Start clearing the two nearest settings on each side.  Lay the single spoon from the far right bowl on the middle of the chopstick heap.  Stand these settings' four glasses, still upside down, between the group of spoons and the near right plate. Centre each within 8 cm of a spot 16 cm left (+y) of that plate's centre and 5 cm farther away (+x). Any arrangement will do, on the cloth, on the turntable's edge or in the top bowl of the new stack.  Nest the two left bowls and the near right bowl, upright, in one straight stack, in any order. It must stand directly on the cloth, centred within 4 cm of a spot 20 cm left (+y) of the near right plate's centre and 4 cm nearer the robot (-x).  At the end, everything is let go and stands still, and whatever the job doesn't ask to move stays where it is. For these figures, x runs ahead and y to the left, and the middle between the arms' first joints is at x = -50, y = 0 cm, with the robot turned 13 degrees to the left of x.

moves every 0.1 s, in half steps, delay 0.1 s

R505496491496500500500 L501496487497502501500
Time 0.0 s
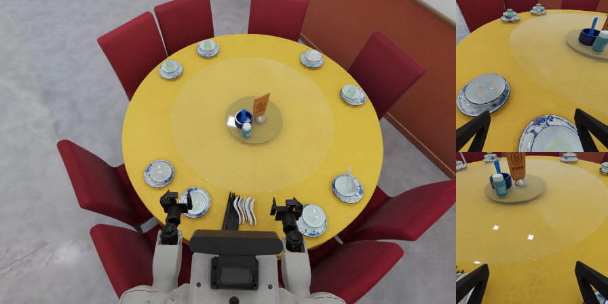C563 R564794340499537593600503500089e558780180 L446789348503534594600499497089e445781187

R513494482491502499500 L500488472497506501500
R517486468488502500500 L501480452495510501500
R525486459485502498500 L498482438492512502500
R528484449480502498500 L501478428488518504500
R534480444478502498500 L503476422485520505500
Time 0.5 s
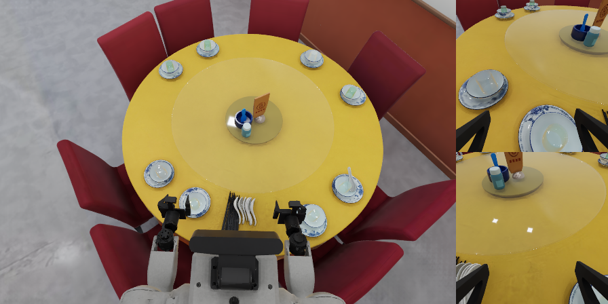C563 R568790332500547588600503499089e559778177 L446785337511539591599499489089e438777180

R540482442474500496500 L501476428481526507500
R544486443473498495500 L503480434478530510500
R538494460477496495500 L500486453476536513500
R532500475481496496500e559494499 L503486469475538515500
R525506482483496497500e562494505 L505498491475536515500e362484566
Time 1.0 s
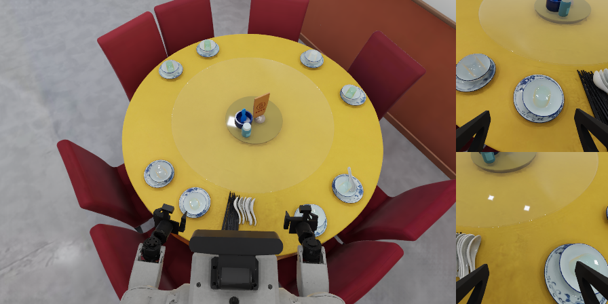C563 R576787321499563578600501501089e569774173 L446782323529558577593501464089e418769176

R528508484483494494500 L505504508474534517500e363486588
R536512487481492493500 L506512520475534518500e368488607
R539520486475488494500e737424522 L507520527475532518500e297434642
R553534485466482491494e770398544 L509530531474530517500e272398668
R562544486460478490494e791374568 L511538532470532522500e262368700
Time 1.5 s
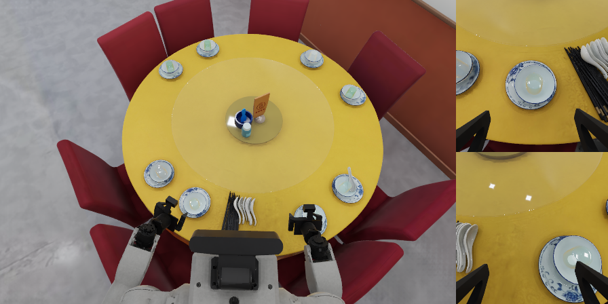C563 R580788320497569572600501504086e590770175 L448783326537569562585501448089e393765192

R581564493447470487493e818340604 L512554535467532524495e271356724
R597582498439462484500e837308643 L510562546465530528495e287352747
R610592504431458482494e842280677 L505570550464528532494e306348762
R625602510425452480500e840252711 L498580553462528536500e328344772
R633604513424452479500e824240729 L489584557464522537500e354350765
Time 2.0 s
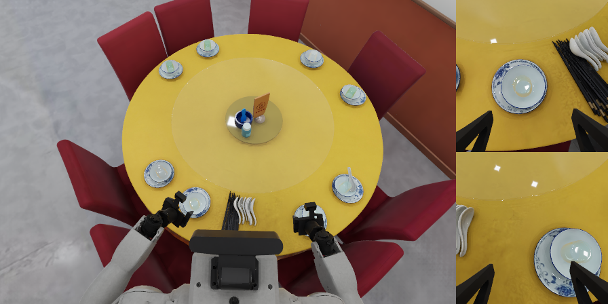C563 R583794319490578562599501514075e615760181 L456788329543576550578498437082e375757211

R642604516422452478500e807230747 L481590559465518539500e377356757
R647596519426454476500e783228751 L475596560463516541495e398360754
R652588519428458475500e759228752 L471602564465514542495e416364751
R648576517435464477500e730234738 L467610569464512544494e431366753
R647562516442470476500e705242722 L464618574465510547500e444368758
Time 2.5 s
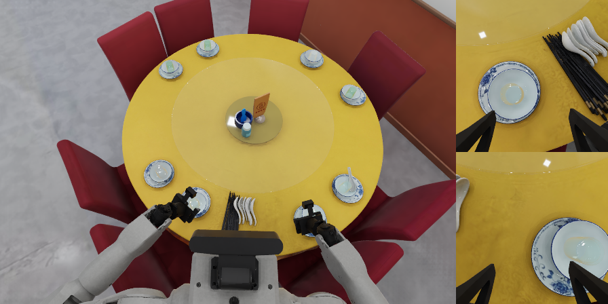C563 R585804319484587547596503528075e635747194 L463793332543581540572496431076e367752230

R643548514451476477500e680252705 L461620577465508547500e454366757
R639536514457482479500e657262689 L457622579465506549500e464366756
R631526512462486477500e631286661 L448614574469504547500e467370732
R622518511469490479500e606314637 L440604569472502546500e469376710
R613510510475494480500e584342612 L432594566476500544500e470382688
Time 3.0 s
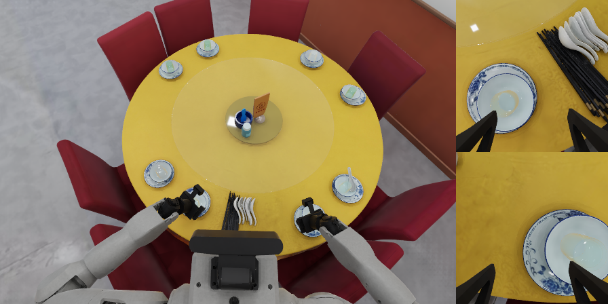C563 R590810320482593534593504537075e650731209 L468799335542585533569494428075e365748245

R599504511480496483500e562370587 L425584562477500542500e472388666
R580498511488498486500e543402564 L423574558482498538500e475396646
R558494512493500489500e527434540 L423562554485496536500e477404624
R532492510497500493500 L426552549488496532500e479414604
R508494507 L429542544490496529500e482424587
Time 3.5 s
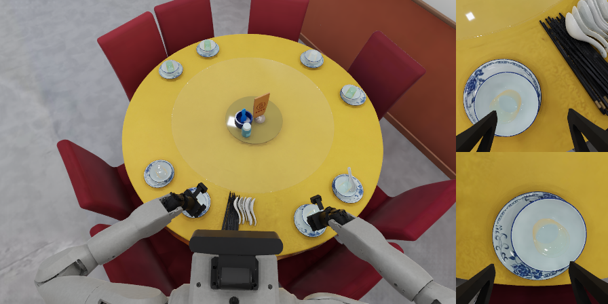C563 R604810322490596526593500537075e659715221 L467806338535590526568495427075e363742257

L436532541493496524500e485436568
L446520535496496519500e488448551
L456510530499496513500e490462536
L469500524500496507500e492476521
L486494515
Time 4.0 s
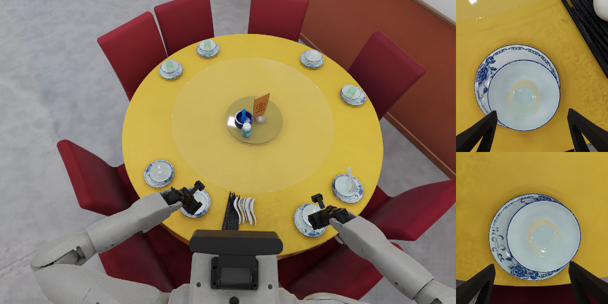C563 R603810321489596526593500537075e659715221 L460810342526594523569499428075e362735265

L495498504
L498504496
L498504496
L498504496
L499502497
hold
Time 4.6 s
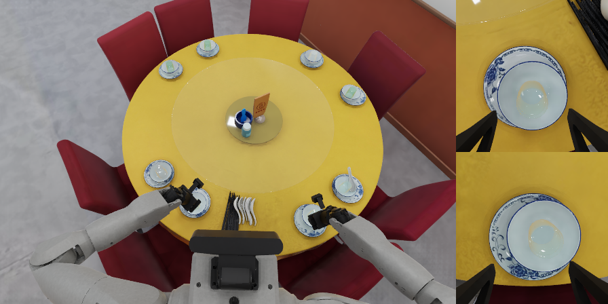C563 R603810321489596525593500537075e659715221 L460809343526594524570499428075e361734266

hold
R500502507508502502500
R502502515514502504500
R504512516515504507500e508476507
R505518515513504506500e505484508
R511520521516504505500
R510518534520504505500
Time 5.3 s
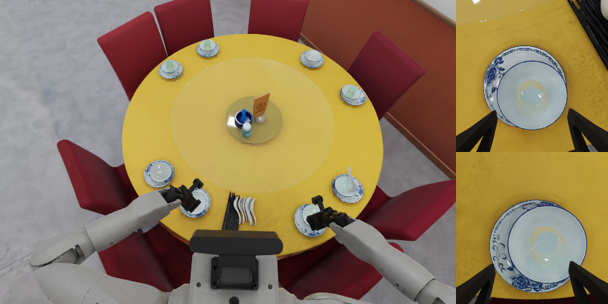C563 R603813325485592537594501535075e659714221 L459809343525594524570499428075e361734266

R505534519516504505500
R502540513511504505500
R498536508507502504500
R501528510
R501520510
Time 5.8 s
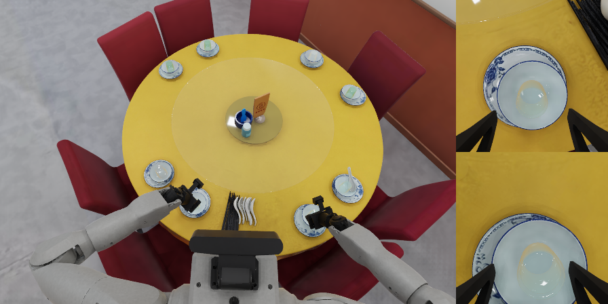C563 R604821328483588545594501534075e656722218 L459809343525594524570499428075e361734266

R500514507
R500508504
R501504503
R501502503502502501460
R499502502502502501460
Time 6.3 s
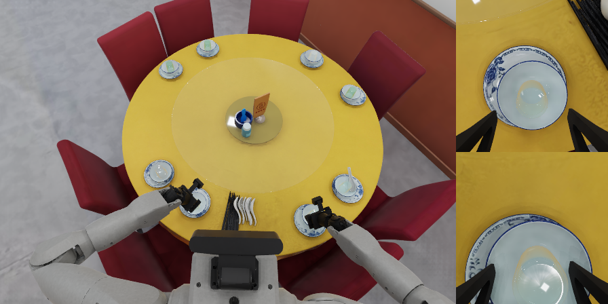C563 R604823328483588545594501533061e655725217 L459809343525594524570499428075e361734266

R499500502500500500473
R499500502500500500489
R499500502500500500489
R502500501500500500489
hold
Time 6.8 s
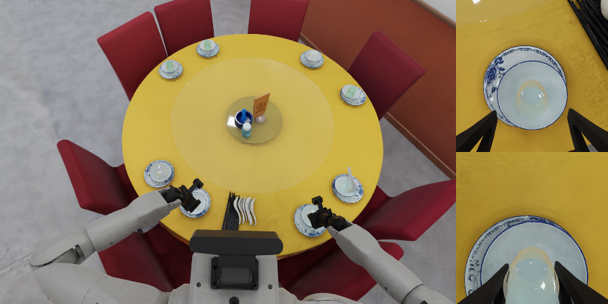C563 R604823329483587546594501533046e655724218 L459809343525594524570499428075e361734266

hold
R500490500
R500482500
R500470500
R502460501
R490456501
R480458502501496498490
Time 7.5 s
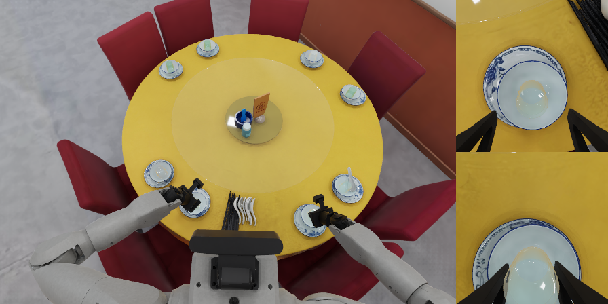C563 R604817329484587546595501532046e656721218 L459809343525594524570499428075e361734266

R458462503501494498490
R446464505500494500490
R432476512502492501490
R421490518503492502490
R417508517502492501490
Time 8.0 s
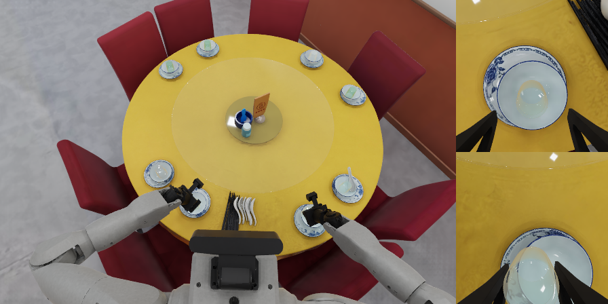C563 R591812329482588544592500538046e655725220 L459809343525594524570499428075e361734266

R413514520502492504490
R425516523503494502490e470562526
R438518521503496502490e476546532
R460518520
R475518522504498500490
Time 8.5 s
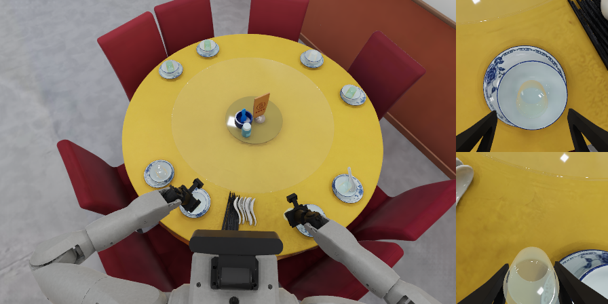C563 R573818331477588542590502544046e648739223 L459809343525594524570499428075e361734266

R487512513
R493504503e501498510
Re505492508
R505492508
R505494508
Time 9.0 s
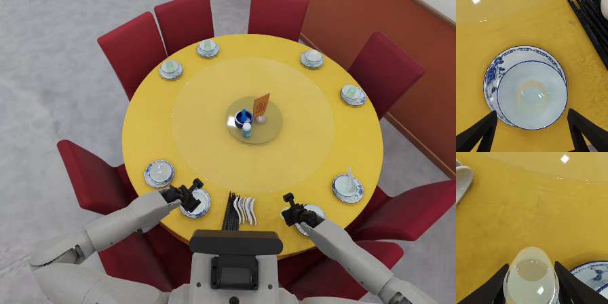C563 R572821332477588542590502544046e646742225 L459809343525594524570499428075e361734266

R503494507
R501496503
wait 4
R500508504
R499516506
R499522506
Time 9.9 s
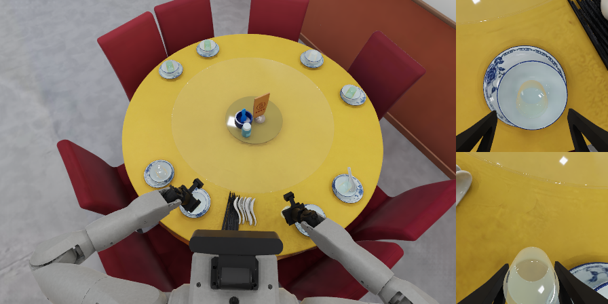C563 R572820334478587544590501544046e646742226 L459809343525594524570499428075e361734266

R496528500e500502516
R496528500e501498517
R499522506
R506512513
R501516505
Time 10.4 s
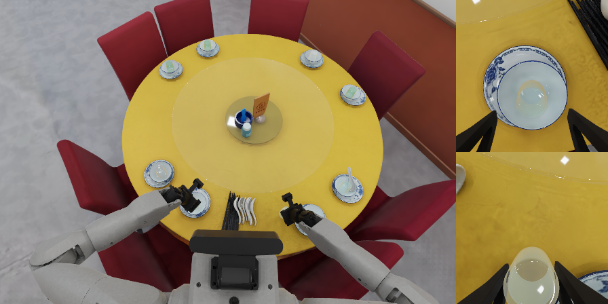C563 R573826335478587544590501544046e646743228 L459809343525594524570499428075e361734266

R495514497498500499525
R494510494498500499525e504492512
R495504497499500502519e507490511
R500500500
R506498506
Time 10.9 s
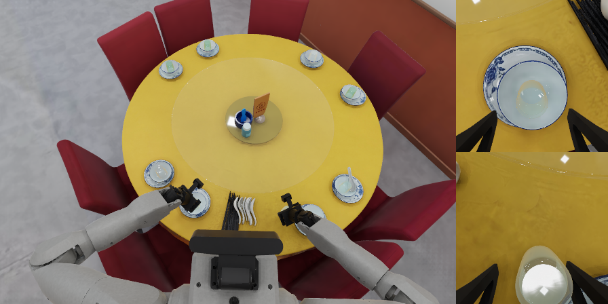C563 R572827334478587543590502544069e646743230 L459809343525594524570499428075e361734266

R500504496
R500504496
R499502497
hold
R498494499 L500506500505502496500
R498486499 L502510501510502492500
R501474498 L500522500511502490500
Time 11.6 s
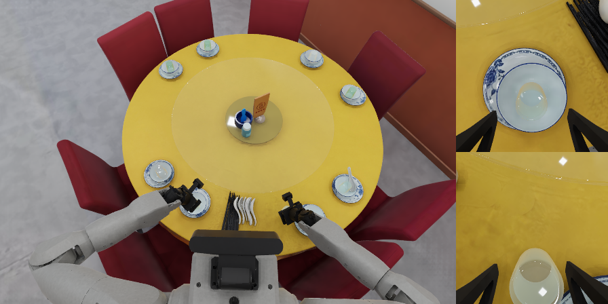C563 R572827334478587544590501544069e646742230 L460810344528592527569500428075e361733265

R503464499 L499528497509502489500e490484497
R511458505 L498534499509502489500e491486499
R514458504e525458513 L497530505511502490500
R529456510499500502500e531444514 L496522521515502490500
R545450522500500504500 L500534507511502490500
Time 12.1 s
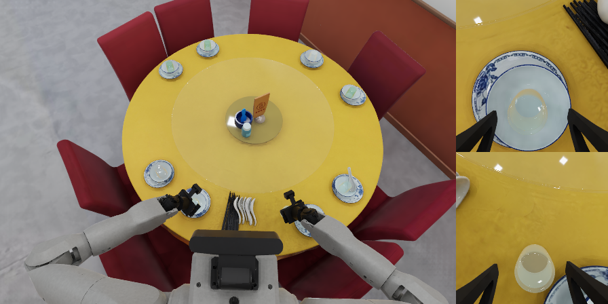C563 R573818333476588541590504544069e650735231 L461817345538586536568501426075e359732263

R569450540503502507500 L500540496504502493500
R581462540500502507500 L501538491
R605478543498504508495 L501522498
R617484550497504512495 L506514501
R633486562499506513491 L506508501
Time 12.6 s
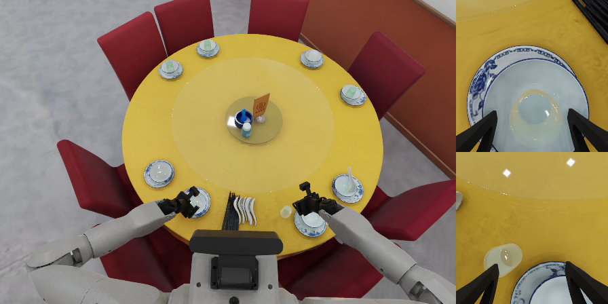C563 R591810343467585541589514544064e656723233 L459824344539584537568500426075e360733262

R640488566499506513494 L503504502
R642490567499506513491
R640490566499506513495 L502502501
R636490568500506516492
R631490570500506516495
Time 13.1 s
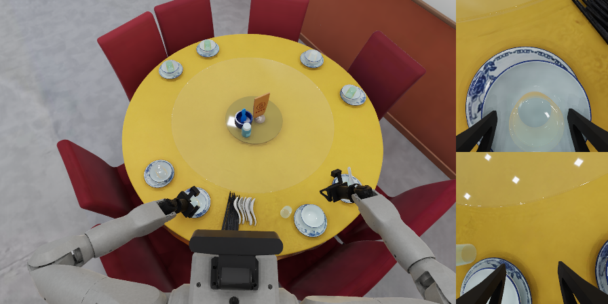C563 R625808357456581539587528540051e656721238 L459825344540584537568500426075e360734262

R630492572500506516492
R625496568499506518495
R617498566500506516493 L502500501500500500460
R604498560501504514500e455546590 L500500500500500500460
R573496549500504512500e463534576 L500500500500500500473
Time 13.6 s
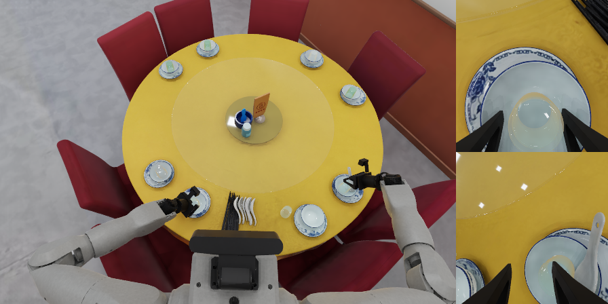C563 R652808370448576539584539537039e650729251 L460825344540584537567500426048e360734262

R564496546501504510500e462526578 L497500501500500500487
R552500538501502510500 L497500501500500500487
R530498532503502507500 L499500502500500500487
R526498527501502505500
R529500522
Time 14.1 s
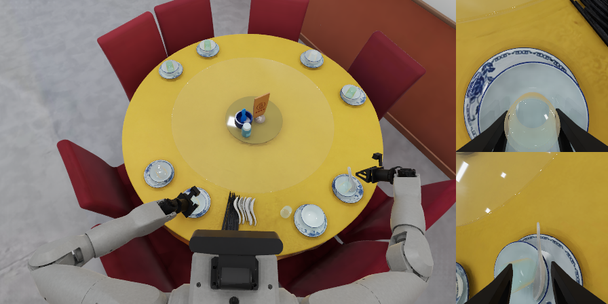C563 R664807376442572539581545537039e642734267 L460825344540584537567500426048e360734262

R526504518
R500492519
R489492510
hold
hold
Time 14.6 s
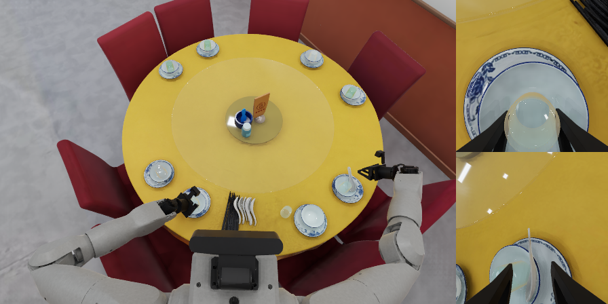C563 R668808379443572540582545536039e639734274 L460825344540584537567500426048e360734262

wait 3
L500490500
L500480500
L503466499
L507454500
L515444509
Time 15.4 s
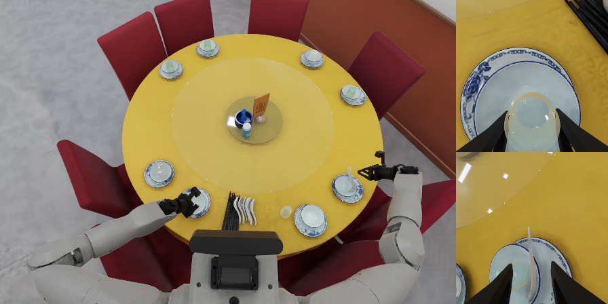C563 R668808379443572540582545536039e639734274 L460822342541584535567499426048e360733263

L529442510503502499490
L553444509503506499490
L569448506503508499490
L599454511502510497490
L616460509500510496490
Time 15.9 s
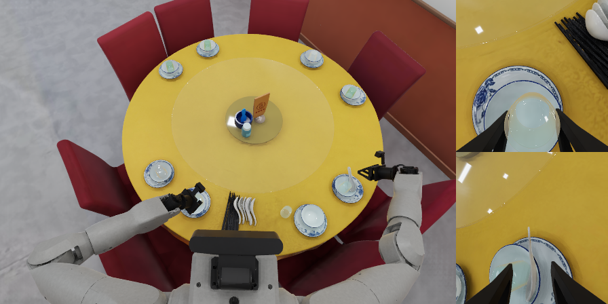C563 R668808379443572540582545536039e639734274 L470812344540585534564500423048e363735268

L637472513502512497490
L649480513502514497490
L659486515502516497490
L667488514502518497490e609548594
L676488515502518497490e619538600
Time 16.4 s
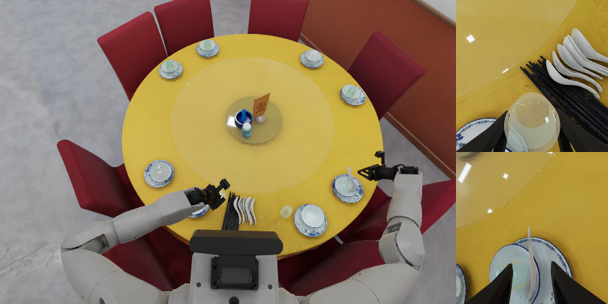C563 R668808379443572540582545536039e639734274 L500809346544585530557500418048e380747282

L682482519502518497490e631530605
L689480523504518498490e641524604
L695484522504518498490e652516604
L700494518503520499490e661508600
L703502516501520498490e671500596
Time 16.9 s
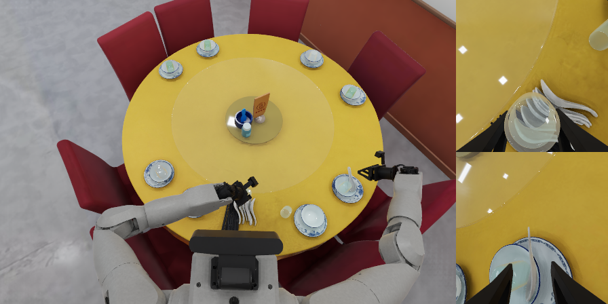C563 R668808379443572540582545536039e639734274 L530810350548584525548499412048e403751299

L696506516501520498490e669490588
L690510515501520498490e667484580
L668514513504516498490e651480568
L648516510504514498490e636478554
L615516507501512498490e607482539
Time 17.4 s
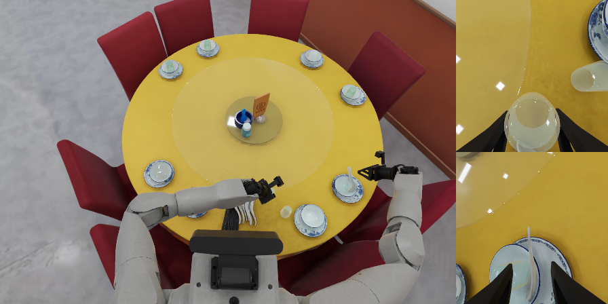C563 R668808379443572540582545536039e639734274 L559815352549585520539500408048e427751311

L583514506501508498490e577488523
L541502506
L514494499
L496498502
L499496502
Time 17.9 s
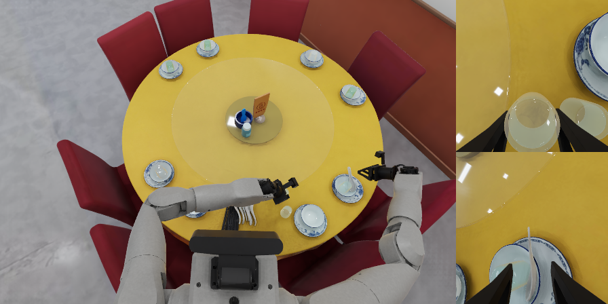C563 R668808379443572540582545536039e639734274 L570817352551584518535499406048e440749315

L502496501
L503494499
L503496499
hold
L500506500
L497516498
L496526495
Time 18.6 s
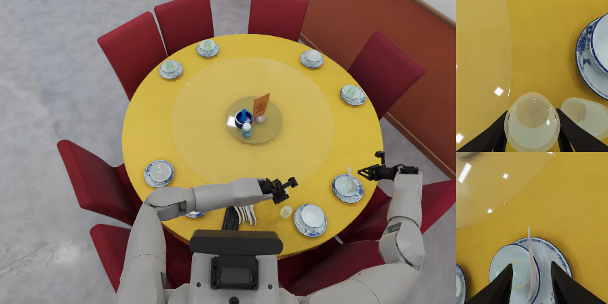C563 R668808379443572540582545536039e639734274 L570817352551584519535499406048e439749315

L496532495
L498532496
L497534493
L497534493
L497532493
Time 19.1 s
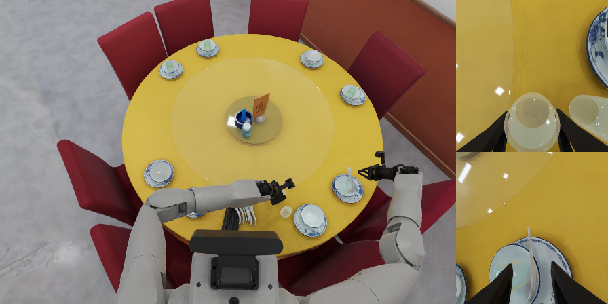C563 R668808379443572540582545536039e639734274 L568825353551584519536500407048e439751314

L501524494
L503516495
L505508496e503516488
L503506495e501516487
L502508492498500499523
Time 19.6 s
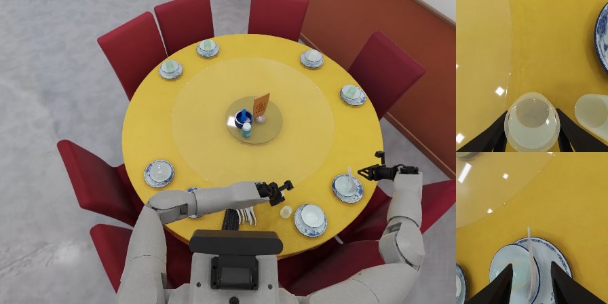C563 R668808379443572540582545536039e639734274 L568827354551583520536501407048e440752312

L498508492499500502523
L499506495499500502518
L500504496
L500504496
L499504497
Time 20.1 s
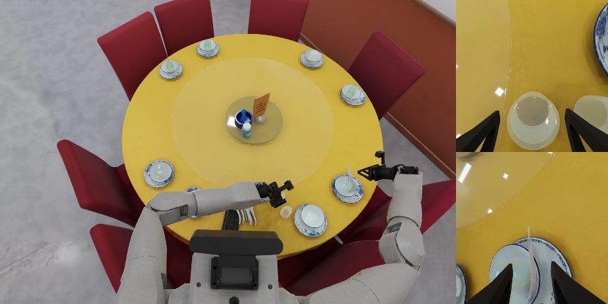C563 R668808379443572540582545536039e639734274 L568828353551584519536500407069e440753312

hold
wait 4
R493506503 L500492500
R486514503 L500482500
R477522507499498502500 L500470500
R470530510 L503458499
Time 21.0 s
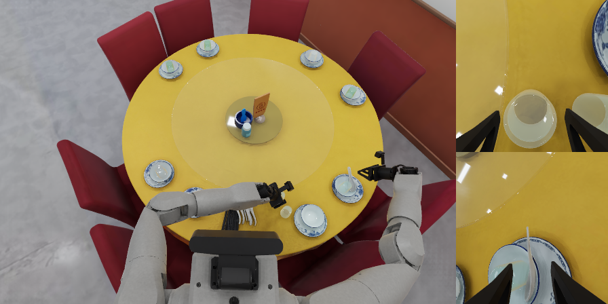C563 R667810379444572540582545535039e638735274 L569827351550584518535499406069e439753312

R461532518 L496448507501500498505
R464532518 L482446515501498498505
R469528516 L460446520503494499500
R476528513 L443450521503492499500
R481520512 L418462520500492500500
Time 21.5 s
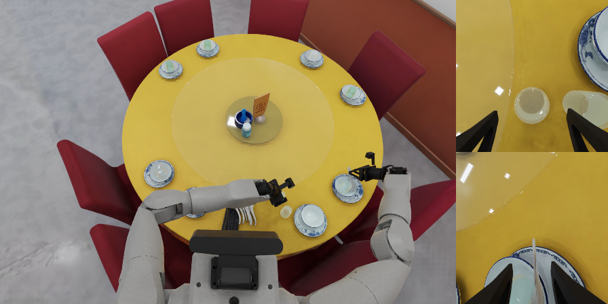C563 R660817382442572539581546536039e634738277 L564815352551584520537499407073e432750313

R484512511 L400470526500488500500e407466502
R490504508 L373480535502484501500e391460495
R497502505 L359480543503484499500
L346486545503482499500
L337492542503482499500
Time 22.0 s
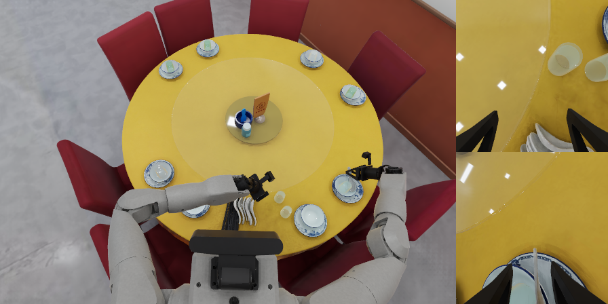C563 R658819383442572539581546536039e632739279 L537810359548584525547500412073e410744310

R496502502 L333494537500482500500e376460453
L328492536500480500500e378456447
R497500501500498500461 L324490540501480498500e382452440
R500500500500498500461 L320488543503480499500e387452436
R500498500500500500476 L317488543503478499500e394452431
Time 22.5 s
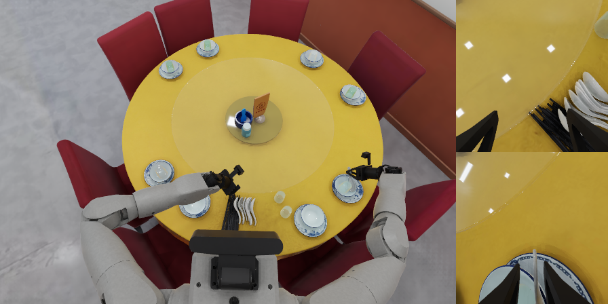C563 R658819383442572539581546536004e632739280 L502810366545584531558499418073e386736299

L317488543503478499500e403452429
L318488542502478501500e412452428
L321494537502480501500e421456429
L331494536502480501500
L338496535500480500500
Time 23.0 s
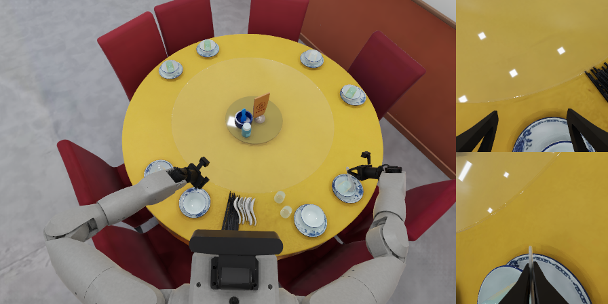C563 R658819383443572539581545537003e632739280 L463808375540583539570500429073e367726285

L343494536500482500500
L344490537502482501500
L355490534502484501500e468480453
L368490532503484499500e475488457
L387498525503486499500
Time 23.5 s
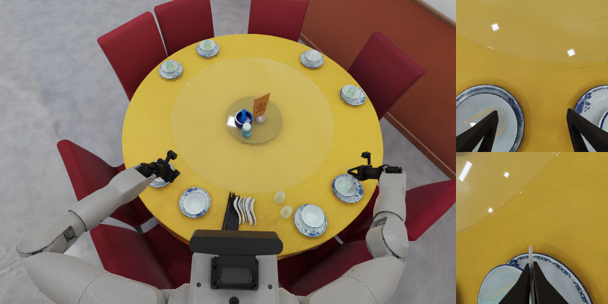C563 R658819383443572539581545536003e632739280 L428804385534582546579500439073e358719274

L405514506497490501500
L428506508499492502500
L444496515502494501500
L473494509
L491494506
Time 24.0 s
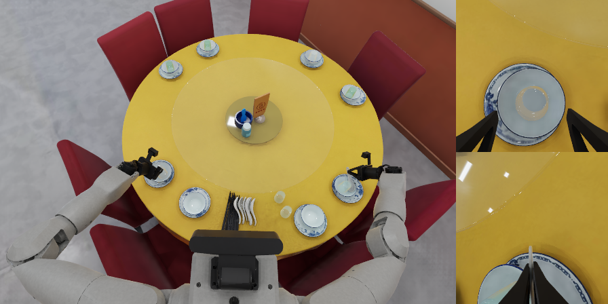C563 R658819383443572539581545536003e632739280 L411807385531584545583500445073e355717269

L500492504
L501492505
L502494504
L502494504
L501494503
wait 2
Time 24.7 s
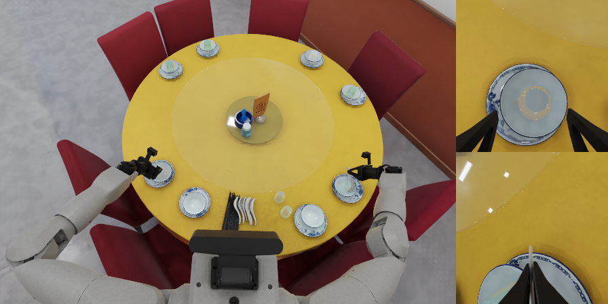C563 R658819383443572539581545536003e632739279 L411807386531583546583500445073e355717269

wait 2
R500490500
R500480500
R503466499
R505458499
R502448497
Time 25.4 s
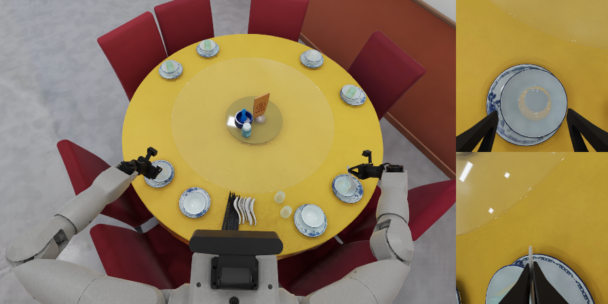C563 R657814384442572539581546536003e636737275 L411807386531583546583500445073e355717269

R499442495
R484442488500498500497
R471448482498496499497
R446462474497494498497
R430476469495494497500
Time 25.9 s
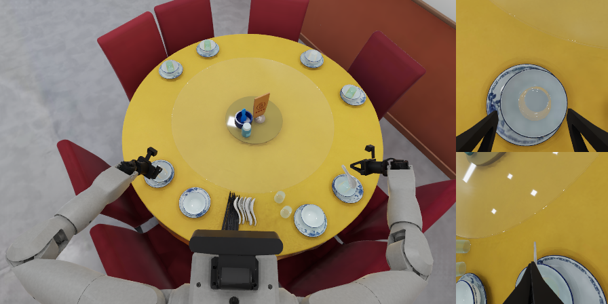C563 R651799382442572538581546537000e644733264 L411807386531583546583500445073e355717269

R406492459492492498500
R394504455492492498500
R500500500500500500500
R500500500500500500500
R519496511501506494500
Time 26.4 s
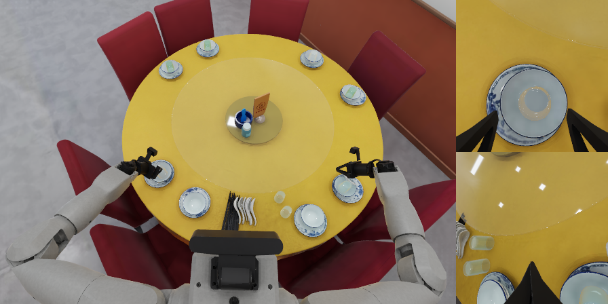C563 R639799378442574534581546537000e648731255 L411807386531583546583500445073e355717269

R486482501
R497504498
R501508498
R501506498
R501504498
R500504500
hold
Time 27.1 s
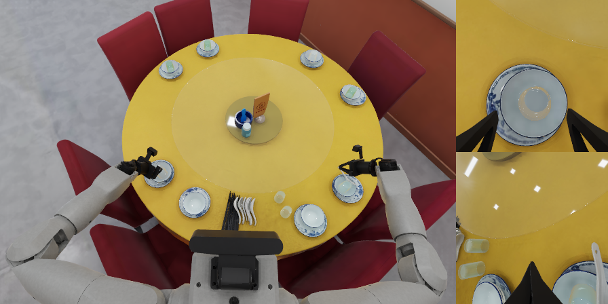C563 R636795378441573535580547539000e648731256 L411807386531583546583500445073e355717269

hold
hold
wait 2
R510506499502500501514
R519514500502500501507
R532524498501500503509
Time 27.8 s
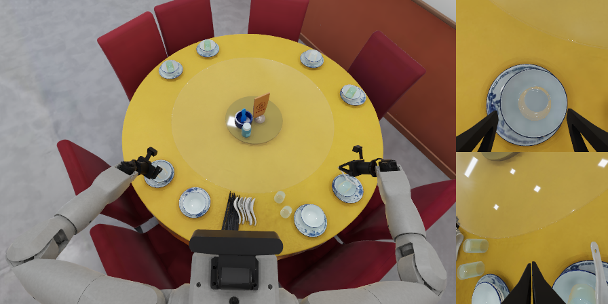C563 R638797378440572535580547539008e648732257 L411807386531583546583500445073e355717269

R535530500502500504500
R545532504504500505511
R552538503504500505509
R558542505504500505514
R555540505506500506510
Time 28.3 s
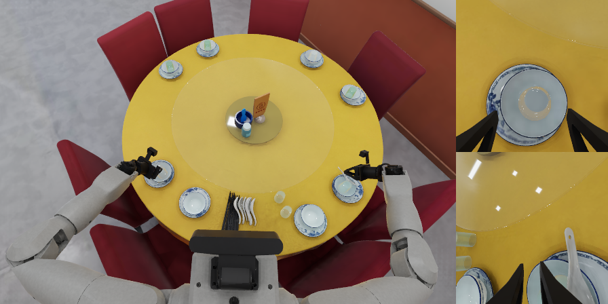C563 R650807376438569536577549540020e644735263 L411807386531583546583500445073e355717269

R544534508507500504512
R537528508505502503508
R529522506502500504508
R521514508502500504505
R510504511
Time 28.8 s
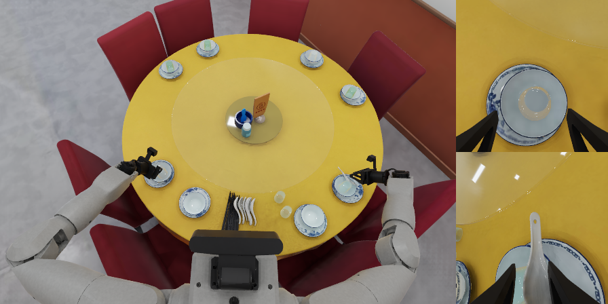C563 R660815376436567538576550541035e637738273 L411807386531583546583500445073e355717269

R500498507
R496496502
hold
hold
hold
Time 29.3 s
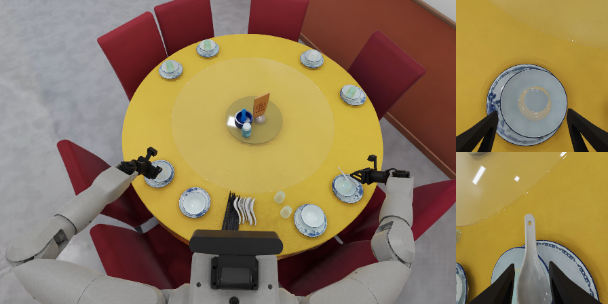C563 R660815377436566538576550541035e634739276 L411807386531583546583500445073e355717269

hold
R492504505
R485510510
R476516516499498502500
R468522518
R462524524
R463522522497498501500
R467524520
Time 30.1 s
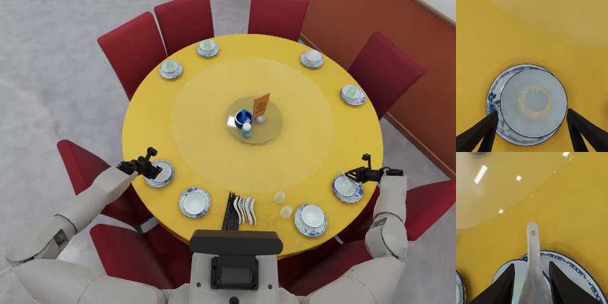C563 R654820381435566537575551541035e630740280 L411807386531583546583500445073e355717269

R470520519
R477516514
R486514508
R494508506500500500465
R498504503500500500465
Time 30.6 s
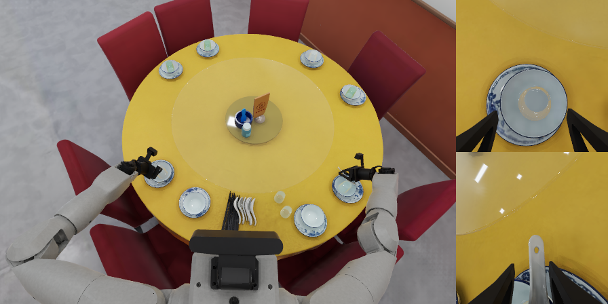C563 R649823383435566536575552541021e626742285 L411807386531583546583500445073e355717269

R498500503500500500479
R499500502500500500484
R497502501500500500484
R497500501500500500484
hold
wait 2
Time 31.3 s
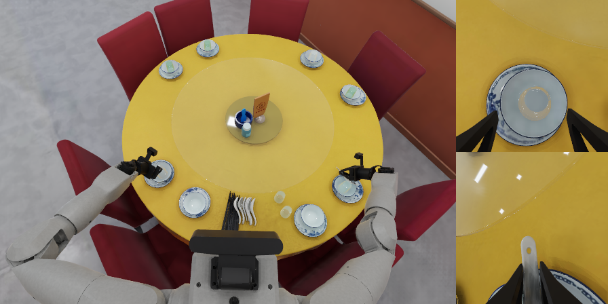C563 R649823384434566536575552541016e626742285 L411807386531583546583500445073e355717269

hold
R503492499
R503482499
R505468499
R511460497
R510450495
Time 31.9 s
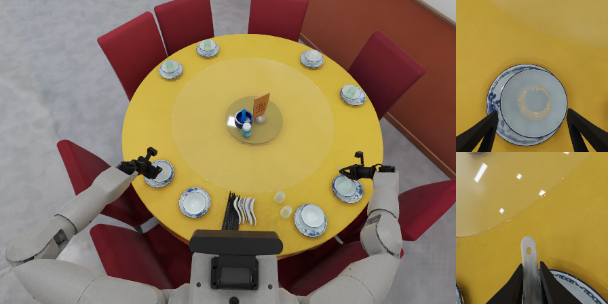C563 R649818384435566536575552541016e630740280 L411807386531583546583500445073e355717269

R506444494
R491442488498498499490
R477446484498498496490
R454456475496496495490
R438466467494494494490
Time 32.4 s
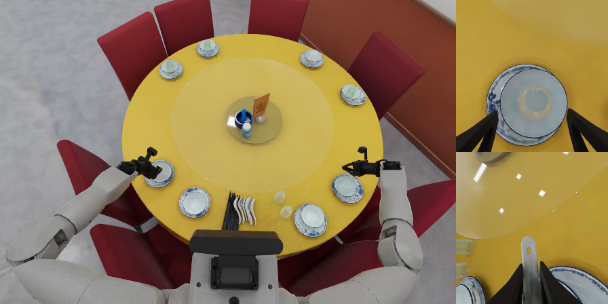C563 R644804383436568535576550541016e640737268 L411807386531583546583500445073e355717269

R414482460491492495490
R398490457490492494490
R376500450491490492490
R362506447489490491490
R359508443488490493490
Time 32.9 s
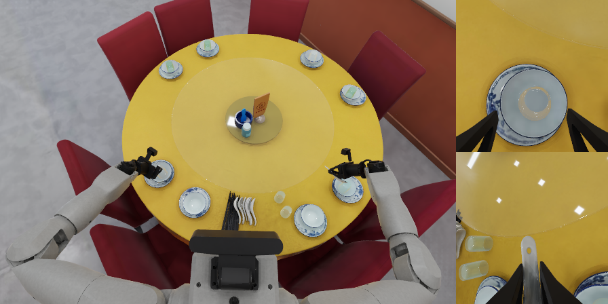C563 R619802374440575527578547541016e646735255 L411807386531583546583500445073e355717269

R358508445488488493490
R357506446489488491490
R355504450491490492490
R348502450491490495490e514464527
R359500452489488491490e514450546
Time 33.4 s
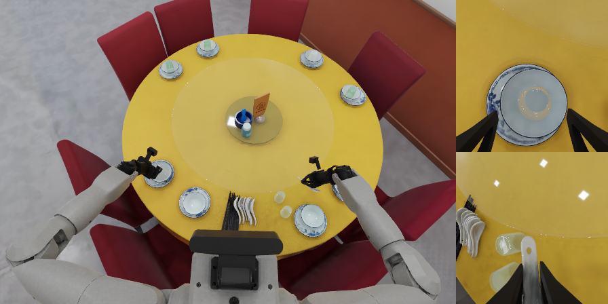C563 R583807358443581513577548543016e647736253 L411807386531583546583500445073e355717269

R363478468494490487490e507450562
R344476464492490486490e497454578
R313488445489490487490e484472584
R288498430489490487490e468496588
R274504426493494489490e454522584
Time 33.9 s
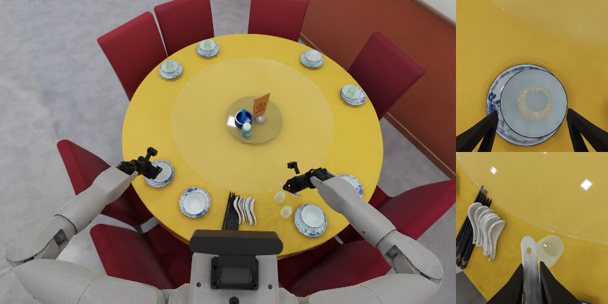C563 R563807354450586508580542542016e645732262 L411807386531583546583500445073e355717269

R270508424498496492490e441540579
R284516432505504496490e436556564
R303526435510510499490e430570546
R336530447514516504490
R367540450515518507490
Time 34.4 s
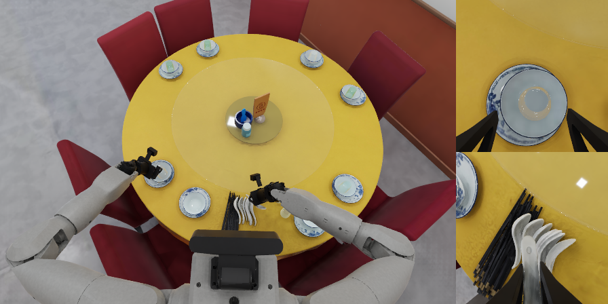C563 R519811341455588517585536538016e634742272 L411807386531583546583500445073e355717269

R402540457513516506490
R422538467512516503490
R436526475510514503490
R445520479507510504490
R466510486
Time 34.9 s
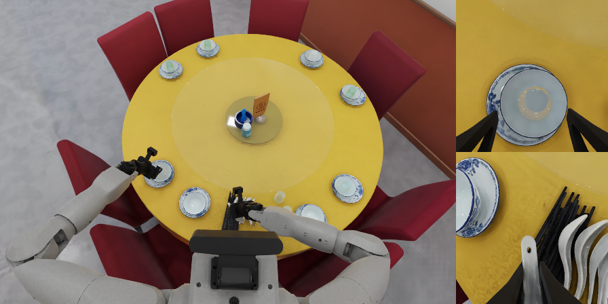C563 R502820334456584532589535529016e624755271 L411807386531583546583500445073e355717269

R487502494
hold
hold
hold
R503502502505506499490
R504504505509510496490
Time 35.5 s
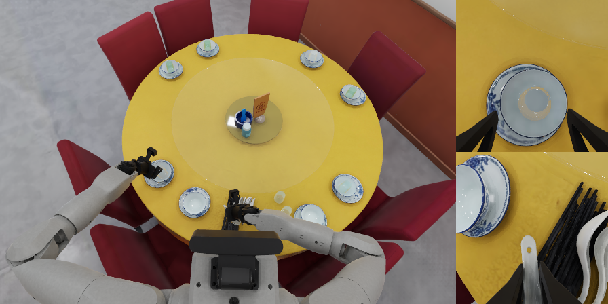C563 R500820334457584534590534528016e621757271 L411807386531583546583500445073e355717269

R503512502511514497490
R499518497511514497490
R497524493509514496490
R494526494509512496490
R495526497511514497490
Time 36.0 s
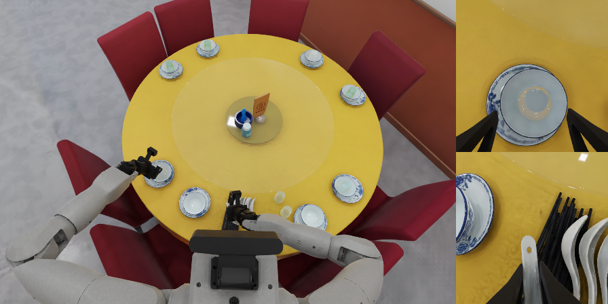C563 R502823336465580548594528520016e620760268 L411807386531583546583500445073e355717269

R501528498511514497490
R499528495508510498490
R497526493504506498490
R495520497
R494514499
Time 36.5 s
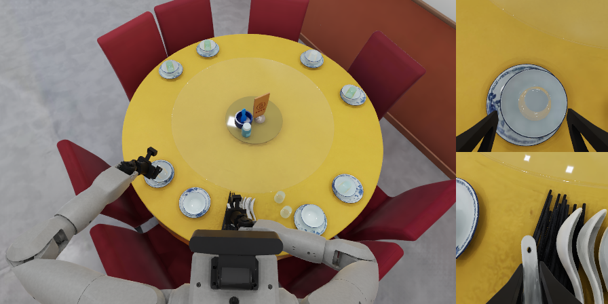C563 R503830336472578556596525514016e617764265 L411807386531583546583500445073e355717269

R494508499502500501514
R495504497502500501512e496508488
R496502495499500502510e496508488
R495504492
R496502495
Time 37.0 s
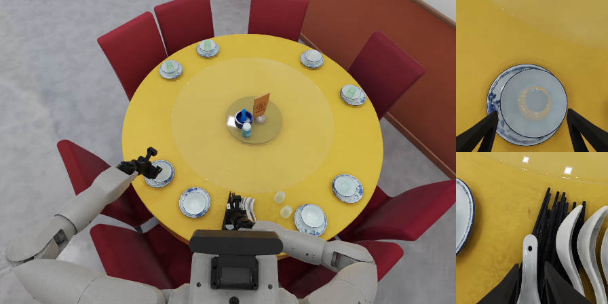C563 R503831335472578557596525513026e616765264 L411807386531583546583500445073e355717269

R496500500
hold
hold
hold
hold
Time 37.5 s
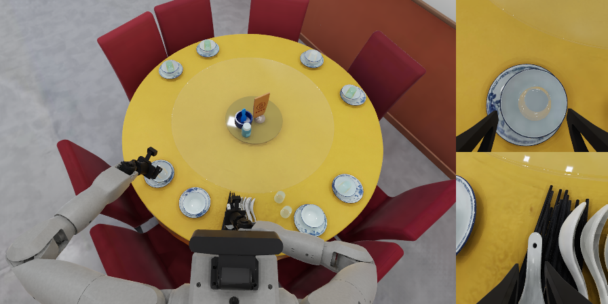C563 R502831336472578556596525514026e616765264 L411807386531583546583500445073e355717270

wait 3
R500490500 L505504503
R500482500 L509510505
R502472501 L513520506
R501464498 L515530507
R519458500500498500500 L511538505
R534454502500496500500 L511550502
R561456504500494500500e557464476 L508556498
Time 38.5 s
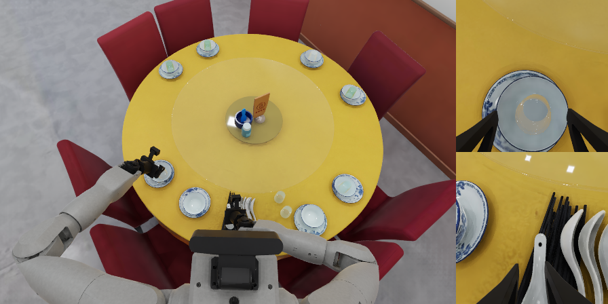C563 R504823335470578555596526515026e620762263 L413812388531583547583500444073e358720272

R578460503499492502500e569454467 L508554498
R604470498496492502500 L507546497
R622486487493488500500 L501542498
R647490493493486503500 L498532499
R655490503496486502500e598396438 L499524497
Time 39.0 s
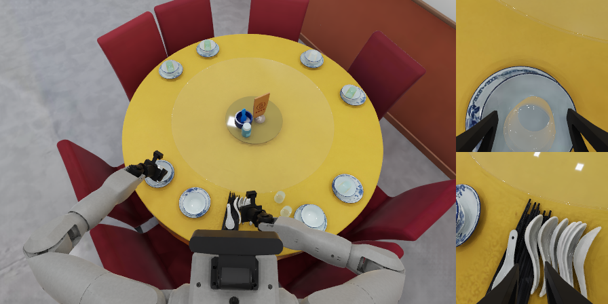C563 R523816334462578550592530523026e636748256 L414822388531583547583500445073e360724274

R630494502496490502500e575414445 L502512497
R637496499495490501500e571412445 L501508498
R604506490496492500500 L501506498
R609508489496490500500 L499506497
R576504494497492501500 L499506497
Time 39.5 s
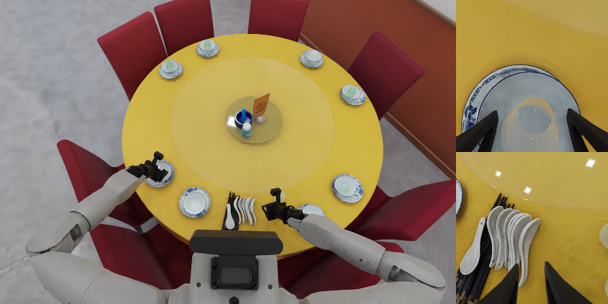C563 R547813335452577543587536532026e651730246 L414823388531583547583500445073e361725275

R611502497497492498500 L499506497
R638502500495488501500 L499504497
R668502501495486501500
R685504507497488498500
R671502503496486500500 L503500499501500498463
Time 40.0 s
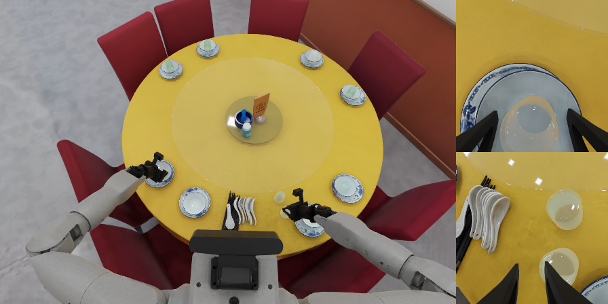C563 R578814333444576533581541542026e658716239 L414823388531583546583500445073e361725275

R663504501495486501500 L502500501501500498463
R649506501496488502500 L500502500500500500476
R641508503496488502500 L500500500500500500485
R614508501496490502500 L500500500500500500485
R598510503497492501500 L500500500500500500485
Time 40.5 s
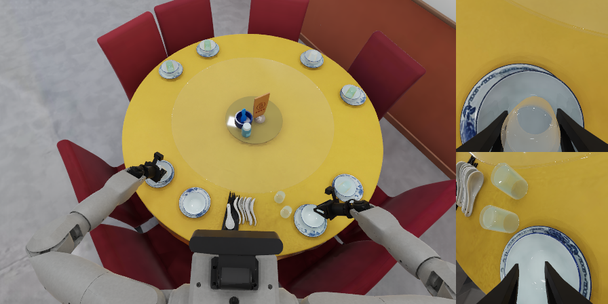C563 R612815333437575522573547550026e660708236 L414824388531583547583500445051e361725275

R573510500500494500500
R551510501499496502500e497516498
R524506498e497516498
R510508495
R502518480
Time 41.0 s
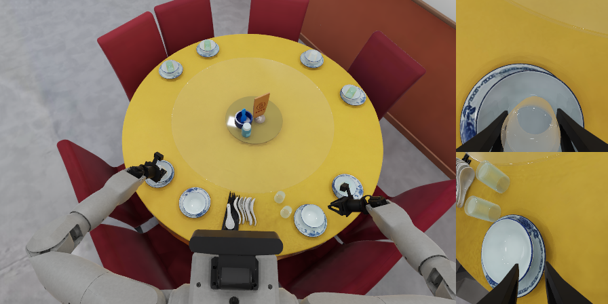C563 R623814336436574521571547553026e660709236 L414824388531583547583500445051e361725275

R498516485
R499504497
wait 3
L500490500
L500480500
L499464502
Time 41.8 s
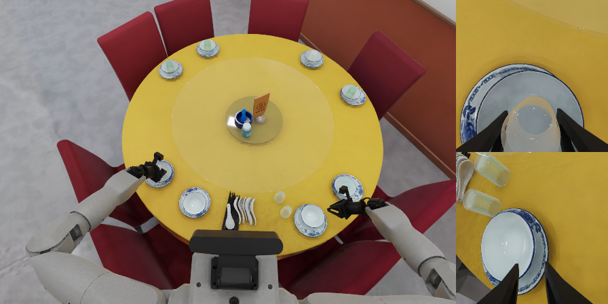C563 R623816333436574519571548552026e660710236 L415823388531583547583500444051e361725274

L505454499
L513442501
L524438503503502499490
L548442494501508498490
L564448487501510498490
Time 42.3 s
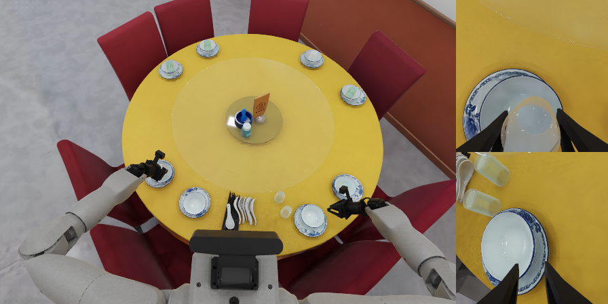C563 R623816333436574519571548552026e660710236 L420813385532583545582499442051e359722273

L589456481503512499490
L605464477503514499490
L629478468501520498490e521532515
L646486464501522498490e530542523
L654496458501522498490
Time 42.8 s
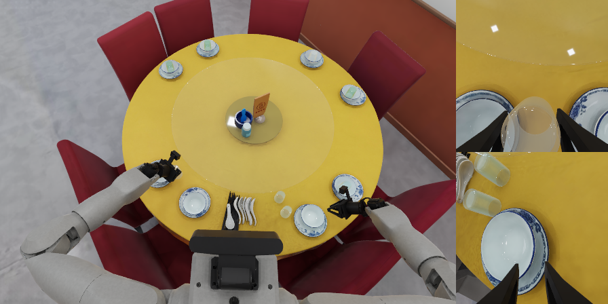C563 R623816333436574519571548552026e660710236 L444804381537582543574502433051e362724276

L655508444497522498490
L653500452498522499490
L649492462501522498490
L653488464503522499490
L654486465503522499490
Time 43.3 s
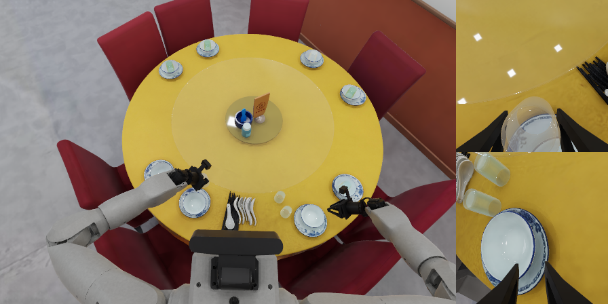C563 R623816333436574519571548552026e660710236 L480808368544584533561499421051e373735286

L657486462501522498490
L655488461501522498490
L653490459502522497490
L652490461502522497490
L648498464501520498490
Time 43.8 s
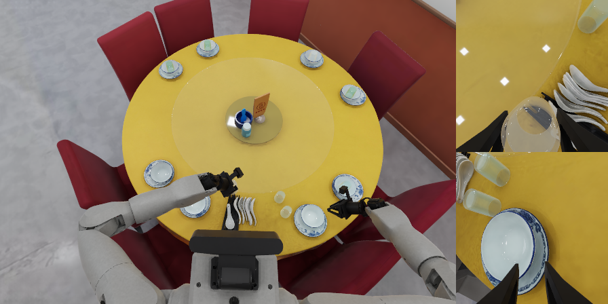C563 R623816333436574519571548552026e660710236 L516806357551583524545498411051e392743298

L644506468503520499490
L631514469503518499490e598508555
L620516472503516499490e593500551
L596512484503514499490
L583510494504510498490
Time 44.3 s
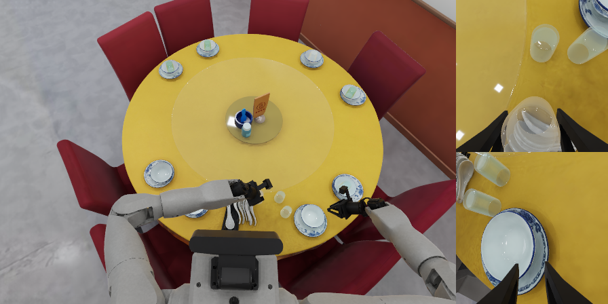C563 R623816333436574519571548552026e660710236 L546812348553583516531499405051e413748308

L560516494501508498490
L543526491
L521516496
L508502502e506492509
L500496504e499488509
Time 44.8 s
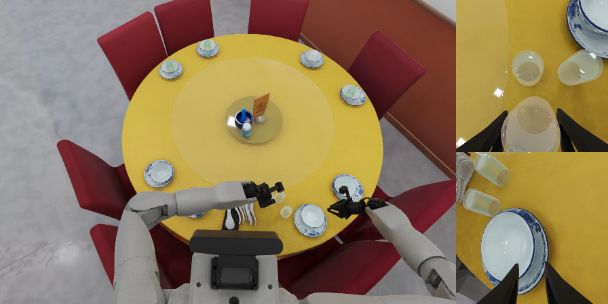C563 R623816333436574519571548552026e660710236 L555816347554583514528499404051e423750311

L499494506
L501492510
L500492507
L500494504
L501496503
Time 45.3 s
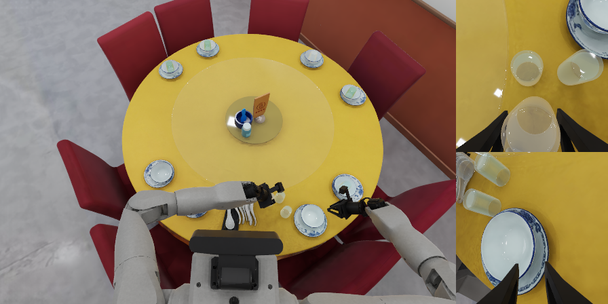C563 R623816333436574519571548552026e660710236 L555816347553583515528499404051e423749312

hold
hold
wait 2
L502510501
L501518503
L500528500
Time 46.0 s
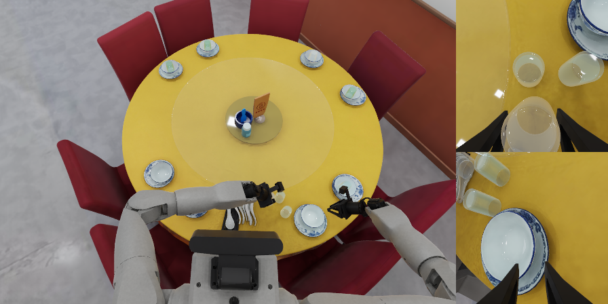C563 R623816333436574519571548552026e660710236 L555816348554583516528499404051e423749312

L498536499
L500540496
L504538493
L504538493
L503536495
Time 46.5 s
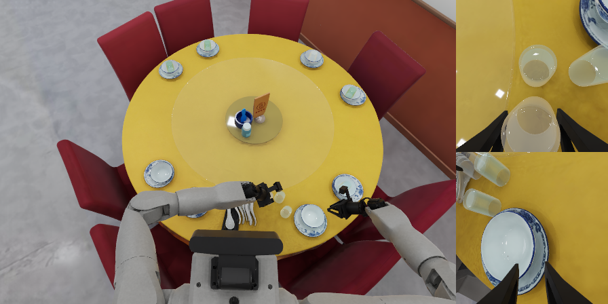C563 R623816333436574519571548552026e660710236 L554823350554583516529500404051e424750311

L501530494
L501522491e505518484
L501514491499502502523e502518485
L499514490497502501523
L499512490497502501518
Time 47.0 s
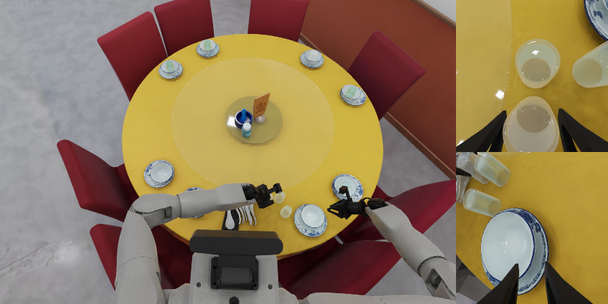C563 R623816333436574519571548552026e660710236 L555827349554582515528500404070e425753309

L497508498
L495508497
L496508495
L497506498
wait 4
L501492498
L501484498
L500472500
L502464501
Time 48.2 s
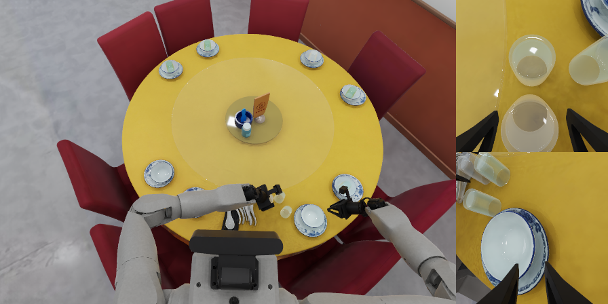C563 R623816333436574519571548552026e660710236 L555826347554583514527499404072e425753309

L496452507
L487450511503498502500
L466452510503496502500
L454454510504494500500
L427466512506492501500
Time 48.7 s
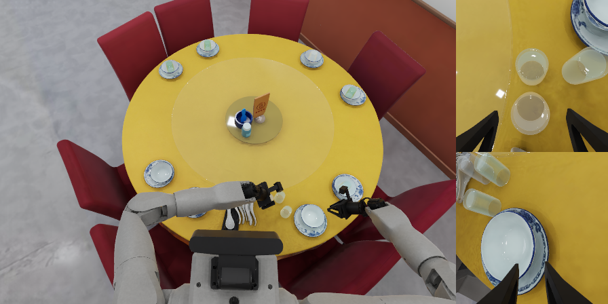C563 R623816333436574519571548552026e660710236 L552815348554583517528501404072e418749309

L410476518510492503500
L385488519511490505500e405466480
L372494523513488506500e398464471
L357498528513486506491
L350502528514486504491
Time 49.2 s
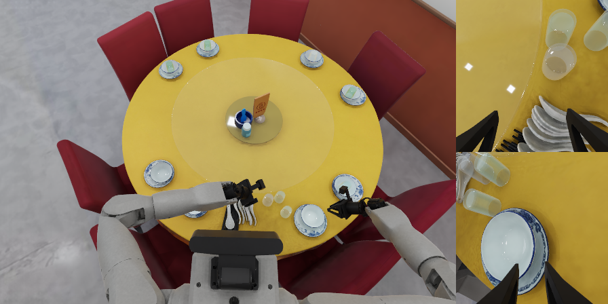C563 R623816333436574519571548552026e660710236 L526811353549582529536511407069e398743303

L346506523514486504489
L341510519515486507495
L337510518515484507492e400472418
L336508520515484507495e406472412
L338510516514484504491
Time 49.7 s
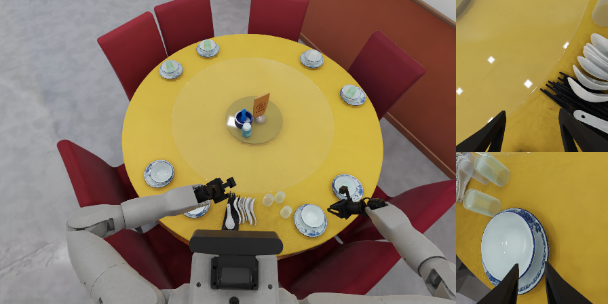C563 R623816333436574519571548552026e660710236 L491812359542579545545525414053e376735289

L336512515513486506494
L339508519513486506491
L344506518513486506495e440464422
L350508517513486506492e448470424
L348516511513484506495
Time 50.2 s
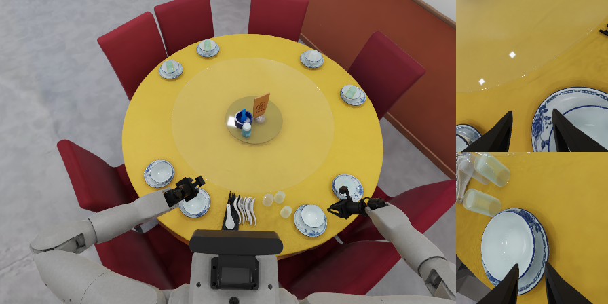C563 R623816333436574519571548552026e660710236 L455812365534573559553537424040e360726272

L358518507510486506492
L371510513511488505495
L393504515510490503494
L406502513507490504500
L432502508505494503500
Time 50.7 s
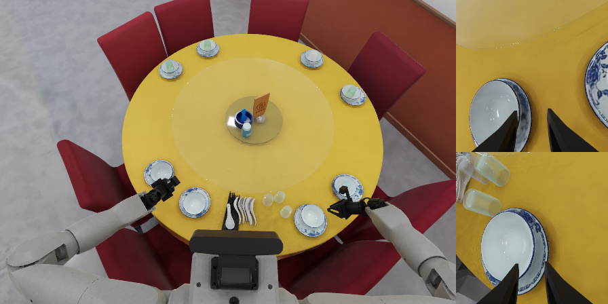C563 R623816333436574519571548552026e660710236 L426815368526569567559544432030e353720261

L445502506506494501500e493496477
L472500504e498502485
L491506495
L499510490
hold
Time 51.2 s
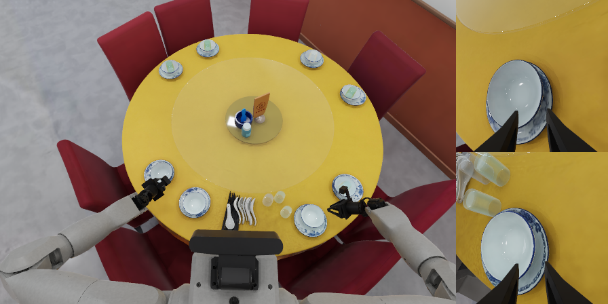C563 R623816333436574519571548552026e660710236 L418815369523568570560547435030e352719258

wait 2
L507504500
L512508500
L515516507
L514522511
L515526518
L516530519
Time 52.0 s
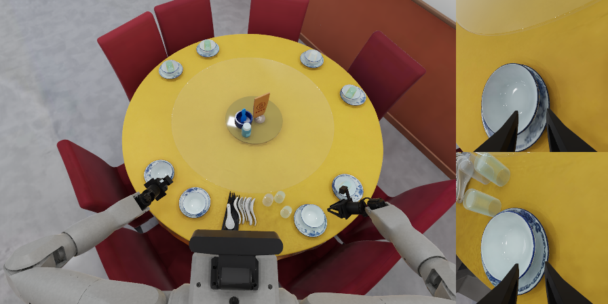C563 R623816333436574519571548552026e660710236 L421818371523567570560547435030e354722260

L518530520
L518530520
L514526520
L511524521
L507516516
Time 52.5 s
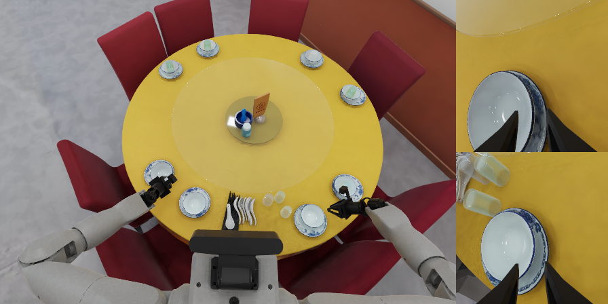C563 R623816333436574519571548552026e660710236 L424825376523567570560547436030e357727265

L507512511
L504506505497502501470
L501504503499502502470
L499502502500500500484
L499500502500500500495
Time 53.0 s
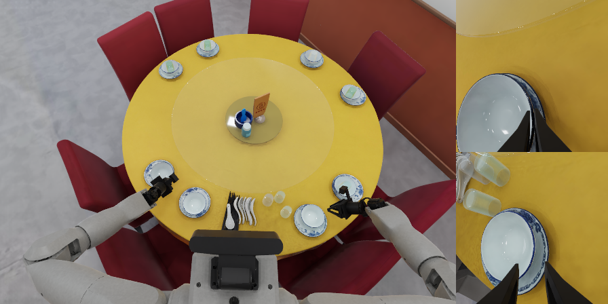C563 R623816333436574519571548552026e660710236 L425827377524568570560546435005e359729266

L499502502500500500495
L499502502500500500495
L499492502
L500482500
L505468499
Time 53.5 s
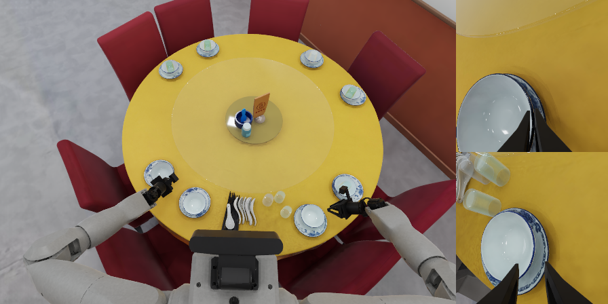C563 R623816333436574519571548552026e660710236 L425826377524568569560546434005e358728266

L516456496
L527448491502504501495
L538442488504506500495
L561438481505508499495
L574440470503510499495
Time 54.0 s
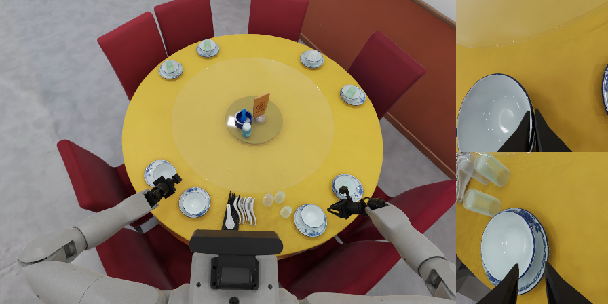C563 R623816333436574519571548552026e660710236 L433818372526569568557545432005e357726265

L596448458503514499495
L609454451504516498495
L621464443504516498495e515532502
L630472436503518499495e523544505
L644480428502520497495
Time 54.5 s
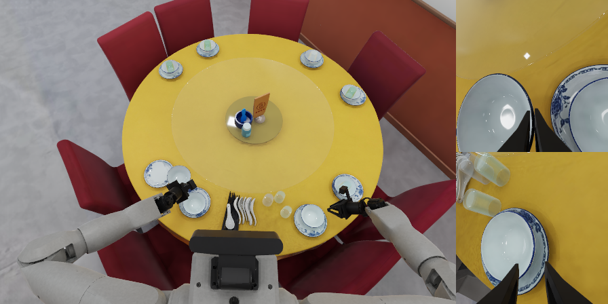C563 R623816333436574519571548552026e660710236 L456808361532568566549548427005e359728266

L645488419498520496495
L639482430501518498495
L635480435504518498495
L641474438505518496495e555566524
L640478435502518497495e563568524
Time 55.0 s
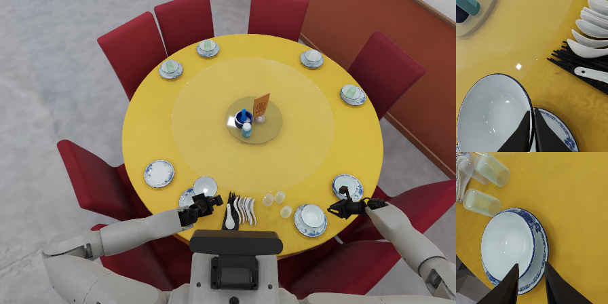C563 R623816333436574519571548552026e660710236 L489806343542569559536547420005e369741272

L641482429499518497495
L642486424499520497495
L641478433503520495495
L640474440503518495495
L634482441503518495495
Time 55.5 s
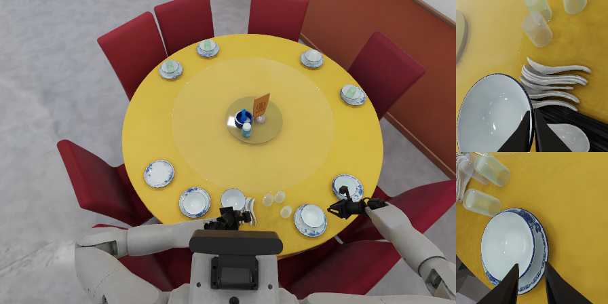C563 R623816333436574519571548552026e660710236 L520806325551570550523545414005e386755279

L634490441505518496495
L621500447504516498495
L608504453501514498495
L589506465502510497495
L575506473504508498495
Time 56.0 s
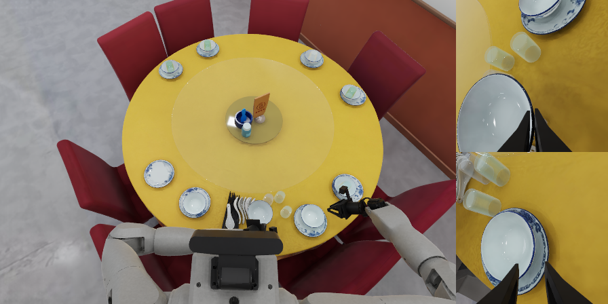C563 R623816333436574519571548552026e660710236 L547808311558569543512545411005e406766285

L555510479504506498495
L543514484503506499495
L523508493
L512498500
L504492505
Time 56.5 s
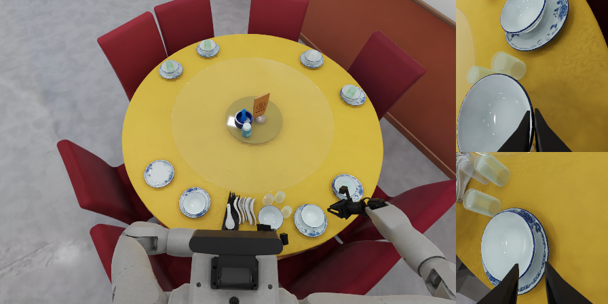C563 R623816333436574519571548552026e660710236 L555813307558570541508546411005e415769286

L504490505
L502490504
L502492501
L502494501
hold
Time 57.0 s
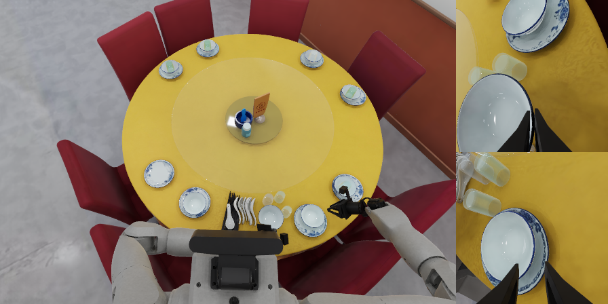C563 R623816333436574519571548552026e660710236 L555811308559569542509546412005e415769286

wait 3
L502510501497500498495
L503520499495500497495
L501536498494498499495
L498548496494498499495
L501552491494500499495
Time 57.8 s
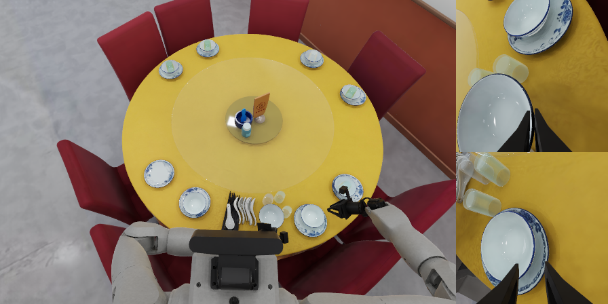C563 R623816333436574519571548552026e660710236 L556815309561568541511545411005e415769285

L501552491493500500495
L501548491493502500495
L502544489e504516474
L501534491e504516474
L500528493
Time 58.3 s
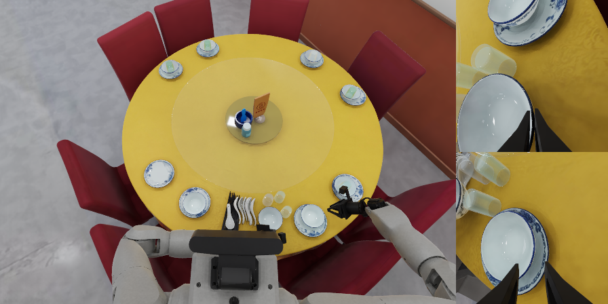C563 R623816333436574519571548552026e660710236 L556824310561568540511543410005e415771283

L499522486
L501512491
L500508496500500500521
L500506496500500500521
L499508495497500501517
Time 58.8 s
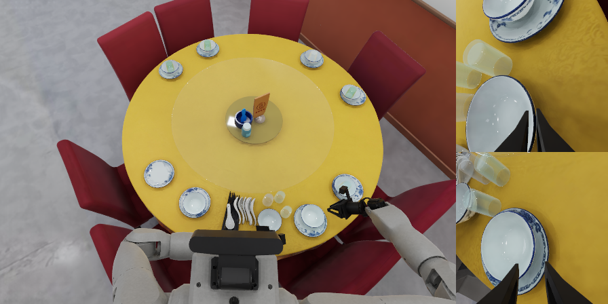C563 R623816333436574519571548552026e660710236 L557826309562568540511542410023e416773280

L497510493e500506488
L497510493e500506488
L497510493
L496510491
L498506496
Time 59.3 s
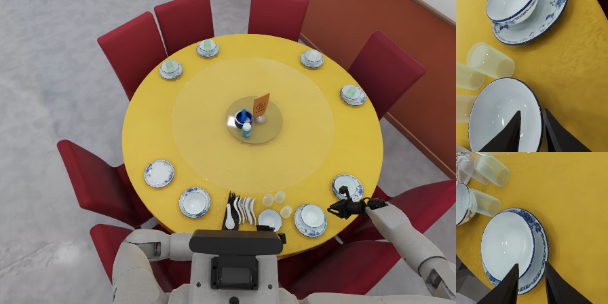C563 R623816333436574519571548552026e660710236 L557825309562568539511542410024e416773280

hold
hold
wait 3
R495506501 L497492498
R488514504 L493484496
R480522506 L488474493
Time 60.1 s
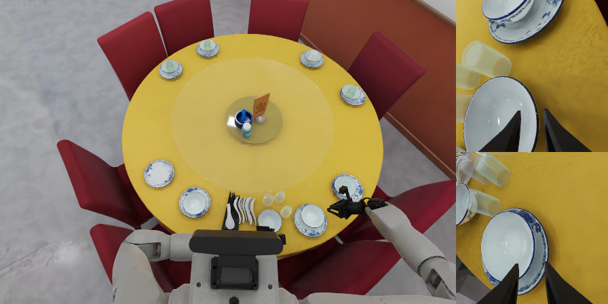C563 R622817333436574519571548552026e660711237 L557825307562568539511541410024e415773279

R477528507 L485466493
R475528506 L467466501502496501505
R478528505 L454466503502494501505
R478526505 L432466508502492501505
R480526506 L415472509502490501500
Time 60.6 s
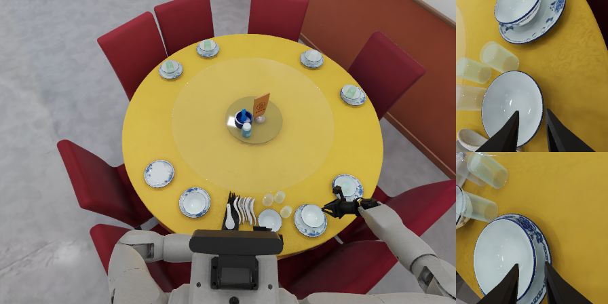C563 R617822335436574520571548552026e658716239 L549817306562568540513542410029e406770277

R484520504 L392482516501486503500e411472458
R489514503 L378490520501484503500
R495508501 L363500522501480503500
R500506500 L352506528502478504500
R500504500 L346506531502478504500
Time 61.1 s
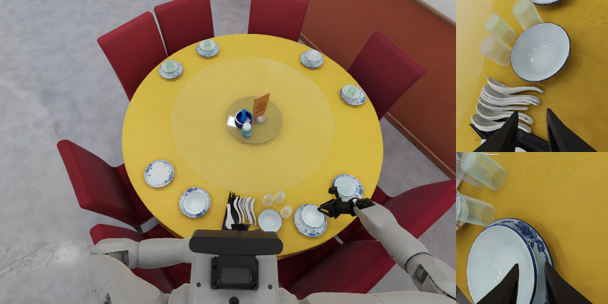C563 R614825336435574519571548552026e657719240 L521814312554568549525543413030e386762267

L341504535502478504500
L336504536502476504500e400420437
L328504536502476504500e404414435
R501502498498500499474 L337506530502478504500e415416439
R501502498500500500474 L346506526502478504500e425416445
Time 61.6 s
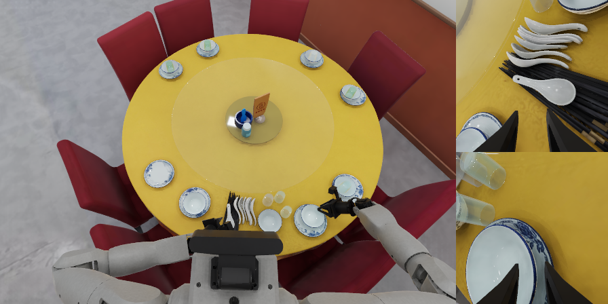C563 R614825336436574519571548552013e657719240 L488815320544568559538545419030e367747255

R500502500500500500487 L369504523502482504500e444428457
L396504517501486503500
L429502513501490503500
L450500509502492501500
L474498508
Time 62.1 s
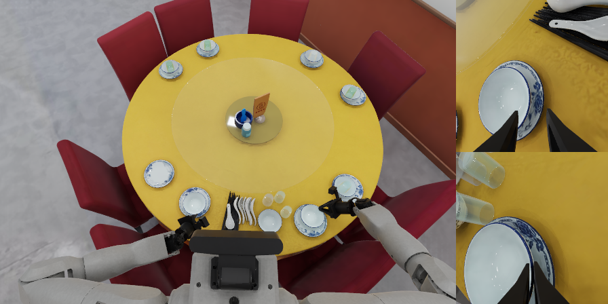C563 R614826336436574519571548552004e657719240 L465816324536568564546547425030e356734248

L488498504
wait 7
R500490500
R500480500
R504466500
R505456499
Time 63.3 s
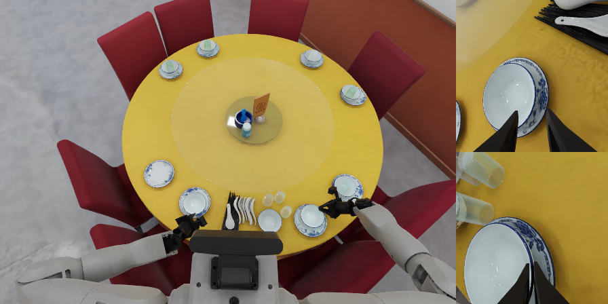C563 R614825335437575518571547552004e658717239 L464815325535567565547547425030e356733247

R502444501
R497434505502504501496
R480430502502510501496
R469434493502512501496
R449442483502516501496
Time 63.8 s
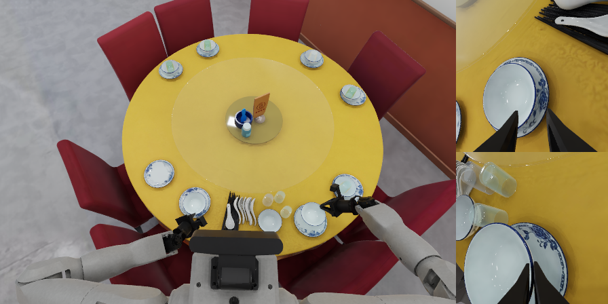C563 R611812336438575523574546548004e660709236 L464815325535567565547547425030e356733247

R436452478499522502496
R420468470498526503496
R411476469501526503496
R406486469501528503496
R401492466500528504496
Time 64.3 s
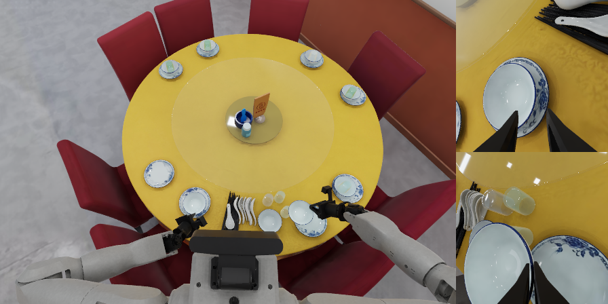C563 R593805331447576538585545528004e662703232 L464815325535567565547547425030e356733247

R400498468500530504496
R398502468500530504496
R403504471500524504496
R412506475501520505496
R435506484501518505496
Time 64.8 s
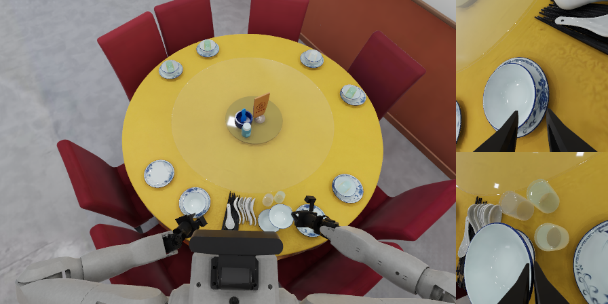C563 R572808324458576549589545506004e661708232 L464815325535567565547547425030e356733247

R446504488500514504496
R469500493501506503496
R486496501e497514493
R498494503e499506490
hold
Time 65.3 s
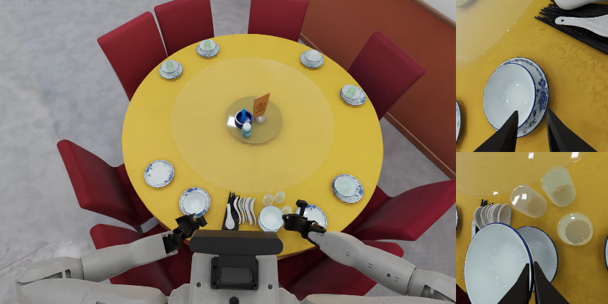C563 R566807324460575553588547501004e659714232 L464815325535567565547547425030e356733247

R497506489
R498500496
R500492504
R499490509
R499496502
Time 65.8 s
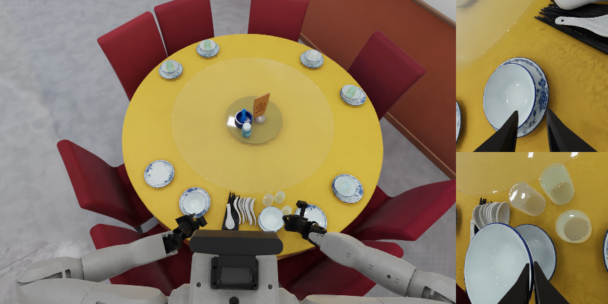C563 R565809322460575552588547500004e659715232 L464815325535567565547547425030e356733247

hold
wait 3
R501510503
R502522504
R502534504
R502544501
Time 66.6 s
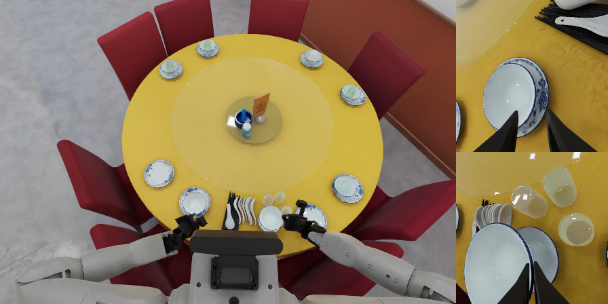C563 R565810323459575553588547501004e658717232 L464815325535567565547547425030e356733247

R500548500502500501496
R498550499
R501548498
R498542499
R498530499
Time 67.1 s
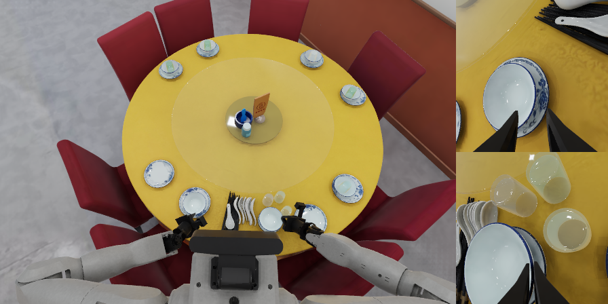C563 R566822323459574553588547501004e656723232 L464815325535567565547547425030e356733247

R498522499
R499512497500500500522
R501508498500500500522
R501506498500500500518
R504506498
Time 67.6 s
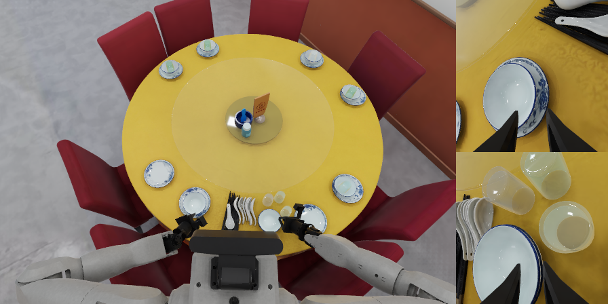C563 R565824323458574553588548502025e655725232 L464815325535567565547547425030e356733247

R502506497
R502506497
R501504498
R501504498
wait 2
R502494497 L504508505
R504486493 L508516510
R508478491 L511524516
R512470491 L517528518
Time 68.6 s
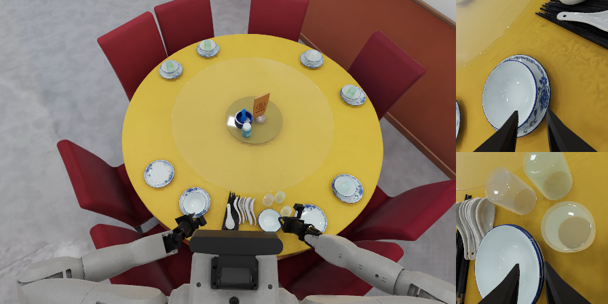C563 R565822323458573553588548502025e656723232 L463818326534568565547547426030e357735248

R524466496499502497506 L518528520
R535462500500502496506 L516528524
R552460511501502491507 L517526522
R564462518499502490505 L518526520
R582466531498504487508 L514518515
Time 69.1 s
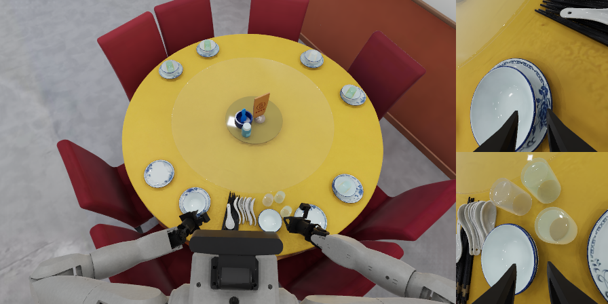C563 R574814322462576553590545501033e659713231 L467825331534568565548547426030e361740250

R593468543499504486506 L512512512
R608478554499504483509 L506506506
R622484562500504481506 L503504502
R629486569501506479509
R630488572499506478507
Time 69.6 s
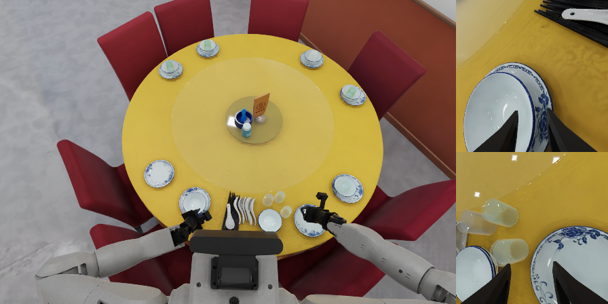C563 R598810334474581553595532498045e661705231 L468826333534568565548547426030e362743252

R630490572499506478510
R629490573499506478507
R625492571498506480511 L500502500500500500470
R620492573500504481508 L500502500500500500470
R609494566500504484510 L500500500500500500483
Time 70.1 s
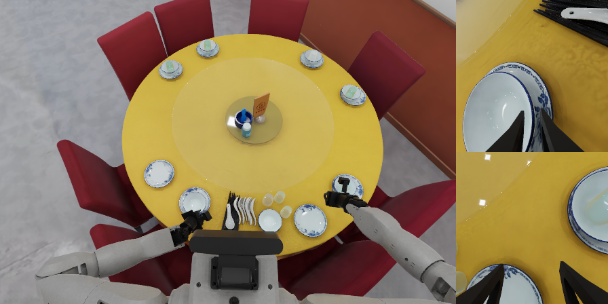C563 R630809351492585551599513493060e661706234 L468826333535568565547547426005e362743252

R599494560499504486506 L501502498499500502495
R579496550498504487507 L501500498500500500495
R566496545500504488505e489536514 L503500499498500499495
R551496536501502491505e491532511
R541506520
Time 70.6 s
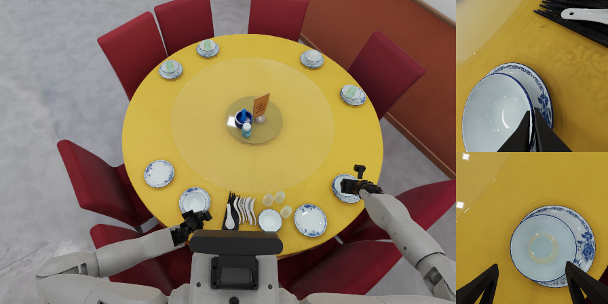C563 R650804365504584554600501491070e659711238 L468826333535568565547547426005e362743252

R520522498
R508512498
hold
hold
hold
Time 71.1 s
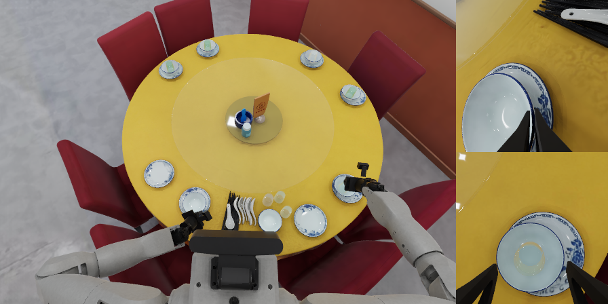C563 R654808365504586551600501490070e659714239 L468826333535568565547547426005e362743252

L500490500
L500480500
L505472496500502500495
L512462500
L525452501506504501495
L538448499506508501495
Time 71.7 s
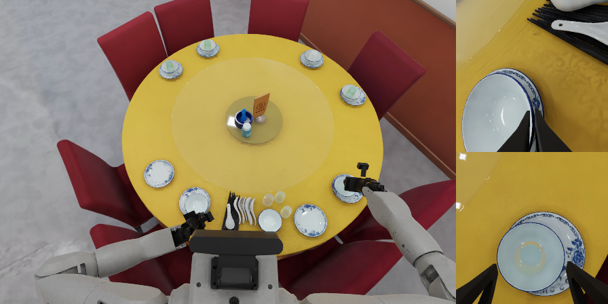C563 R653808365504586551600501490070e659714239 L472822330536570562546544423005e363743253

L563444492505512499495
L577446488505514499495
L604452479505516499495
L620460472504520498495
L634466469504522498495
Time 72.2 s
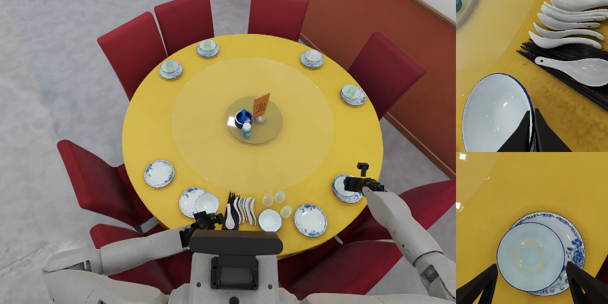C563 R653808364504586551600501490070e659714239 L490813325543570557535546418005e369748258

L637468471505522496495e574566540
L642470474505522496495e584566544
L643478472505524496495
L641482471505524499495
L638484476505522499495
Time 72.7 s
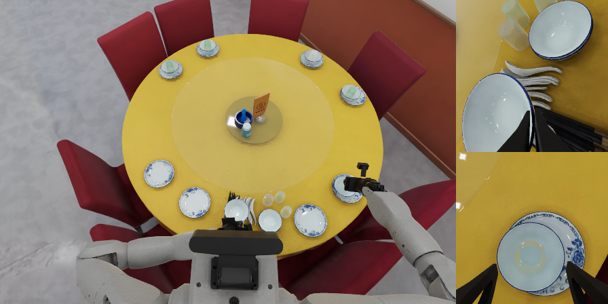C563 R653808364504586551600501490070e659714239 L523810314554570546518544412005e387761269

L628482482507520497495
L620482484505518496495
L599484487505514496495
L582488489505512499495
L561490495505510499495
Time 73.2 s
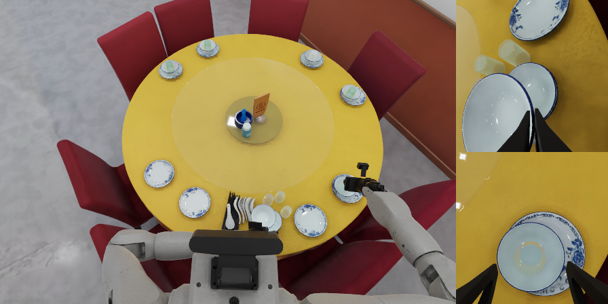C563 R653808364504586551600501490070e659714239 L549809308562569538505545411005e406769280

L549490497505508499495
L526492504505504499495
L511492509
L501494510
L499496509
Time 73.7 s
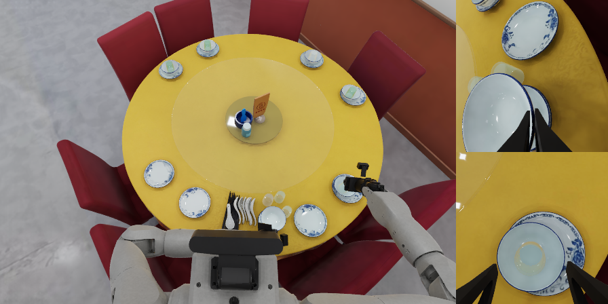C563 R653808364504586551600501490070e659714239 L556808306563569536501545411005e413770283

L499496509
L500496507
L500496504
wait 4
L500510500
L499520502499500502495
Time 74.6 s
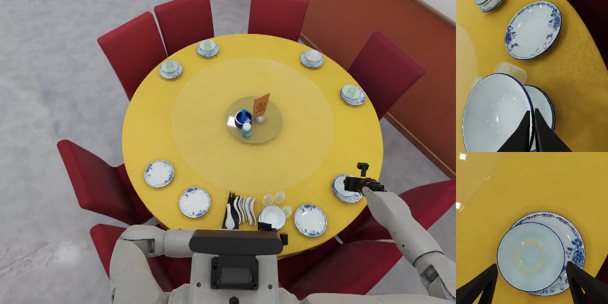C563 R653808364504586551600501490070e659714239 L556808307564568537502547412005e413770283

L496532502
L495540501
L497544498
L496546500498498503495
L498546496
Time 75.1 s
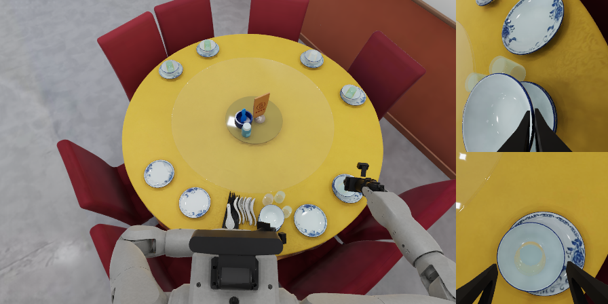C563 R653808364504586551600501490070e659714239 L555816309562569537502547412005e413770282

L498542496
L499532497
L502520497
L502512497
L499508497e502508485
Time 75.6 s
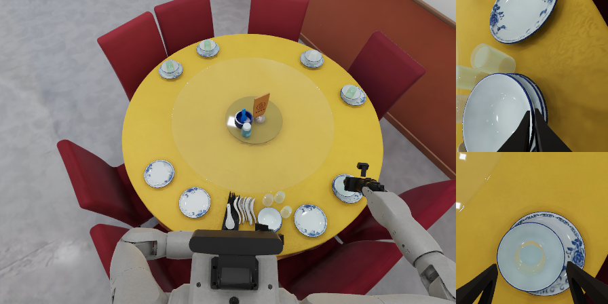C563 R653808364504586551600501490070e659714239 L554823309562570537501546411005e413771280

L499508497499500502521e500508484
L499506497497500501521
L500508493497500501517
L499506495
L498506496
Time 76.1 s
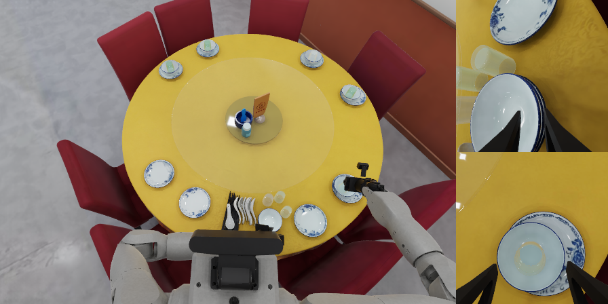C563 R653808364504586551600501490070e659714239 L554823309562569537501547412024e413772279

L499506497
L499504497
L499504497
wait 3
R499508502 L497494498
R496518502 L493486496
R492528505 L489478495
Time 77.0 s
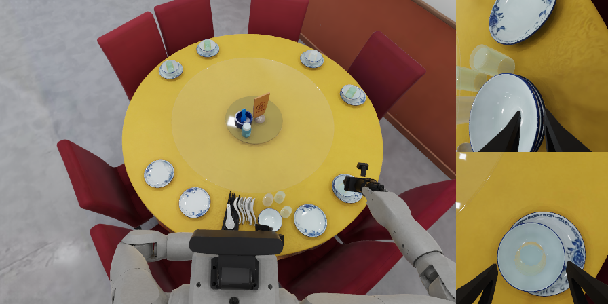C563 R653808365504586551600501491070e658715239 L554822308562569537501546411024e412772279

R495536504 L487470494
R496542502 L471468499499498502505
R495546504 L459468498497496501505
R494546506 L442464503497492501500
R495546504 L427464505496488502500
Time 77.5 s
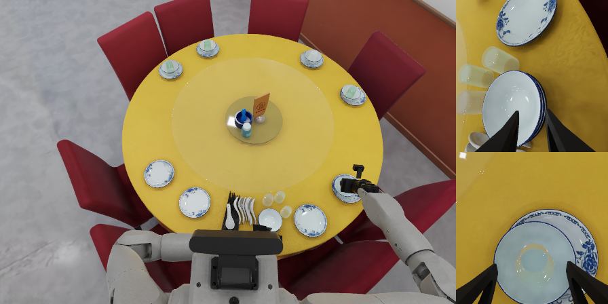C563 R652818366504586551600501491070e656721241 L548814307562569537503545411028e406770277

R495540504 L408468505493484503500
R497534501 L396472505491482504500
R500524500 L382480510489480503500
R500516500 L374482515489478503500
R502510501 L376488516489478503500
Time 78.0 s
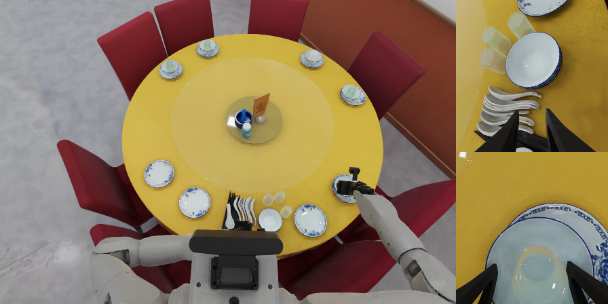C563 R651824366504586551600501491070e654726243 L524806311555573541517538409028e389763269

R500506500 L383492511490480505500
R500504500501502498464 L404494507491484504500
R500504500501502498464 L421492506493486503500
R500504500500500500477 L439494505495488501500
R497504498499500502489 L452494502495490501500
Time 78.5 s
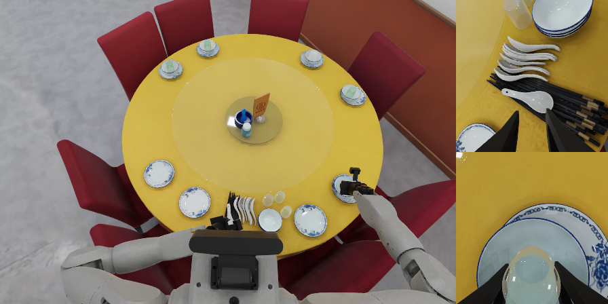C563 R652825366505586552600500490046e654726243 L501804314546578543529532410028e374754259

R496502500500500500489 L472498500
R498502499500500500489 L489498498e491488504
Le496492507
hold
L501494505
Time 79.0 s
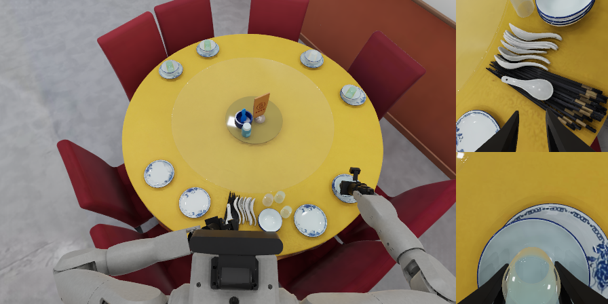C563 R652825366505586552599500490046e654726243 L498804313545579542531530410028e371751257

L501496503
L501496503
hold
hold
hold
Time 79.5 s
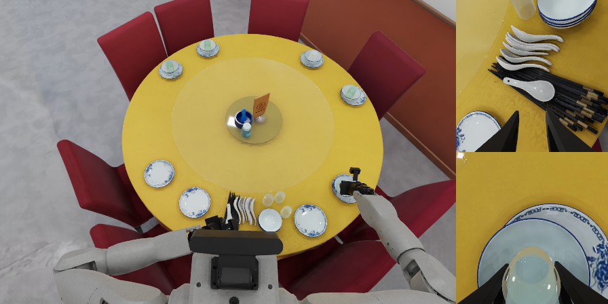C563 R652825366505585552599500490046e654726243 L498804314545579542532530410028e371751258

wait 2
R498492499
R498482499
R500466500
R499454502
R493446500501494498490
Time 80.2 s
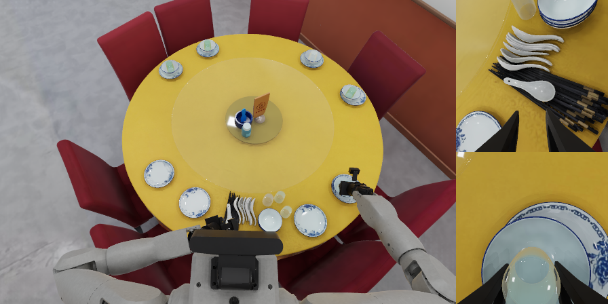C563 R650823365504586550600501491046e655724242 L498804314545579542532530410028e371751258

R486440503502490497490
R468440499503484499490
R453442497503478499490
R426456490503468499490
R410468487501462498490
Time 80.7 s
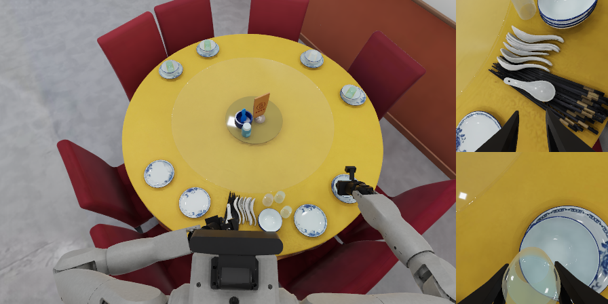C563 R639813362495586551600501508046e657718240 L498804314545579542532530410028e371751258

R391486483501456498490
R378494482503450499490
R370502482503448499490
R368508483502448501490
R376510488503454502490e482546515
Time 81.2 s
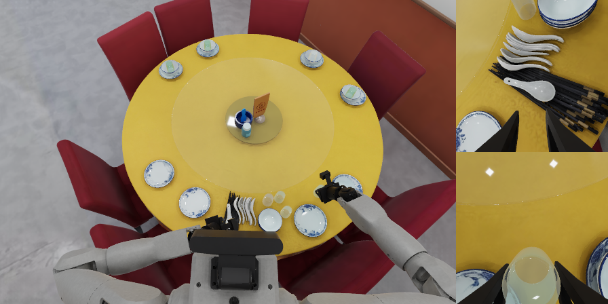C563 R608815355474587543587501550046e656720241 L498804314545579542532530410028e371751258

R390512492503458502490e479548515
R409516492503466499490
R420522485500472500490
R443506501503478502490
R459496510504482500490
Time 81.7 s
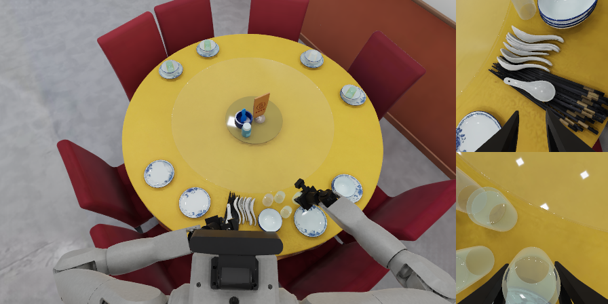C563 R585822349461586532568503573046e652729244 L498804314545579542532530410028e371751258

R483492516505492499490
R498488515
R505490510
R508490510
R508490510
R508490510
R505492508
R506494506
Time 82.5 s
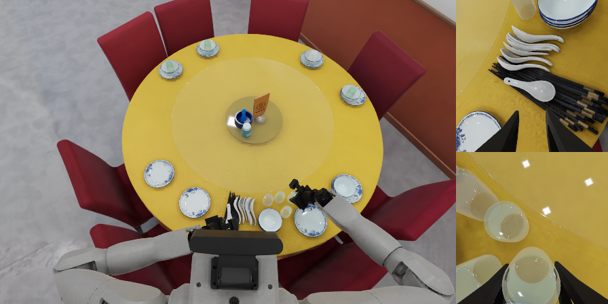C563 R582822350461586532565501576046e651731246 L498804314545579542532530410028e371751258

R504496505
R502498504
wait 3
R500508500
R499516502
R500524500
R498528499
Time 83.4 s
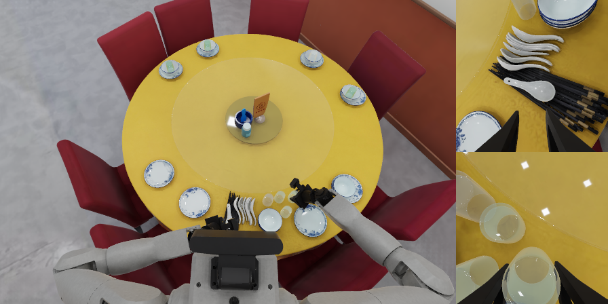C563 R583822352461586534565500576046e651731246 L498804314545579542532530410028e371751258

R498528496
R496528495
R496524495
R498522496
R497516493497500501525
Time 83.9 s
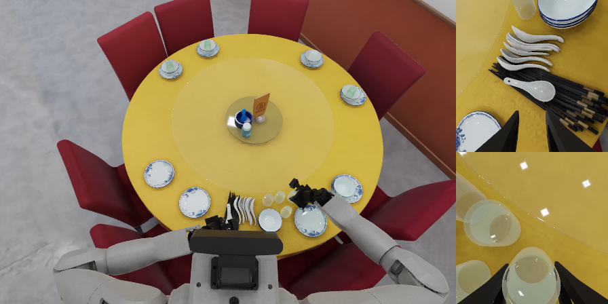C563 R583826353461585534565500576046e649733247 L498804314545579542532530410028e371751258

R499512495497500501525
R497508493498498499519
R497506493
R497506493
R498508492
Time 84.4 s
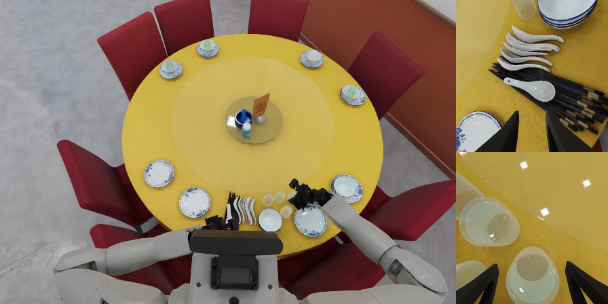C563 R583827353461586534565500576069e649734247 L498804314545579542532530410028e371751258

R499506495
R498504496
R498502499
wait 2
R500486500
R500474500
R509458496
R518446494
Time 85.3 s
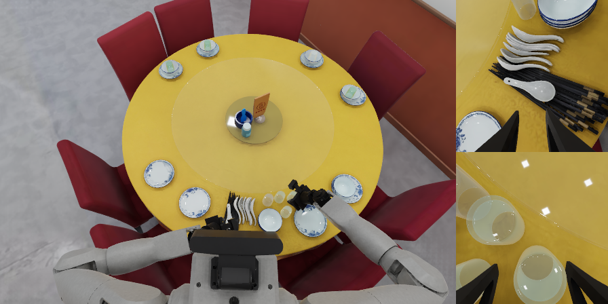C563 R582826351460586532564501577069e650732246 L498804314545579542532530410028e371751258

R526436492
R532436486
R531438484
R534442483
R534454483
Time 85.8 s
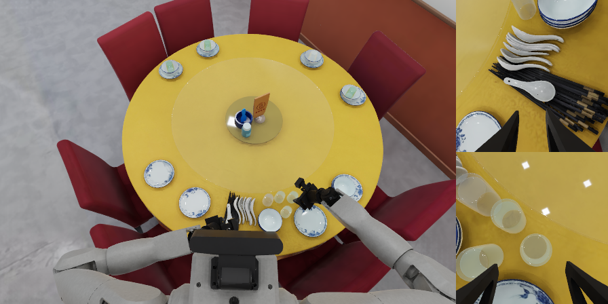C563 R588811348460586533565500576069e655722242 L498804314545579542532530410028e371751258

R532464482
R521480489
R510492495
hold
hold
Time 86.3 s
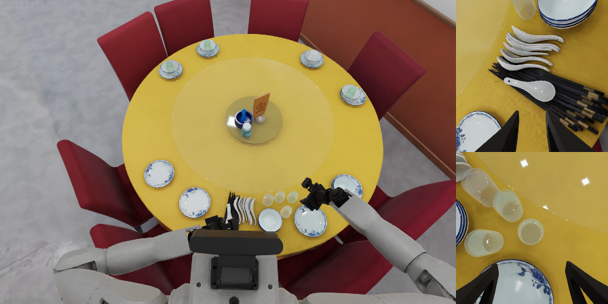C563 R592806346462586533565500576069e658715239 L498804314545579542532530410028e371751258

hold
hold
hold
hold
hold
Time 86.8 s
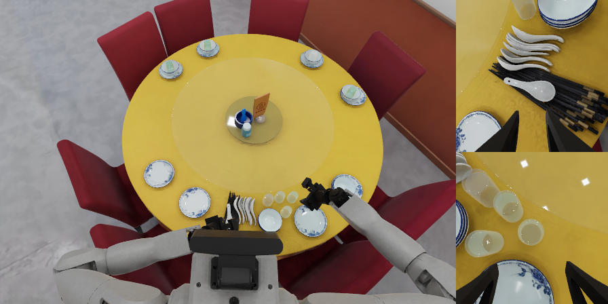C563 R592806346462586533565500576069e658715239 L498804314545579542532530410028e371751258

hold
hold
hold
hold
hold
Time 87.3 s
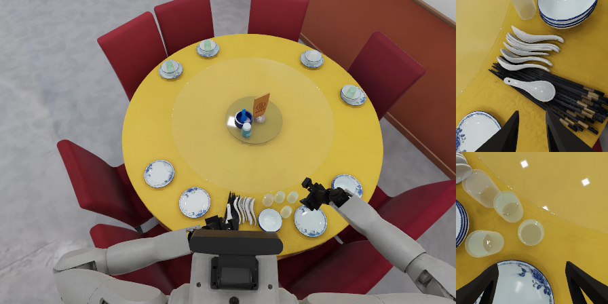C563 R592806346461586533565500576069e658715239 L498804314545579542532530410028e371751258

hold
hold
hold
hold
hold
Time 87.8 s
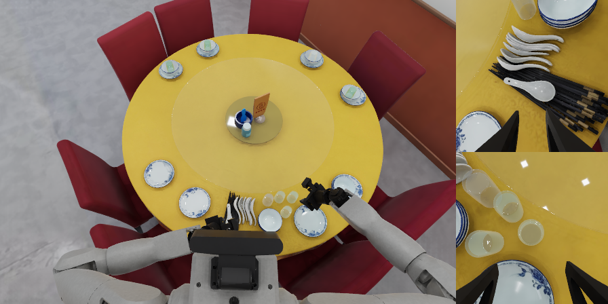C563 R592806346461586533565500576069e658715239 L498804314545579542532530410028e371751258

done
